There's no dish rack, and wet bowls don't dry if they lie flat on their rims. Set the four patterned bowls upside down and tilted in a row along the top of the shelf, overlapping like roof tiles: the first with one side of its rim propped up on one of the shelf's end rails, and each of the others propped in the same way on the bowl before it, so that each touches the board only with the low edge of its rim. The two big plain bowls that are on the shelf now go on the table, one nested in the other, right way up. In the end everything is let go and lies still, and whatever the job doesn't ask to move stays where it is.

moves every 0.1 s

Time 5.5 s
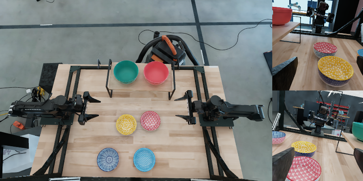C565 R553716320400499497497485599080 L449719321600510498499486401080

R489495509498503494462
R478491518497506488462
R481489517497506490474
R480491516497505489493
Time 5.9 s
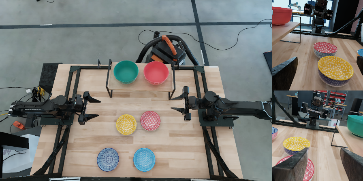C565 R547713326401513504502488599043 L449719321600510498499486401080

R476491519496507486500
R481491516497506490500
R482491516496506489500
R479491521495507485500
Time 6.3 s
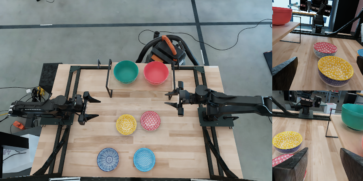C565 R538711333406531511509492599042 L449719321600510498499486401080

R484490516497505490500
R487493515497505489500
R485490518496507486500
R485486522495509483500
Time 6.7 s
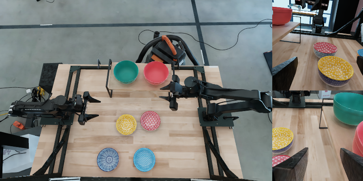C565 R532707340415549517517494598042 L449719321600510498499486401080

R488487522495509483500
R493487520495509483500
R496487519495509482500
R499487518495509482500
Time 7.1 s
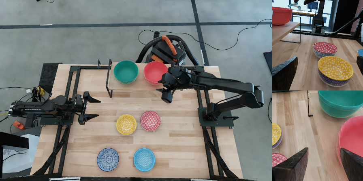C565 R529702348432570523528495596042 L449719321600510498499486401080

R501487518495509483500
R502488518495509483500
R502487518495509482500
R502492510497506489500
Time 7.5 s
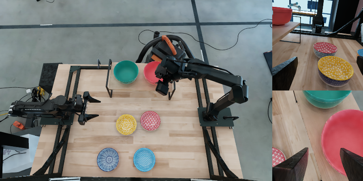C565 R529697355453585526538493592042 L449719321600510498499486401080

R501497503499502497500
hold
hold
hold
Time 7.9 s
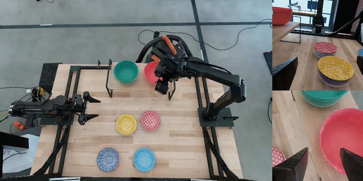C565 R529697356454585526539493592042 L449719321600510498499486401080

hold
R493514502
R487524505
R486527506
R492517504
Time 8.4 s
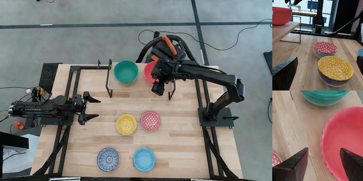C565 R525705357455585526539493592042 L449719321600510498499486401080

R493513503
R493512504
R493512504
R495510503
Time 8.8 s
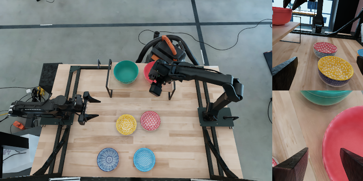C565 R523710358455585526539493592042 L449719321600510498499486401080

R496507501
R497505502
R497505502
R497505501
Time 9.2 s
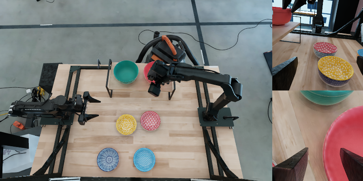C565 R522712359455585526539493592042 L449719321600510498499486401080

R498505501
R498504502
R498504502
R498503501
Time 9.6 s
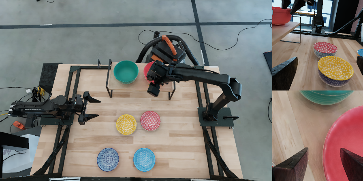C565 R521714360455585526539493592042 L449719321600510498499486401080

R499502501500500500460
R500500500500500500460
R500501500500500500471
R500500500500500500491
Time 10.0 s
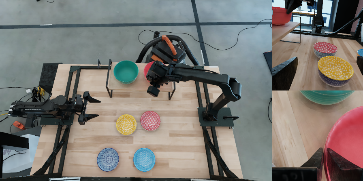C565 R521714360455585526539493592005 L449719321600510498499486401080

hold
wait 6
R500488500
R500476500
R507470486500496500497
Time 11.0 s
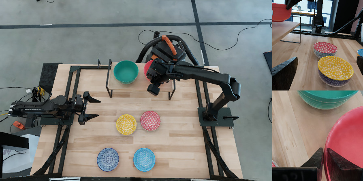C565 R521708359454585525538493592005 L449719321600510498499486401080

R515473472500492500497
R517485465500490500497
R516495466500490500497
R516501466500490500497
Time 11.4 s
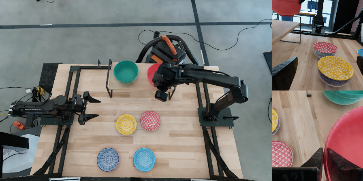C565 R527703346452585519526493596005 L449719321600510498499486401080

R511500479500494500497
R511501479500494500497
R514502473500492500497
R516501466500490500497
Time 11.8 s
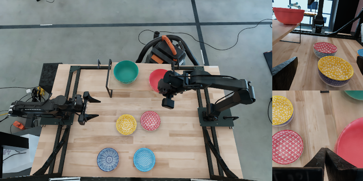C565 R533703335450585514515493599000 L449719321600510498499486401080

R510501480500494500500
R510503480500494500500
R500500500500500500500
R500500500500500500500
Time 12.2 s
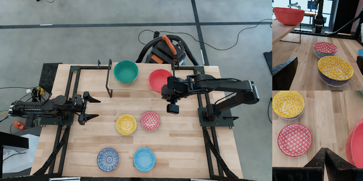C565 R535703331449585511510493599000 L449719321600510498499486401080

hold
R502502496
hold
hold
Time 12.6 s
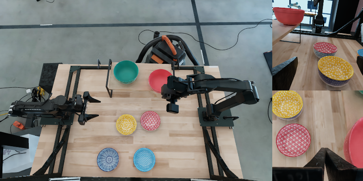C565 R535703330449585511510493599000 L449719321600510498499486401080

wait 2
R513507501500503500540
R526514502500506500540
R528515503500507500533
R525511508500510500513
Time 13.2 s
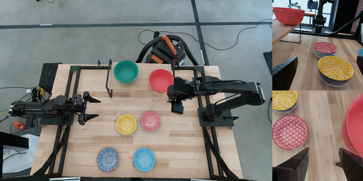C565 R544708332450585515517493598041 L449719321600510498499486401080

R523507513500513500500
R501491518500513500500
R477477520500511500500
R465469520500509501500
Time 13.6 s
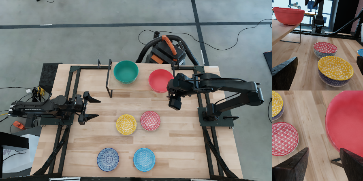C565 R542703338453585523533493594042 L449719321600510498499486401080

R464470519500509500500
R479482511500505500500
R493494504
hold
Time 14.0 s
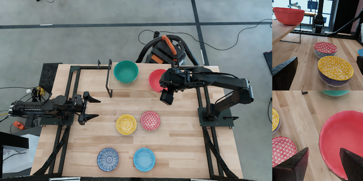C565 R534697342455585526539493592042 L449719321600510498499486401080

hold
hold
R495514502
R491525504
R490528504
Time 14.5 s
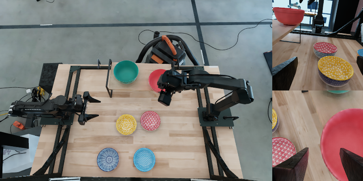C565 R532704343455585526539493592042 L449719321600510498499486401080

R494516502
R495512502
R494511503
R494512503
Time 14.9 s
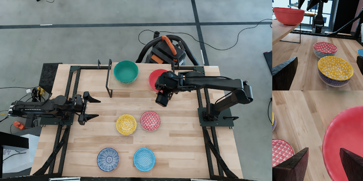C565 R530709344455585526539493592042 L449719321600510498499486401080

R495510502
R496506502
R497505502
R497505501
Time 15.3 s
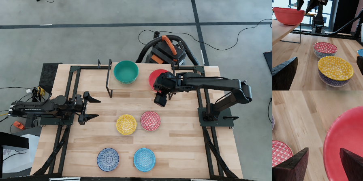C565 R529712345455585526539493592042 L449719321600510498499486401080

R498504501
R498504501
R498504502
R497505501
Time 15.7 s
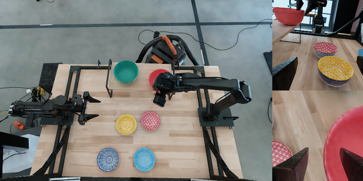C565 R528713345455585526539493592042 L449719321600510498499486401080

R498503501
R499501500500500500460
R500500500500500500460
R500499500500500501471
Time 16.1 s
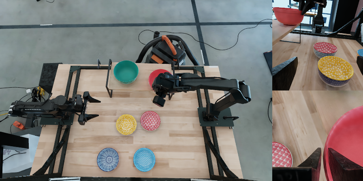C565 R527714345455585526539493592007 L449719321600510498499486401080

R500500500500500500491
hold
hold
hold
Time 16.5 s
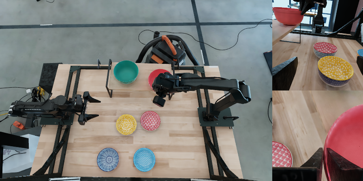C565 R528714345455586526539493592005 L449719321600510498499486401080

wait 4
R500489500
R500477500
R505476487500497501496
R509482474500494501496
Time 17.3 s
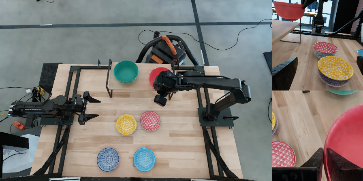C565 R528707342454585524536493593005 L449719321600510498499486401080

R508490477500494500496
R508499477500495500496
R510507472500493500496
R511511466500492499496
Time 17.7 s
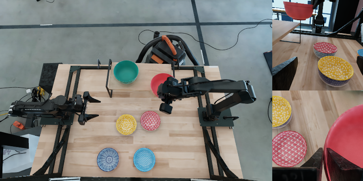C565 R532707331452585520527493596005 L449719321600510498499486401080

R511510467500492500496
R512510467500492500496
R512510466500492500496
R512510466500491500496
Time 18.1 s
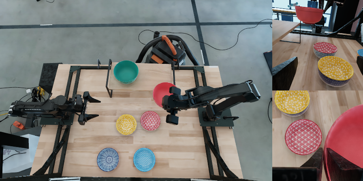C565 R538711318450585514515493599005 L449719321600510498499486401080

R512511466500491500496
R512511467500491500496
R513511468500491500496
R514512468499490500496
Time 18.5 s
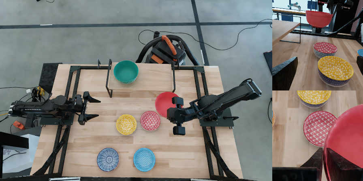C565 R543715304448585507502493600005 L449719321600510498499486401080

R515512468500490500496
R515513469500489500496
R516513469500489500496
R517514470500489500496
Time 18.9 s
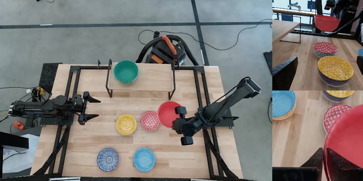C565 R550721292448585499487493599005 L449719321600510498499486401080

R518515471500487500496
R519516473500486500496
R518515477500487500496
R518517478500488500496
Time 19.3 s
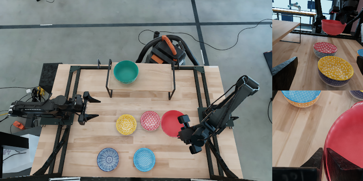C565 R557727282449585490470493595005 L449719321600510498499486401080

R518521478500488500496
R518520479500488500496
R513525484500491500496
R508527490500494500496
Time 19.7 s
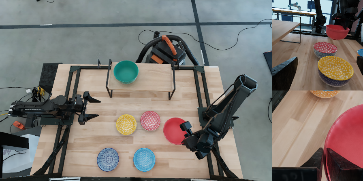C565 R564736275451585483456493590005 L449719321600510498499486401080

R506527493500496500496
R504515495
R501513498
R499513500
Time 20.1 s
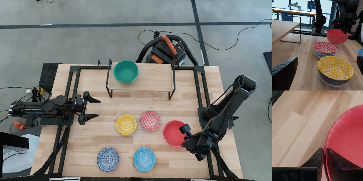C565 R565743273451585481454493588005 L449719321600510498499486401080

R500514500
R500511500
R500507500
R499506500
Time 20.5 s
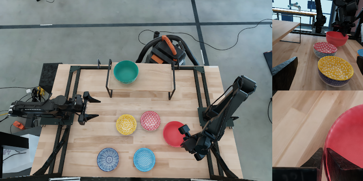C565 R565747273451585481454493588005 L449719321600510498499486401080

R500506500
R500505500
R500505501
R500505501
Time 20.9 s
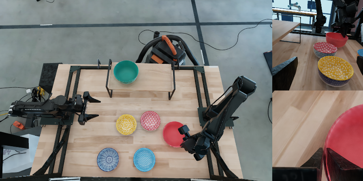C565 R565749273451585481454493588005 L449719321600510498499486401080

R500505500
R500504500
R500502500500500500538
R500501501500500500539
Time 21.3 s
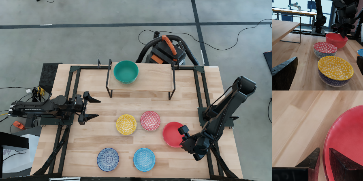C565 R565750273451585481454493588022 L449719321600510498499486401080

R500500500500500500529
R500500500500500500510
hold
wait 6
R505489502
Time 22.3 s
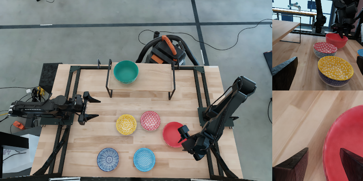C565 R565749273451585481454493588042 L449719321600510498499486401080

R511478504
R514463510
R514454514500501501500
R499464521500504502500
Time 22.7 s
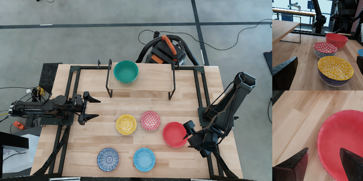C565 R569735278450585482455493589042 L449719321600510498499486401080

R485478524500505502500
R477486526500506502500
R485490516500504502500
R484492517500504502500
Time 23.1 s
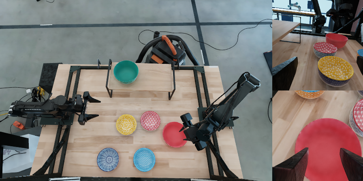C565 R562730286447583485462492592042 L449719321600510498499486401080

R479490521500505502500
R475489526500506503500
R483492517500504502500
R483493517500504501500
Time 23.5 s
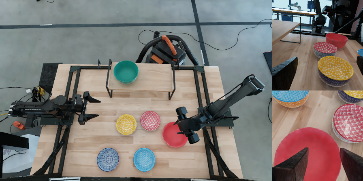C565 R554726294444582489469491595042 L449719321600510498499486401080

R479491520500505502500
R475489525500506503500
R483492517500504502500
R482492517500504502500
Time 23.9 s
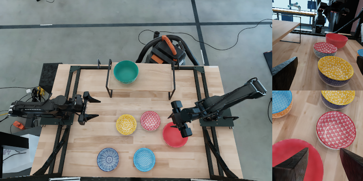C565 R545723302441580493476490596042 L449719321600510498499486401080

R479491520500505502500
R475489526500506502500
R483493517500503501500
R482493517500503502500
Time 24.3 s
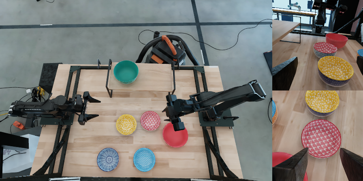C565 R537719310439579497482490598042 L449719321600510498499486401080

R478490520499505503500
R474488526499507503500
R483492516500504502500
R483493517500503502500
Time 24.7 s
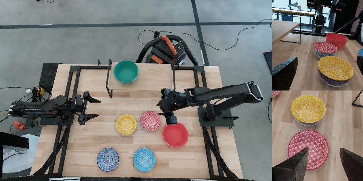C565 R529716318436577500489491599042 L449719321600510498499486401080

R479491521500505502500
R475488526500506502500
R483492516500504502500
R483492517500504502500
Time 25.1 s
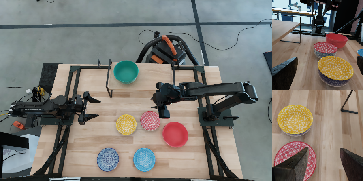C565 R520713326434575505496490599042 L449719321600510498499486401080

R479491521499505502500
R475488526500506503500
R483493516500504502500
R483492516500504501500
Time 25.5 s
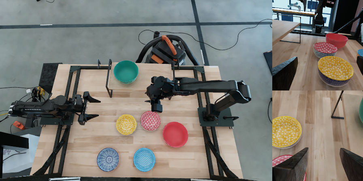C565 R512709334432573509503491600042 L449719321600510498499486401080

R479491521499505502500
R475489526500506503500
R483492517500504502500
R483492516500504501500
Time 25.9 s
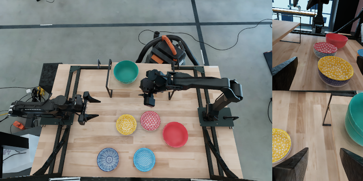C565 R504706342431571513510491599042 L449719321600510498499486401080

R479491521499505502500
R476489524499506503500
R483492518500504502500
R486494514500503501500
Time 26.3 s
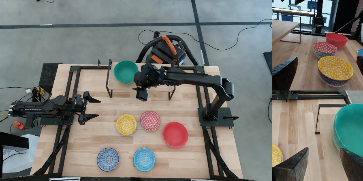C565 R496702349430569517516493598042 L449719321600510498499486401080

R487494513500503501500
R488494513500504501500
R490496510
R492497508499502501500
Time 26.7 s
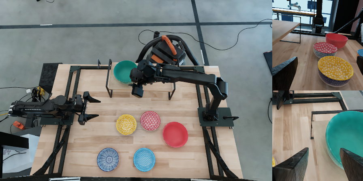C565 R491701354430569520520492598042 L449719321600510498499486401080

R494497506
R495498505
R496498504500501501500
R497499503
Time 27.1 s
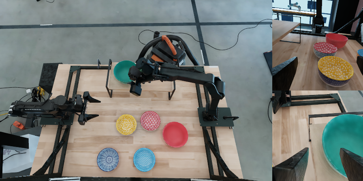C565 R489700356430568520522493597042 L449719321600510498499486401080

R497499503500501500500
R496499504
R496499504500501500500
R498499503
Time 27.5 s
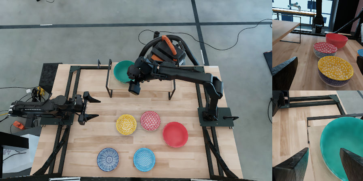C565 R488699357430568521523493597042 L449719321600510498499486401080

hold
hold
hold
R492512502
R486522504
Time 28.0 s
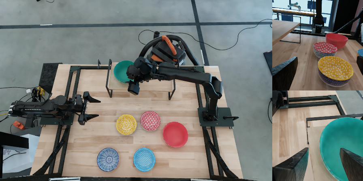C565 R486702358430568521523493597042 L449719321600510498499486401080

R486525504
R492515502
R492511502
R492510503
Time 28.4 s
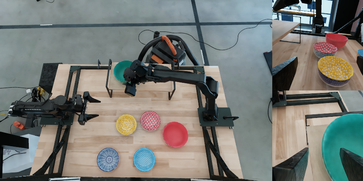C565 R482708359430568521523493597042 L449719321600510498499486401080

R491510503
R493508502
R496505502
R496504501
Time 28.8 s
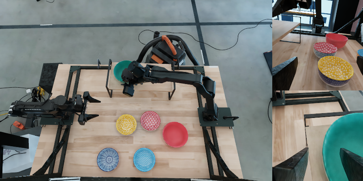C565 R480711360430568521523493597042 L449719321600510498499486401080

R496504501
R496503501
R496503501
R496503501
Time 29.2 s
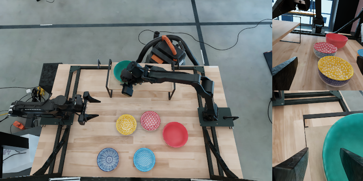C565 R478713360430568521523493597042 L449719321600510498499486401080

R496504501
R498502500
R499501500500500500460
R500500500500500500460
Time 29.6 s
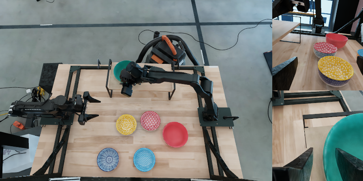C565 R477714360430568521523493597020 L449719321600510498499486401080

R500499500500500501471
R500501500500500500491
R500500500500500500495
R500500500500500500495
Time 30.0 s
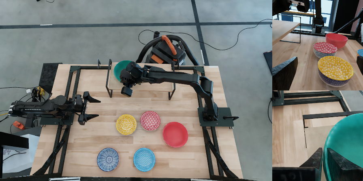C565 R477714360430568521523493597006 L449719321600510498499486401080

R500500500500500500495
hold
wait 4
R501489500 L502503500501501505462
R501477500 L503505500502502510462
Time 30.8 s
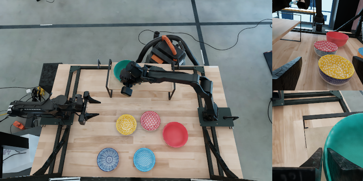C565 R477711360430568521523493597006 L450720321599514498500487401058

R510475490500498500495 L504505500502503511474
R518479480500496500495 L503506500501503511493
R516487482500497500495 L502504500501502507500
R517497481500497500495 L502504500501501506500
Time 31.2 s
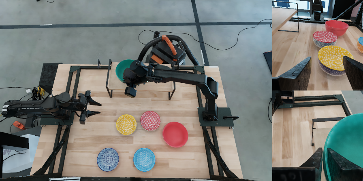C565 R483704354429568519520494598006 L451722321596526494497489401042

R521504476500496500495 L503505500501501508500
R523507472500495500495 L503504500501502508500
R523505472500494500495 L503505500501502508500
R524506472500494500495 L503505500501502508500
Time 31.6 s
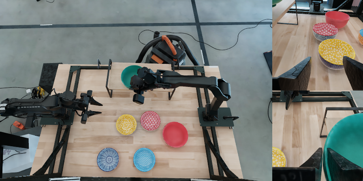C565 R493706344428568514513494599006 L452723321593537493497490401042

R524506471500495500495 L503505500501502508500
R524506471500495500495 L504505500502502508500
R524506471500495500495 L504504500502502508500
R524506473500495500495 L504504500501502508500
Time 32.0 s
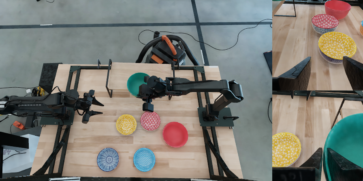C565 R503708332427568508505494600006 L453725321588547492495492400042

R524505473500495500495 L506505500501502508500
R524505473500495500495 L507505500501502508500
R524506472500495500495 L507505500501502509500
R525507473500494500495 L507505500501501509500
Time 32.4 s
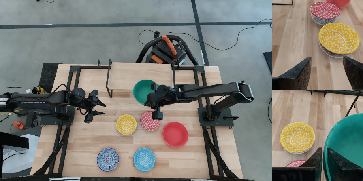C565 R513710321427568503498493600006 L456728321580559490494492401042

R526507473500494500495 L508504500501502508500
R526506474500495500495 L509505500501502508500
R527506475500495500495 L509505501502501508500
R527506476500494500495 L510505500501502508500
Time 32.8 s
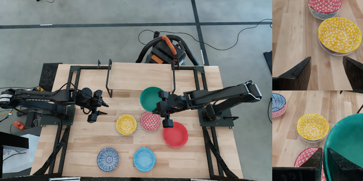C565 R524712311427568497490493599006 L459730321573567489492493401042

R527507476500494500495 L510505501501502508500
R529507477500494500495 L511504501501502508500
R530507478500494500495 L512504500501502508500
R530507478500494500495 L513504500502501508500
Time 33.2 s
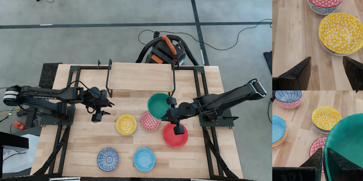C565 R535714302427568491482493598006 L464731322565575488490493401042

R530507479500494500495 L513504500502501508500
R530507480500494500495 L513504500501502508500
R531507480500493500495 L513504500501502508500
R519505489500496500495 L508503500501501505500
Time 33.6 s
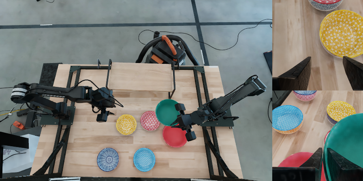C565 R547716294428568485473493596006 L469733322556582488488494401042

R519504490500496500495 L509503500501501505500
R526505486500495500495 L512504501501501507500
R533508482500493499495 L515503501501502508500
R520505489499496499495 L509502500501501505500
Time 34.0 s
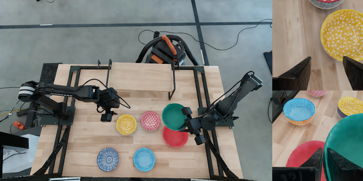C565 R557718289430568480467493594006 L473734322549587489487494401042

R519505490500496500495 L509502500501501505500
R526506486500495500495 L511504500501501507500
R530507484500494500495 L513503501501501507500
R519504490500497500495 L508503500501501505500
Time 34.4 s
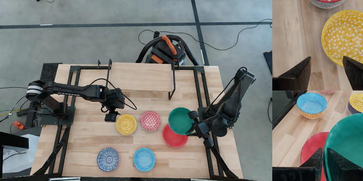C565 R567720284431568475461493592006 L477735322541590489486494401042

R515503492500497500495 L507502500500501504500
R515504492500497500495 L507502500500501504500
R516504492500497499495 L507502500501501503500
R512503494500498500495 L505502500501501503500
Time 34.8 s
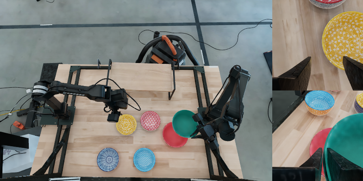C565 R573721281432568472457493590006 L480736322537592489485494401042

R510502495500498500495 L504502500
R507502496 L503501500500500502500
R506501497500498500495 L503501501
R505501498 L502501500500500502500
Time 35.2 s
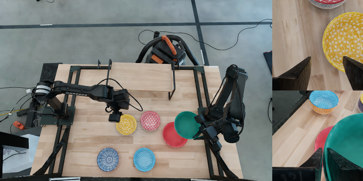C565 R576722280432568471455493589006 L481736322534593489485494401042

R505501498 L502501500
R505501498 L502501500
R504501497499499500495 L502501500500500501500
R503501498 L502501500
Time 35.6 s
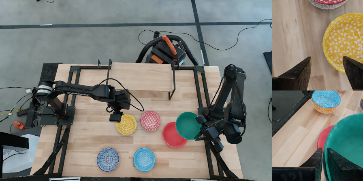C565 R577722279433567470454493588006 L482736322533594489485494401042

R502500499
hold
hold
hold
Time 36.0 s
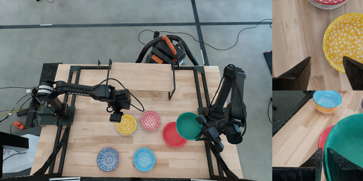C565 R578722279433567469453493588006 L482737322533594489485494401042

hold
R486502495 L503509499
R472504490 L508517498
R465505487501501501495 L510523498
R478503491 L506515499
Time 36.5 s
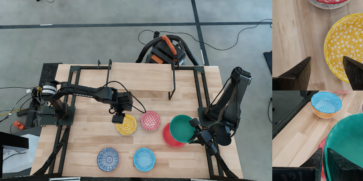C565 R568724275432567471454493589006 L485743322533594489484494401042

R483512494 L504514499
R483521493 L506514499
R483524493 L506516498
R490513496 L503509499
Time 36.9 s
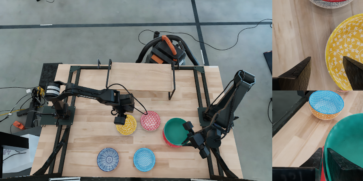C565 R562731273432567471455493589006 L487748321533594489484494401042

R497512499 L502507499
R500515499 L503508499
R500516499 L503508499
R500512500 L502506499
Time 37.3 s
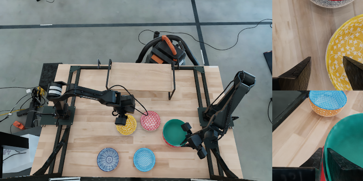C565 R561736272432568471455493589006 L488751321533594489484494401042

R500508500 L501505499
R500507500 L501504499
R500507500 L501504499
R500506500 L501504500
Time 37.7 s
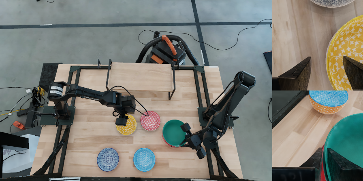C565 R561739272432568471455493589006 L488752321533594489484494401042

R500506500 L501503499
R500505500 L501503500
R500506500 L501504500
R501505500 L501503500
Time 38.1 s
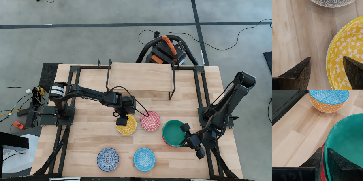C565 R561741273432568471455493589006 L489754320533594489484494401042

R501503500500500500537 L500502500500500500460
R501501500500500500537 L500501500500500500460
R500500500500500500529 L500500500500500500471
R500501500500500499509 L500500500500500500491
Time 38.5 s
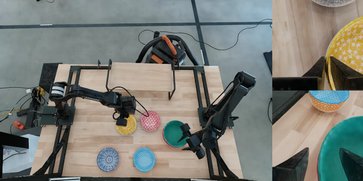C565 R561741273432567471455493589041 L489754320533594489484494401007

L500500500500500500494
L500500500500500500494
L500500500500500500494
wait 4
R507491502 L500488500500500496494
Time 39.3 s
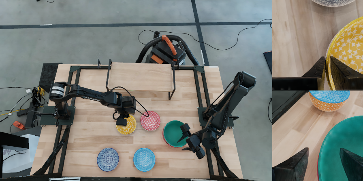C565 R562741273433568471455493589042 L489754321533594490484495401007

R513483505 L500476500501499491494
R518472510500500501500 L500463500501499485494
R520465514499501502500 L501455499501499482494
R505464517496503507538 L499457501500499481494
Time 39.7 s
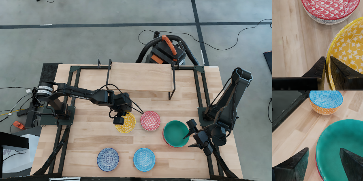C565 R568729277431566471456493589048 L489739321551586492485499401007

R489466520494505511538 L498462503501499480494
R476469522493505514526 L496468505501499480494
R471472522493505515507 L496469506501499480494
R469473521493506515500 L495469506501498480494
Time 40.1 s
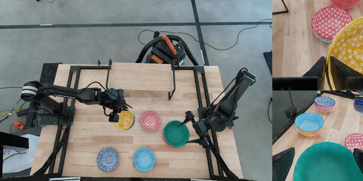C565 R558717285418549470464495593079 L487727323572569494487505401007

R469474520493506515500 L495469506501498480494
R468474521492506516500 L495469505501499480494
R468475521492505516500 L494470505501499480494
R469474520492505515500 L494470505501499480494
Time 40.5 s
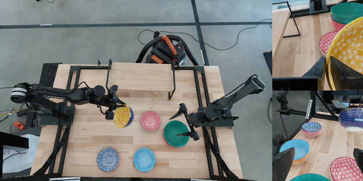C565 R545707293407527473472500596079 L486715325588547496491509401007

R469475519493505515500 L494469506501499480494
R468475520493505515500 L494468505501499480494
R468475521492505515500 L494469506501499480494
R469474521492506515500 L494469506501499480494
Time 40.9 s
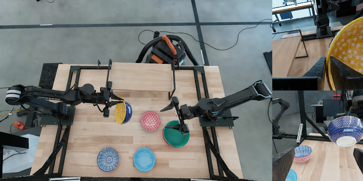C565 R531697301402504478479505598079 L484703327598521498496513401007

R469475520492506515500 L493469505501499480494
R469475520492506515500 L493469505501499480494
R469474520492505516500 L493469505501499480494
R470474520492505516500 L493469505501499480494
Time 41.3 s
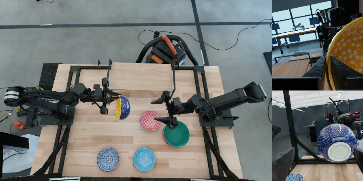C565 R518687309403481488485513598079 L482691329600494500501515401007

R470474521492505515500 L493469505501499480494
R470474521492506515500 L493470505501499480494
R469475521492506515500 L492469506501499480494
R470474521492505515500 L492470506501499480494
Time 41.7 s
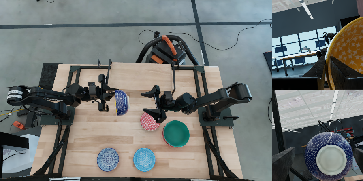C565 R505676317408461498489522597079 L480680332594467501507515401007

R470474521492505515500 L493470505501499481494
R482485513495503509500 L495482503501499488494
R494496504498501503500 L498493501500500496494
hold
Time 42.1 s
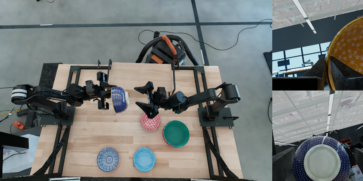C565 R499671321413451505490527596079 L479674333589455502509515402007

hold
L499498499
L499498499
hold
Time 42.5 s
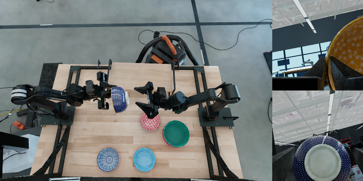C565 R499671321413451504490527596079 L478674333589455502509515402007

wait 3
R492503499
R486504498500501501500
R485505497
R488503498
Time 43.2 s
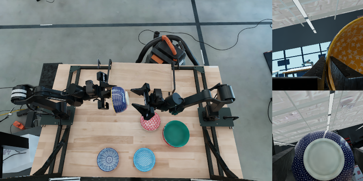C565 R494673320413451505490527596079 L478674333589455502509515402007

R490501499
R491500499
R493501500
R494501499
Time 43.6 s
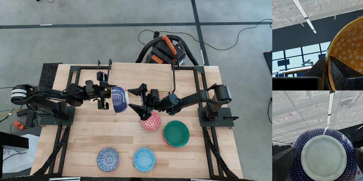C565 R491674320413451505490527596079 L478674333589455502509515402007

R495501499
R495501499
R495500499
R495500499
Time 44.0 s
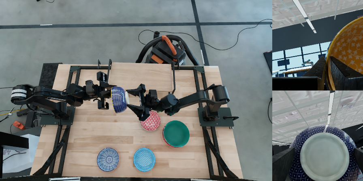C565 R489674319413451505490527596079 L478673333589455502509515402007

R497500500500500501460
R499500500500500501460
R500501500500500500460
R498502500500500499460
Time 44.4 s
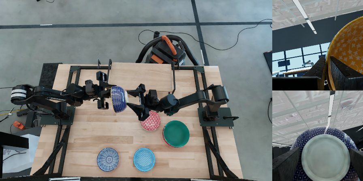C565 R489673319414449505490527596067 L478673333589454502510515402007

R498503500500500499460
R499501500500500500460
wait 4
L501500499500500500536
L501501499500500500536
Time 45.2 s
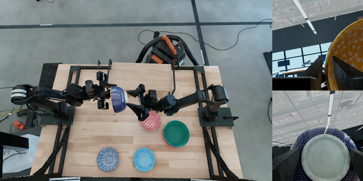C565 R488675319413451505491527596067 L478673332589454502510515402023

L500501500500500500528
R502497500 L500501501500500500509
R502497500
R501498500
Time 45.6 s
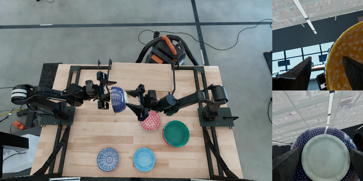C565 R488675319413451505491527596067 L478673333589454502510515402041

hold
R508498501 L488502498
R516499502 L477505496500500502500
R517500507500500497490 L478515487499500509500
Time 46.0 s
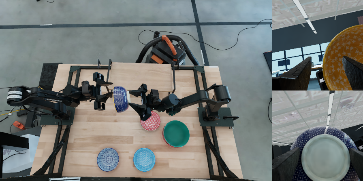C565 R492674320413451505491526596067 L473674331590456502509515401041

R514502512500501494490 L485523479498500516500
R509506518500501491490 L491526476497500520500
R506509521500502489490 L494525477497500520500
R500510524500502488490 L495526477497500520500
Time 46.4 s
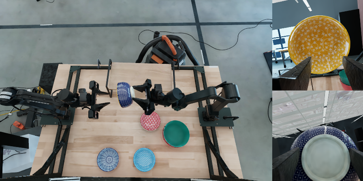C565 R496677328408463507496527596067 L469685321598482502505513401041

R494511526501502487490 L495525476497500520500
R492511525501502487490 L495525477498500520500
R492511525501502486490 L495525477498499520500
R492511526500502486490 L495525477497499520500
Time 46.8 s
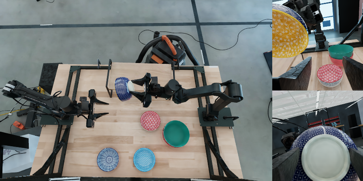C565 R493681338402481510504527596067 L466695312599510503501512401041

R492511526500502487490 L494524476497500520500
R492511526500502487490 L494525476497500520500
R492511526501502486490 L495526476497500520500
R492512526501502486490 L495526475497500520500
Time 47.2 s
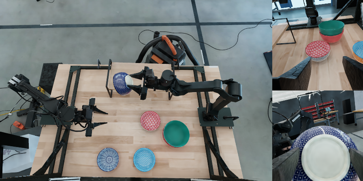C565 R490686349401499512512524596067 L464706302593537501499508400041

R492511525501502486490 L495525475497500520500
R492511526500502487490 L494525476498500520500
R492511525500502487490 L494525476497500520500
R492511526501502487490 L494525475497500520500
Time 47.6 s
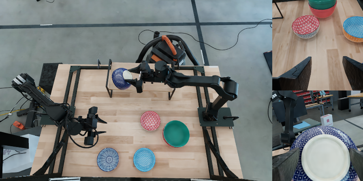C565 R487691359403518515519521596067 L461716292579562500497504400041

R492511527501502486490 L494525474497501520500
R492512526501502486490 L494526475498501520500
R492512526500502486490 L494525474497501520500
R495507515500501492490 L496514485498500512500
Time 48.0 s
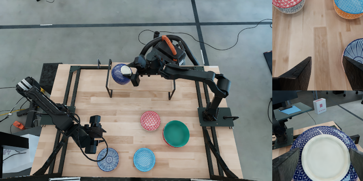C565 R484696370408535518525516596067 L459726283560580497497499400041

R496505513500501493490 L497512487498500510500
R495506514500501492490 L497515485499500512500
R495507516500502492490 L496515484499500512500
R498505509501501495490 L497509490499500507500
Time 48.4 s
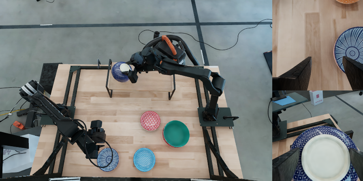C565 R482698375412544519527513595067 L457731277547588496497497400041

R498503507500501497490 L499506493499500506500
R498503508500501496490 L498507492499500506500
R497503508500501496490 L498507492499500506500
R498503507501500496490 L499506494499500505500
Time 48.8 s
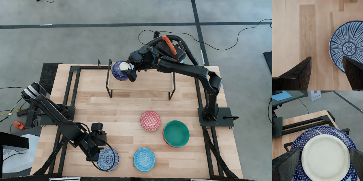C565 R481700378415548520529511595067 L456734275540591495497496400041

R498503505 L500504495499500504500
R499502504500500498490 L500504496499500503500
R499501504 L499504496500500503500
R499501504500501498490 L499503496500500503500
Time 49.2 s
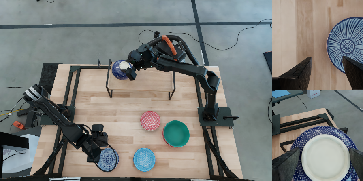C565 R481700380416551520529510595067 L456735273536593495497495400041

R498502503 L499503496499500503500
R499501503500500498490 L500503497
R499501502 L500501498
hold
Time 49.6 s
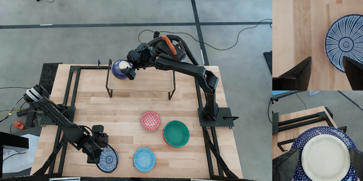C565 R481701380417553521530510595067 L456736272533594494498495400041

hold
hold
hold
R490505499 L506514498
R482509500499499499490 L510526497
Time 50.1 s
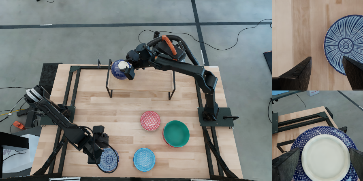C565 R478702380417553520529509595067 L457739272534594494498494400041

R480509500 L510530497
R487506500 L506519497
R491505500500500499490 L504516498
R491505501 L505515499
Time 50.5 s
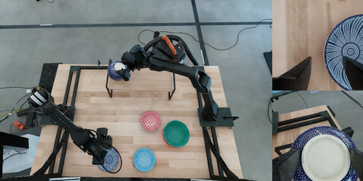C565 R473705380418554519529510595067 L460747271534594494498494400041

R492506501 L505515499
R493505500499499499490 L504512499
R496503500 L502509499
R497504500 L501507500
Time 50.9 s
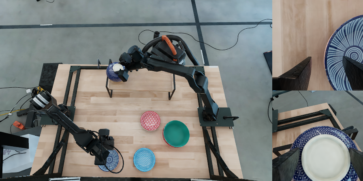C565 R471707380419555518528510595067 L461752270534594494498494400041

R498504500 L501506500
R498505500 L501506500
R499505500 L502505500
R499503500 L501506500
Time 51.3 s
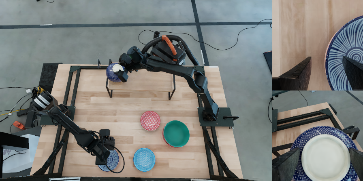C565 R470709380419555518528510596067 L462754270534594494498494400041

R499504500 L501506500
R499504500 L501505500
R499503500500500500515 L500502500500500500460
R500502501500501500515 L499501500501500501460
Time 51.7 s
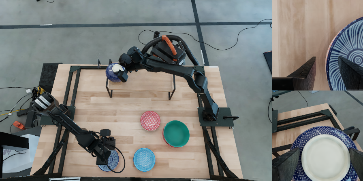C565 R470709380418554518528510596072 L462755270534594494498494400019

R500503499500500499513 L499501500501501501471
R500503500 L500500500500501500491
R500502500 L500501500500500500493
R500502500 L499501500500500500493
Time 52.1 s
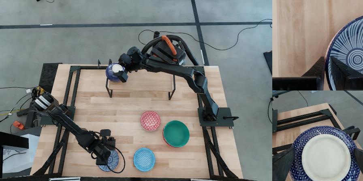C565 R470709380418555518528510595079 L462755270533594494498494400008

R501502501 L500501501500500500493
hold
hold
hold
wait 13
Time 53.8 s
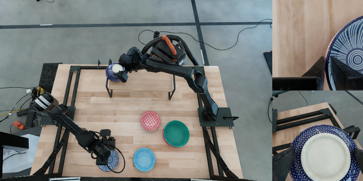C565 R470710380418555518528510595079 L462755270534594494498494400008

R503493500 L500487500501499496493
R506484500 L500476500501499491493
R508482496500500502500 L501466501501499487493
R509484493500499505500 L502462502501499485494
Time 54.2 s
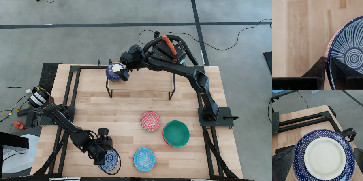C565 R472704380417553518528510596079 L462746271545589496497497400007

R508491493500499504500 L502467501500499487494
R508493489500499506500 L502471511501499487494
R510491486500499508500 L503471520501499485494
R509493486499499507500 L503475520501499487494
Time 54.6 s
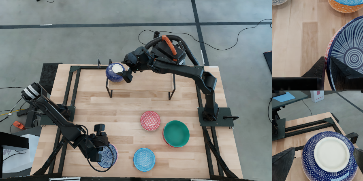C565 R476700375413545517526513596079 L463735276560580499498500400007

R508497486499498507500 L504478522501500488494
R508499485500498509500 L504478526500500487494
R507501484500498509500 L504479528501499486494
R507500483500498509500 L504478528501499486494
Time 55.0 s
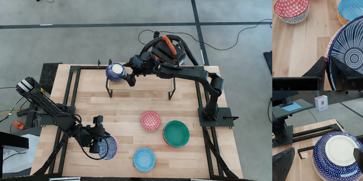C565 R479699369407535515522516596079 L464728286573568500498502400007

R508499482500498509500 L504477529501499486494
R507499483499498509500 L505478529501499486494
R507498483499498509500 L504477529501499486494
R508497482500498510500 L504476530501500485494
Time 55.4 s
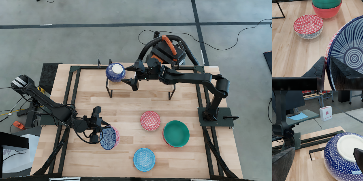C565 R482698363403523513517519597079 L466720298584554502500504400007

R507499483500498509500 L503477526501500486494
R507497483499498509500 L503477525501499486494
R508494481499498510500 L503474527501499485494
R506495484500498509500 L503478523501499487494
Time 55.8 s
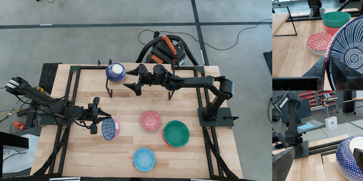C565 R484696355401509509511522597079 L467712309593537504502507400007

R506493483500498509500 L503477522502500486494
R507491480499498511500 L503473523501500483494
R506492484499499509500 L502478518501500486494
R506492483500498509500 L502476516501500486494
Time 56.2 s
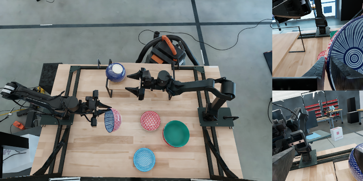C565 R487692349400496507506524597079 L469704317598520505503508400007

R507488480500498511500 L503472521502499483494
R504491484500499508500 L502478515502500487494
R504489485499499508500 L501478512502500487494
R506485480499498511500 L502473515501500484494
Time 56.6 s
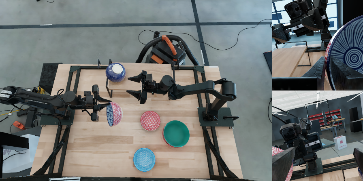C565 R489688342402483505501524597079 L470697323600501506506509401007

R507481474500497514500 L502468518502499480494
R506479474500497514500 L502466516502500479494
R506479474499497514500 L502468514503500479494
R506480475499498513500 L502467515503500479494
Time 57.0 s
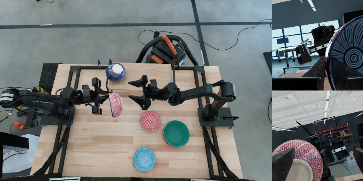C565 R491678331407464502492524597079 L472684330596474506509510401007

R506480475499498513500 L501467514503500479494
R506480475500498513500 L501468515502499480494
R503488485500498508500 L501479508501500488494
R501496495500499503500 L500490503500500495494
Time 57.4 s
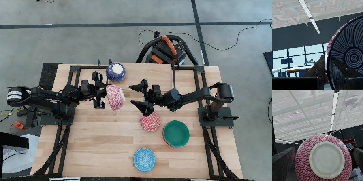C565 R493672323413451500487523596079 L473675335589454506512510401007

L499497500
L499497499
L499497500
L499497499
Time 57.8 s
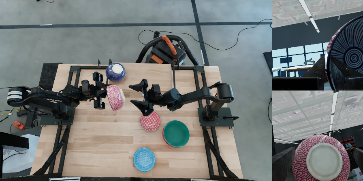C565 R493672324413451500487523596079 L473675335589454506512510401007

L500497500
L500498500
hold
hold
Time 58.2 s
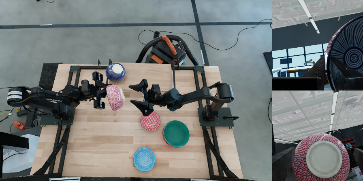C565 R493672324413451500487523596079 L473675335588454506512510401007

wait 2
R492500500500499500500
R486501501500498500500
R485501500500497501500
R487501500
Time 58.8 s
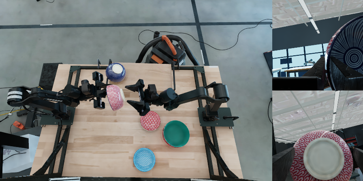C565 R488673324413451498484524596079 L473675335588454506512510401007

R492500499499498500500
R494500499
R494500499
R494500499
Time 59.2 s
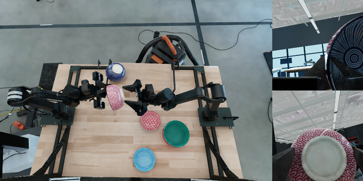C565 R485673323413451497483525595079 L473675335588454506512510401007

R495500499
R495500499
R495500499
R496500499
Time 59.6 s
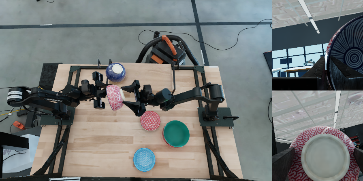C565 R484673323413451496482525595080 L473675335588454506512510401007

R498499500500500501460
R499500501501500500460
R499501500500500500460
R499501500500500500460
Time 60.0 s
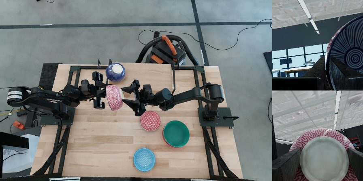C565 R484672323414450496482524595062 L473674335588453506512510401007

R499502500500500499460
R500501499500500500460
hold
hold
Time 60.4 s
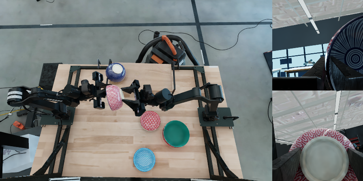C565 R484672323414450497482524595062 L473674335588453506512510401007

hold
hold
L500500500500500500536
L500500499500500500536
L500500500500500500528
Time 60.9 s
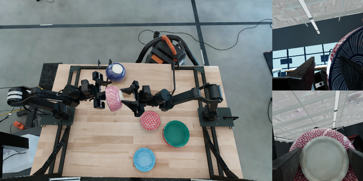C565 R482675323412452497483525595062 L473674335588453506512510401037

R502495500 L500500500501500500508
R501496500
R501498500
hold
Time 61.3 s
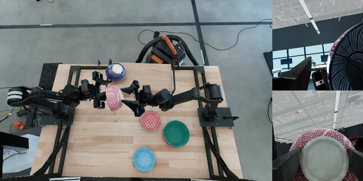C565 R483674323413451497482525595062 L472674335588453506512510401041

R511498503 L489503497
R522497505 L478505494500500501500
R524502516501502495490 L486514491499500508500
R521508525501503491490 L498519489499500513500
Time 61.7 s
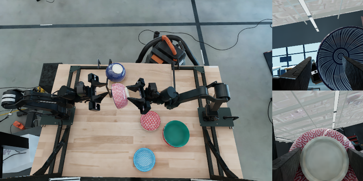C565 R490673327411454498485524596062 L467677332591459506511510401041

R515509524501503491490 L503517491499500512500
R509512526500503490490 L505516491499500512500
R505514530501504488490 L507516491500500513500
R503516531501504488490 L508517491500500512500
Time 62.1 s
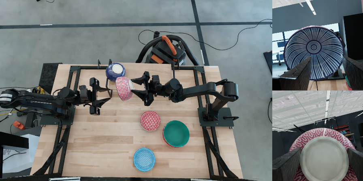C565 R494679339405468502493525596062 L470684328597476506509512401041

R503516531501504488490 L509517491499500512500
R503515532501504487490 L509517490499500513500
R503514530500504488490 L509517491499500513500
R503514531500505488490 L509517491500500513500
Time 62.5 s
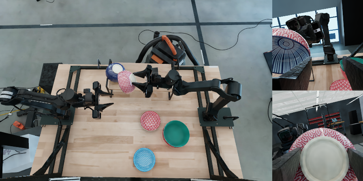C565 R495685351402484508503525597062 L473691324600493505506512401041

R503515532501505488490 L509518490499500513500
R504514531501504488490 L509518490499500513500
R504514531501504488490 L510517490499500513500
R504515532501504487490 L512517490499501513500
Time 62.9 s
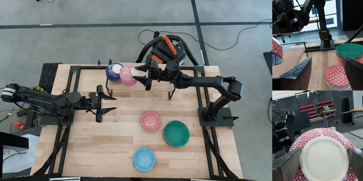C565 R497690364401501513513523596062 L477698320599511505504513401041

R503513531501504488490 L511517491500500512500
R503514531501504488490 L512517490499500512500
R503516532501505488490 L514518489499500514500
R504514531501504488490 L514517490499500513500
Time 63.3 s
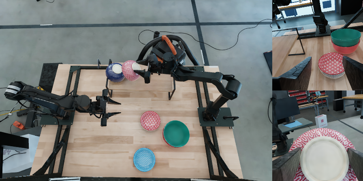C565 R498697377403517519522518596062 L481705316596529505501512401041

R502508518500502493490 L517520488499501515500
R500502505 L522523486499500517500
L515515491500500511500
L515515491500500511500
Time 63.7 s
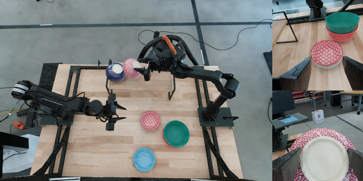C565 R499698380404521520524517596062 L488712311589546504499511401041

L521519489499500514500
L517515490499501512500
L518515491499500512500
L523518488500501514500
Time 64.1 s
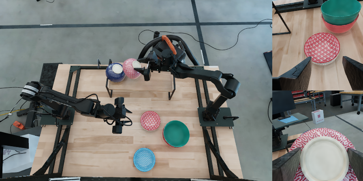C565 R499698380404521520524517596062 L496718307579561503496510401041

L520515489500501512500
L519516490499500512500
L524519488499500514500
L520516489499500512500
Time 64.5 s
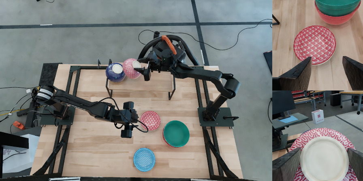C565 R499698380404522520524517596062 L504725303567574503494509401041

L519515489499500512500
L520515490499500512500
L520514490500500511500
L511509494500500507500
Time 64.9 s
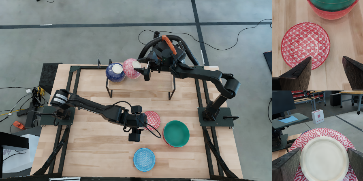C565 R499698380404522520524517596062 L511731299555584502493507400041

L509508495500500506500
L509508495500500506500
L510507495499500506500
L508506497499500505500
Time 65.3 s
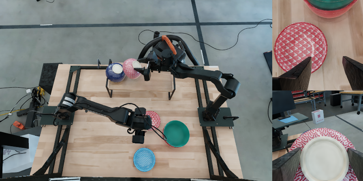C565 R499698380404522520524517596062 L515734297548588502492506400041

L506505497500500503500
L505505498500500503500
L504504497
L504503498500500502500
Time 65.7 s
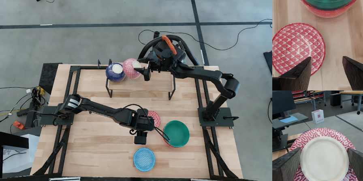C565 R499698380404522520524517596062 L517735296545589501492505400041

L504503498500500503500
L504503499
L502503499
L501502499
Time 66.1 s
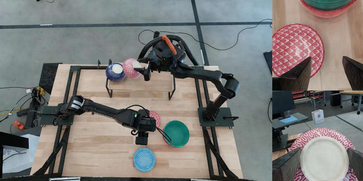C565 R499698380404522520524517596062 L518736296542591501492505400041

hold
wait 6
R496506500 L503515502
R492510500 L505527503
R491511500 L505530503
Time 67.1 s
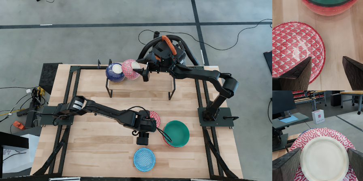C565 R497700380404521520524517596062 L519743296542591501492505400041

R494507500 L503518501
R495506500 L504513500
R496507500 L505513501
R496507500 L505513500
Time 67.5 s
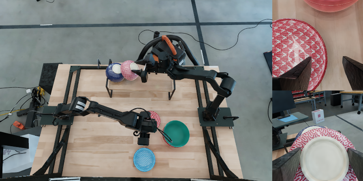C565 R495703380404521520524517596062 L521749297542591501492505400041

R497506500 L504511500
R498504500 L502507500
R499505500 L502506500
R499504500 L502505500
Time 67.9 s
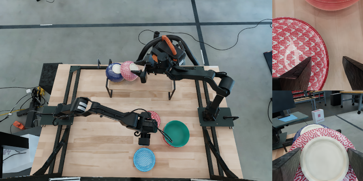C565 R494705380404521520524517596062 L521752297542591501492505400041

R499504500 L503505499
R499504499 L503504500
R500504500 L503504500
R500504500 L502504499
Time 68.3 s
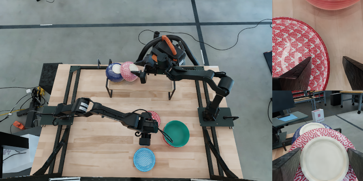C565 R494706380404521520524517596062 L522754297542591501492505400041

R499503500 L502503500
R499502500500500499519 L501501500500500501460
R500501499500500499519 L500500500500500501460
R500502499500500499516 L500499500500500500471
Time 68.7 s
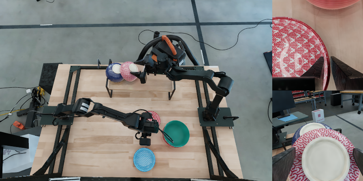C565 R494706380404521520524517596078 L523755297541591501492505400007

R500502500 L500500500500500500491
R500502500 L500500500500500500495
R500502499 L500500500500500500495
L499500500500500500495
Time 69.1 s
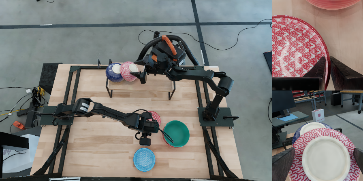C565 R494706380404522520524517596079 L523755297542591501492505400005

hold
hold
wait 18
R504495500 L501489500500500496495
R509489500 L501477500499500491495
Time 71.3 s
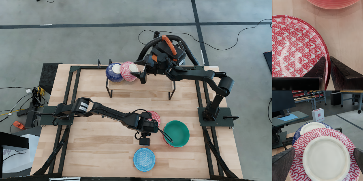C565 R495705380405522520524517596079 L522753297544590501492505400005

R510487497500500501500 L500466500499500486495
R509489494501500502500 L500461500498500484495
R507494494 L499469501499500488495
R508492489502499504500 L493472502499500487495
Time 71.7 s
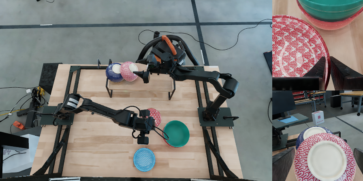C565 R498701378404519521524516596079 L522740297560580499493504400005

R510489482503499507500 L485470504499500483495
R508492476504499509500 L478471505498500481495
R506495475504499509500 L475472507498500480495
R503498484502499506500 L483484504499500488495
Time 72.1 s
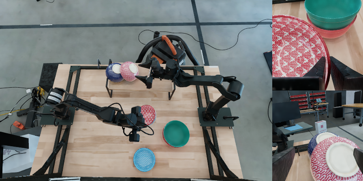C565 R501698369402507519520514597079 L514730299577564498494503400005

R502498484502499506500 L483484505499500488495
R502498479504499508500 L478477506498500485495
R501499483503499506500 L484484505499500489495
R501496484503499507500 L484483504499500488495
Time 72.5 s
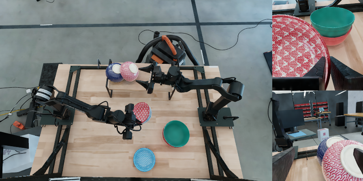C565 R501697363402498518518511598079 L508724301586550497495503400005

R502494479503499509500 L477479506499500484495
R501496483503499506500 L483484505499500488495
R500493483503499506500 L484482505499500488495
R500491479503499508500 L477479506499500485495
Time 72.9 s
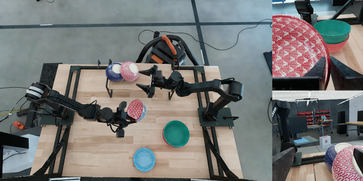C565 R502694355402487516515509598079 L500717303594534496495502400005

R500494482503499506500 L483483504499500488495
R500491484503499506500 L484480504499500487495
R499487479504499508500 L479476506498500484495
R499490483502499506500 L484483504499500488495
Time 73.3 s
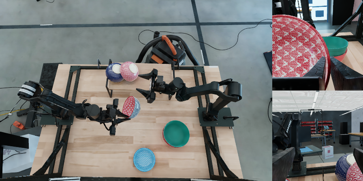C565 R501690347404476513512506599079 L493709305599515496496501400005

R499487485502499506500 L485479504499500488495
R498483481503499507500 L481473505499500484495
R497477475504499509500 L478466507498500481495
R497477476504499510500 L480463507498500480495
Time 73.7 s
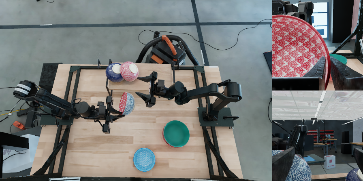C565 R500683339407466511510503599079 L486698307600494496496500400005

R496476477504499509500 L483460507498500481495
R496475478504499509500 L484458506498500481495
R496474478504499509500 L487455506498500480495
R496474478504499508500 L488454505499500480495
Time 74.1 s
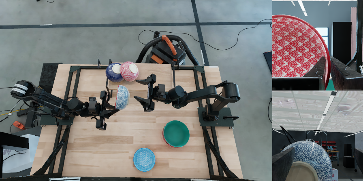C565 R499673330412454507509498600079 L481682309595468497496498400005

R496474478504499508500 L488452505499500480495
R497474478504499509500 L488453506498500481495
R498485487502499505500 L493470503499500488495
R499495496 L497489501500500495495
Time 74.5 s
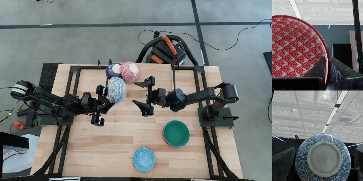C565 R497665323416446503508495600079 L478667311586449498496498400005

hold
hold
hold
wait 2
R492500501
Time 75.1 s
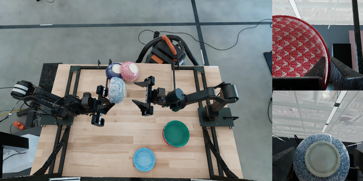C565 R497665323416446504508495600079 L478667311586449497496498400005

R485500502
R484500502
R487501502
R490501501
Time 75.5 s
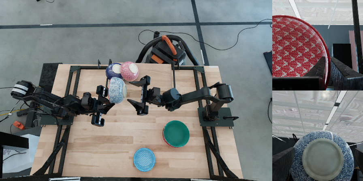C565 R491665324416446504508495600079 L478667311586449497496498400005

R491502500
R492502500
R494501501
R495500501
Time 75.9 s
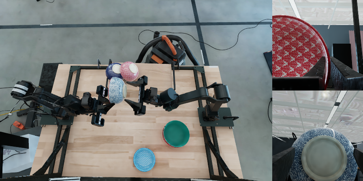C565 R489665324416446504508495600079 L478667311586449497496498400005

R495501500
R495501500
R495501501
R497501501500500500460
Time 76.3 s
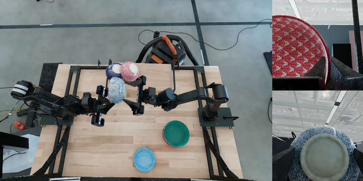C565 R487665324416446504508495600073 L478667311586449497496498400005

R499501500500500500460
R500501499500500500460
R499502500500500500460
R499502501500500500460
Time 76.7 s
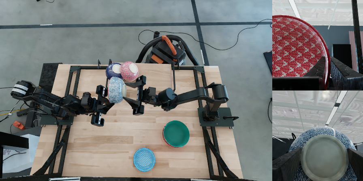C565 R487665324416445504508495600062 L477667311586448497496498400005

R499501500500500500460
hold
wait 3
L501500500500500500537
L500500500500500500537
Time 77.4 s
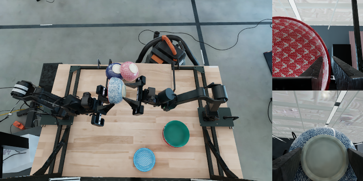C565 R486666324416447504507495600062 L478667311586448497496498400022

L500501500500500501529
R503496500 L500501500500500501510
R502497500
hold
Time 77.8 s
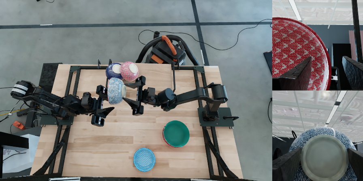C565 R486666324416446504507495600062 L478667311586449497496498400041

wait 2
R507499499 L488502500
R513499499 L477505501500500501500
R517501501500500498490 L484516495501501509500
R518503503499500497490 L496525490501501517500
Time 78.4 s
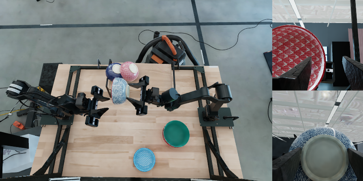C565 R492666324415447504507495600062 L472671310589455496495498400041

R520506509498501496490 L504529487502502520500
R521509514497502494490 L507530487502502520500
R519511518495502493490 L507528487501502519500
R515514521495502491490 L507528486501501520500
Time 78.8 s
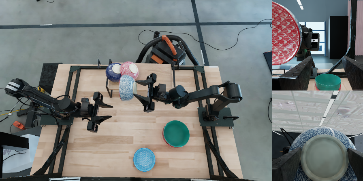C565 R499669330411455508510499599062 L474683304598482493493499400041

R513516523495501491490 L508528487502501520500
R512517526494502490490 L508527487502501520500
R512516526494502490490 L510528486501502520500
R513515525494502490490 L511528484501502520500
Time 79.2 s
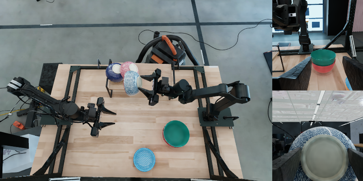C565 R505675341406468515514505599062 L477694299599510491491499400041

R512516525495502490490 L513529485502501519500
R512516525495502490490 L514528483502501519500
R512516525494502490490 L516528483501502520500
R513516525494502490490 L518528483501502520500
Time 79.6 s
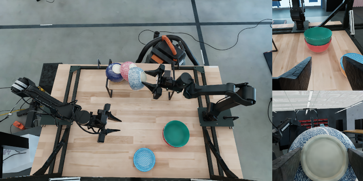C565 R510681351404482520518511598062 L483705292592537490490498401041

R512516524494502491490 L520528483501502519500
R512516524495502491490 L520527482501502519500
R507511515497501494490 L513516488501501512500
R507509514497501494490 L514516488501501512500
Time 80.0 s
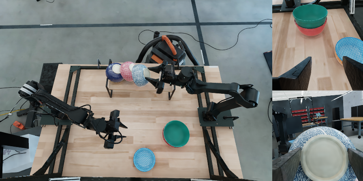C565 R514686360403494523522515597062 L489715287582556489488497401041

R509511517496501493490 L519520485501501514500
R508510516496501494490 L516516489501501512500
R508510515496501494490 L515517488501501512500
R510510518496501493490 L519521485502501515500
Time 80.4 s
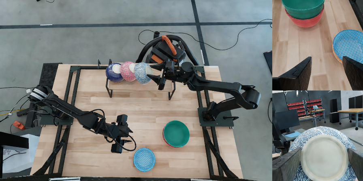C565 R517691367403504525525518595062 L496722282570570489488497401041

R508509516497501494490 L516517488501501512500
R507509515497502494490 L515517488501501512500
R508510515496502494490 L516516487501501512500
R508510516496501494490 L516516488501501512500
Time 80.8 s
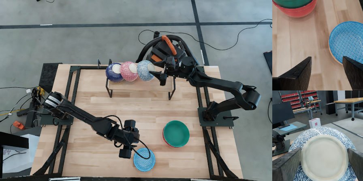C565 R521694373405513527529521593062 L502729276556582489487496401041

R504506509498500496490 L508510493500501507500
R503505507499500497490 L507508495500501505500
R503505507498501497490 L507509494501500506500
R504506508498501497490 L508508493501500506500
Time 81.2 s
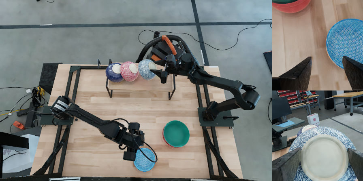C565 R522696377406518527531522593062 L505733274549587489487495401041

R503504506498500498490 L506507495500501505500
R503503505499500498490 L505505496500501504500
R502503504 L504504497500500503500
R501503504499500498490 L503503497500500503500
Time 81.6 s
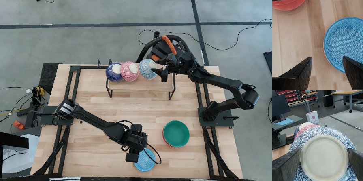C565 R523698379406521527532522592062 L507735273544589489487495401041

R501503504 L503504497
R502503503 L503503497500500502500
R502502502499501499490 L503504498501500503500
R501503502 L502503498
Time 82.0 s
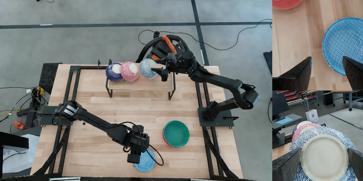C565 R524698380407523527532523592062 L508736272541591490487495401041

hold
hold
hold
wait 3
R495506500 L506514499
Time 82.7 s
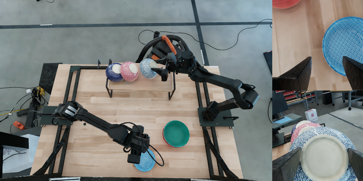C565 R524699380407523527533523592062 L509737271541591490487495401041

R491510500 L511523499
R491511500 L511526499
R495506501 L507516499
R496506501500499499490 L506513499
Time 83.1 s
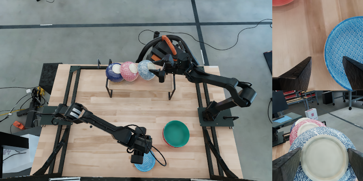C565 R521702380407524527532523592062 L512746271540591490487495401041

R496506500 L506512498
R496506500 L506511498
R497506500 L505509499
R498504501 L503507499
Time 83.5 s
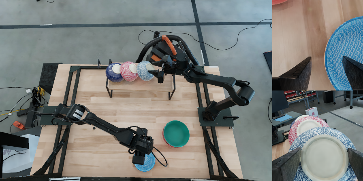C565 R519705380407524526532523592062 L514750271540591490487495401041

R499503500 L503505499
R500503500 L502504499
R500504501 L503504499
R499504501 L502504499
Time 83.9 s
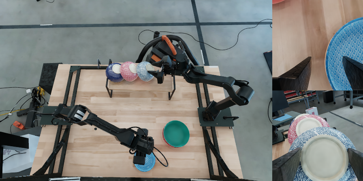C565 R519706380407524526532523592062 L515752270540591490487495401041

R500504500 L502504500
R500504500 L503504500
R500502501 L502503500
R499501500500500500519 L501501500500500500460
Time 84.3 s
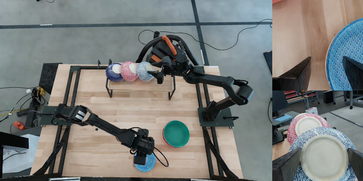C565 R519707380406524526532523592063 L516754270540591490487495401035

R500501500500500500519 L500500500500500500460
R500501500499501500516 L500500500500500500471
L500500500500500500491
R500502500
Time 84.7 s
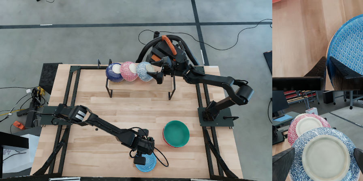C565 R519707380407524527532523592079 L516753270540591490487494401004

hold
hold
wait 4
R505495500 L500489500500500496497
R510488500 L500477500501500491497
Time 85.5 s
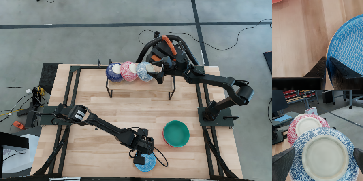C565 R520706380407524527532523592079 L515752271543590490487495401004

R510487497500499501500 L500466501502499487497
R507488494500499503500 L501460501502498485497
R504493494 L500469501501499488497
R502492488499498505500 L495472507502499487497
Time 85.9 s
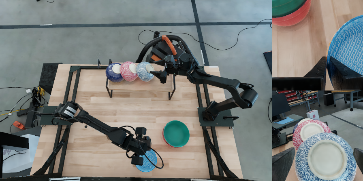C565 R523701378406521526531524592079 L515739271558581493488501401004

R501491482498497507500 L491471515502498484497
R500494487498498505500 L493480512501499488497
R497496486498498506500 L491482515501499488497
R495498481498498508500 L486481521502499486497
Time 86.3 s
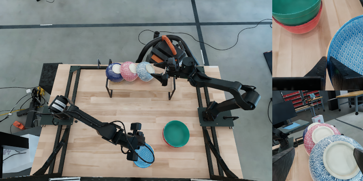C565 R522699371403513522525529592079 L511732277571570496489505401004

R496498484499498507500 L489483517502499488497
R496498484498498507500 L489482518502498487497
R494499480498497509500 L485480522502498485497
R494499482498497507500 L488484518501499488497
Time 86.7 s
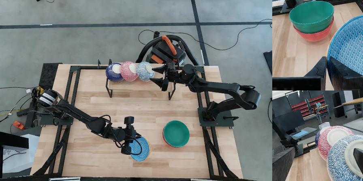C565 R520698364402502519519535592079 L507725285583556499492510401004

R494499484498498507500 L489482518501499488497
R493499481498498508500 L486479521502499486497
R495499484498498507500 L488483518502499488497
R495498484498498507500 L489481519502499487497
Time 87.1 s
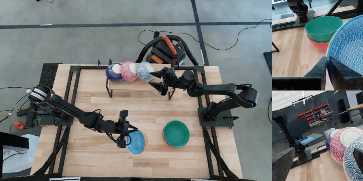C565 R518697358402493517513538591079 L502718292591541501495514401004

R494498482498498509500 L486479521501498486497
R494498483499498507500 L489481518501499488497
R494496484498498507500 L490480519502499488497
R493496481498497508500 L487477521502499486497
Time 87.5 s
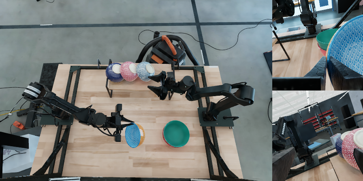C565 R515696350402483514506541591079 L497711300597525504499517401004

R494496483498498507500 L489480518502499487497
R494493483498498507500 L490477519502499487497
R492491481498498508500 L488475521502499486497
R492491483498498508500 L489477519502499488497
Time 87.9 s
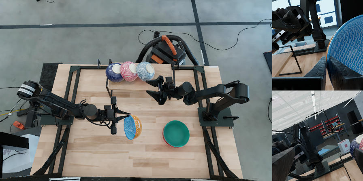C565 R513693343404473512499544590079 L493702308600507506504519402004

R493489484498498507500 L490477519502499488497
R492487484498498507500 L489474521502499486497
R492488484498498507500 L490476519501499487497
R491482484498498507500 L488471521502499485497
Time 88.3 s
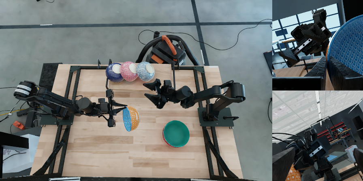C565 R510688336407464510492546589079 L490693316599490507509520403004

R490477483498498507500 L486466525503499483497
R489472482498498507500 L485462530503498481497
R489472482498498507500 L485461530503498481497
R489471483498498507500 L484462530503499481497
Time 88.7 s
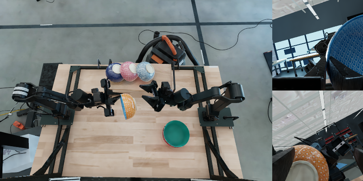C565 R505677329411456509485547587079 L485679328593466509517521404004

R489471483499498507500 L484462529503499480497
R494482490499499504500 L490476517502499488497
R498494497 L496490505501500495497
hold
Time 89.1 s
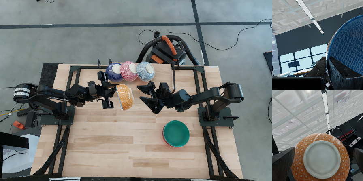C565 R503671326413452508482547586079 L482671334588453509520520404004

hold
hold
hold
R493500498500499500500
R487500497500498500500
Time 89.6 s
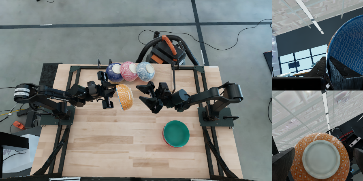C565 R501671326413452508482547586079 L482671334588453508520520404004

R486499496
R489499496500498500500
R492500498
R494500499
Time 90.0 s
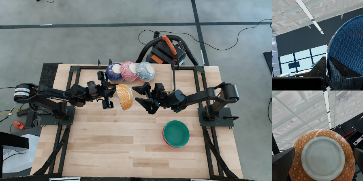C565 R497671324413452506480548586079 L482671334588452508520520404004

R494500498
R495500498
R495501498
R495500499
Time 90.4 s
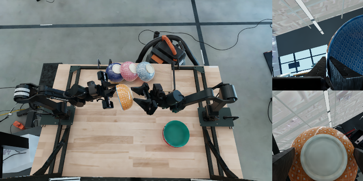C565 R495671324413452506480548586079 L482671334587452508520520404004

R495500499
R496500498
R498500499500500500460
R499500500500500500460
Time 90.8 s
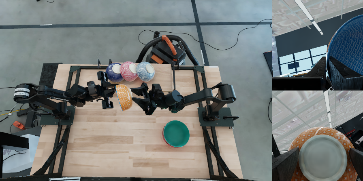C565 R495671323413451506480548586066 L481671334587452508520521404004

R499501500500500500460
R502498500501499501460
R501500501500500500460
R500502500500500499460
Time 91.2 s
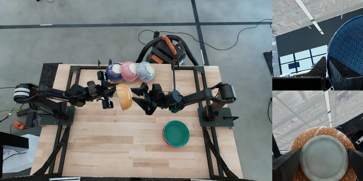C565 R495671323413451506479547586064 L482671334587452508520521404004

hold
hold
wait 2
L500500500500500500539
L500500500500500500539
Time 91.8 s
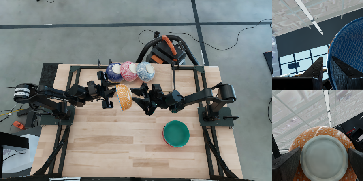C565 R494672323412453506480548586064 L481670334587452508520520404021

L500501500500500501530
R501497500 L501501500500500501510
R501498500 L501501499
R501498500
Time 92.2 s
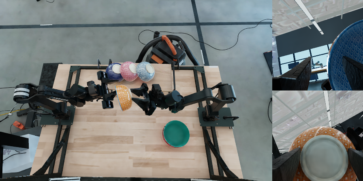C565 R494672323412453506480548586064 L482670334587452508520520404041

hold
R512498503 L494502499
R522498506 L487503497
R528500514501501497490 L487502495499501501500
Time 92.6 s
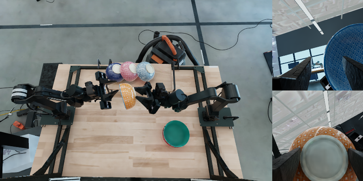C565 R500671325412453506481547586064 L478671333588452508520520404041

R529501520501502493490 L490502495498501502500
R526502520501503492490 L492501495498501502500
R523504522501503490490 L493501494498502504500
R522505526502504488490 L494501493497503505500
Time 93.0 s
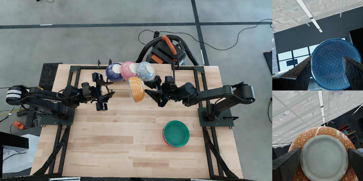C565 R510671335407463509490548587064 L475671331590456508517518403041

R520505526502504488490 L495502493497503505500
R520507526502504488490 L496503494497503506538
R522507527502504487490 L496502494496503506538
R521509526501504487490 L496501494496503506526
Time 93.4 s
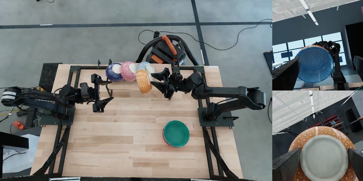C565 R519674346403480514503547588064 L473672328593464506512515402075

R520511525501504488490 L496502494497503506508
R520513526502504488490 L495502494497503506500
R520514526502504488490 L495502494496503506500
R520516525502505488490 L494503493496503506500
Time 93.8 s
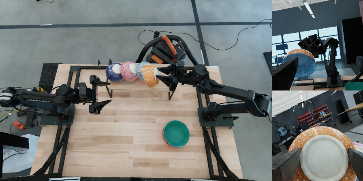C565 R527679357402495520516543589064 L471673326596472504507511401079

R520518525502504489490 L493504494497503506500
R520519525502504488490 L492504494497502506500
R512512515501502493490 L495502497498501504500
R511512514501502493490 L495502496498502504500
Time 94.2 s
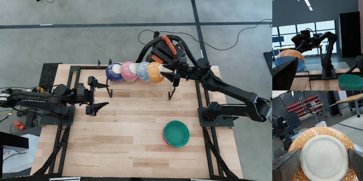C565 R534685365403508524525538589064 L469675324598479503504507400079

R515517519501503491490 L492504496497502505500
R517521523501504490490 L491504494497503505500
R511515515501502493490 L494503496498501504500
R509511512501502495490 L495501497498501503500
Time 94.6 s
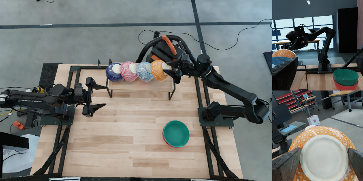C565 R539692373406517529533534588064 L466676323599486501501504400079

R509510511501502495490 L494502496498502503500
R509511511500502495490 L494503498498501503500
R507509509500501495490 L495501498
R505507507500501496490 L497501498499501502500
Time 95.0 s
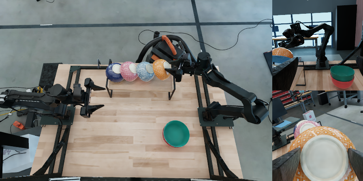C565 R543695377408523531537531587064 L464677322599489499500502400079

R504506506 L497501499
R503505504501500498490 L498501499
R503504503 L498501499
R502504504500500498490 L498501499499500501500
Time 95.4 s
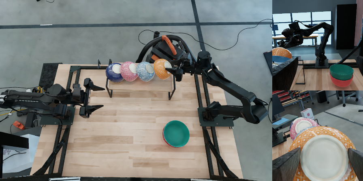C565 R544697379409526532538529588064 L463678321600490499499501400079

R502504503 L498500499
R503503503500501498490 L498501499499500501500
R502503503
R501502502
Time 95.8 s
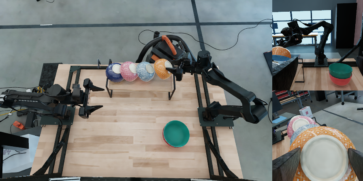C565 R545698380409528532540529587064 L463678321600491499499500400079

hold
hold
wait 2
R498512500
R496522500499500499490
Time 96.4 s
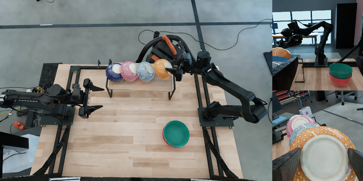C565 R544701380409528532540529587064 L463678321600491499499500400079

R496524500
R497519500
R498510500500500500518
R499503500500500499518
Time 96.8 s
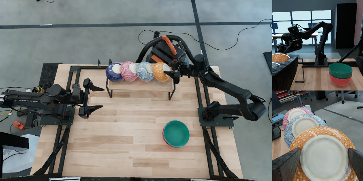C565 R543707380409528532540529587071 L463678321600491499499500400079

R500501500500500499515
hold
hold
R500503500
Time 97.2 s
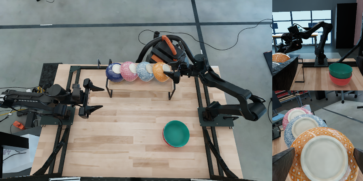C565 R543707380410528532540528587079 L463678321600491499499500400079

hold
R508492499
R516482499
R519467499
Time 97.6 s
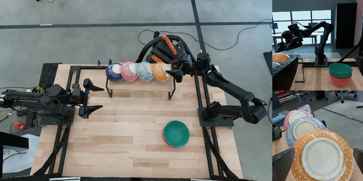C565 R547702380410529532540529587079 L463678321600492499499500400079

R517458498
R512449498
R508447498
R504467499
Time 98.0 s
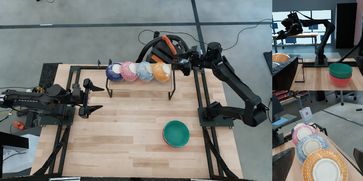C565 R552683379410528532540529587079 L463678321600492499499500400079

R500490500
R499502500
hold
hold
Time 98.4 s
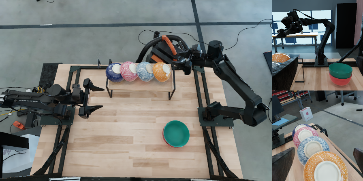C565 R552682379410528532540529587079 L463678321600492499499500400079

hold
hold
hold
hold
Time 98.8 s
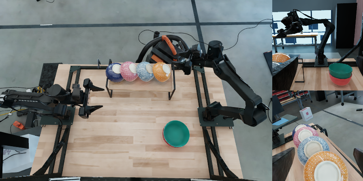C565 R552682379410528532540529587079 L463678321600492499499500400079

hold
hold
hold
hold
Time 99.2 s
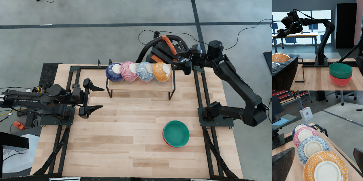C565 R552682379410528532540529587079 L463678321600492499499500400079

hold
hold
hold
hold
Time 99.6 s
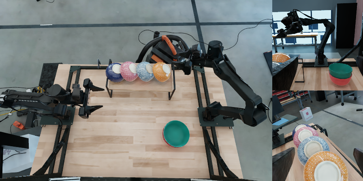C565 R552682379410528532540529587079 L463678321600492499499500400079

done
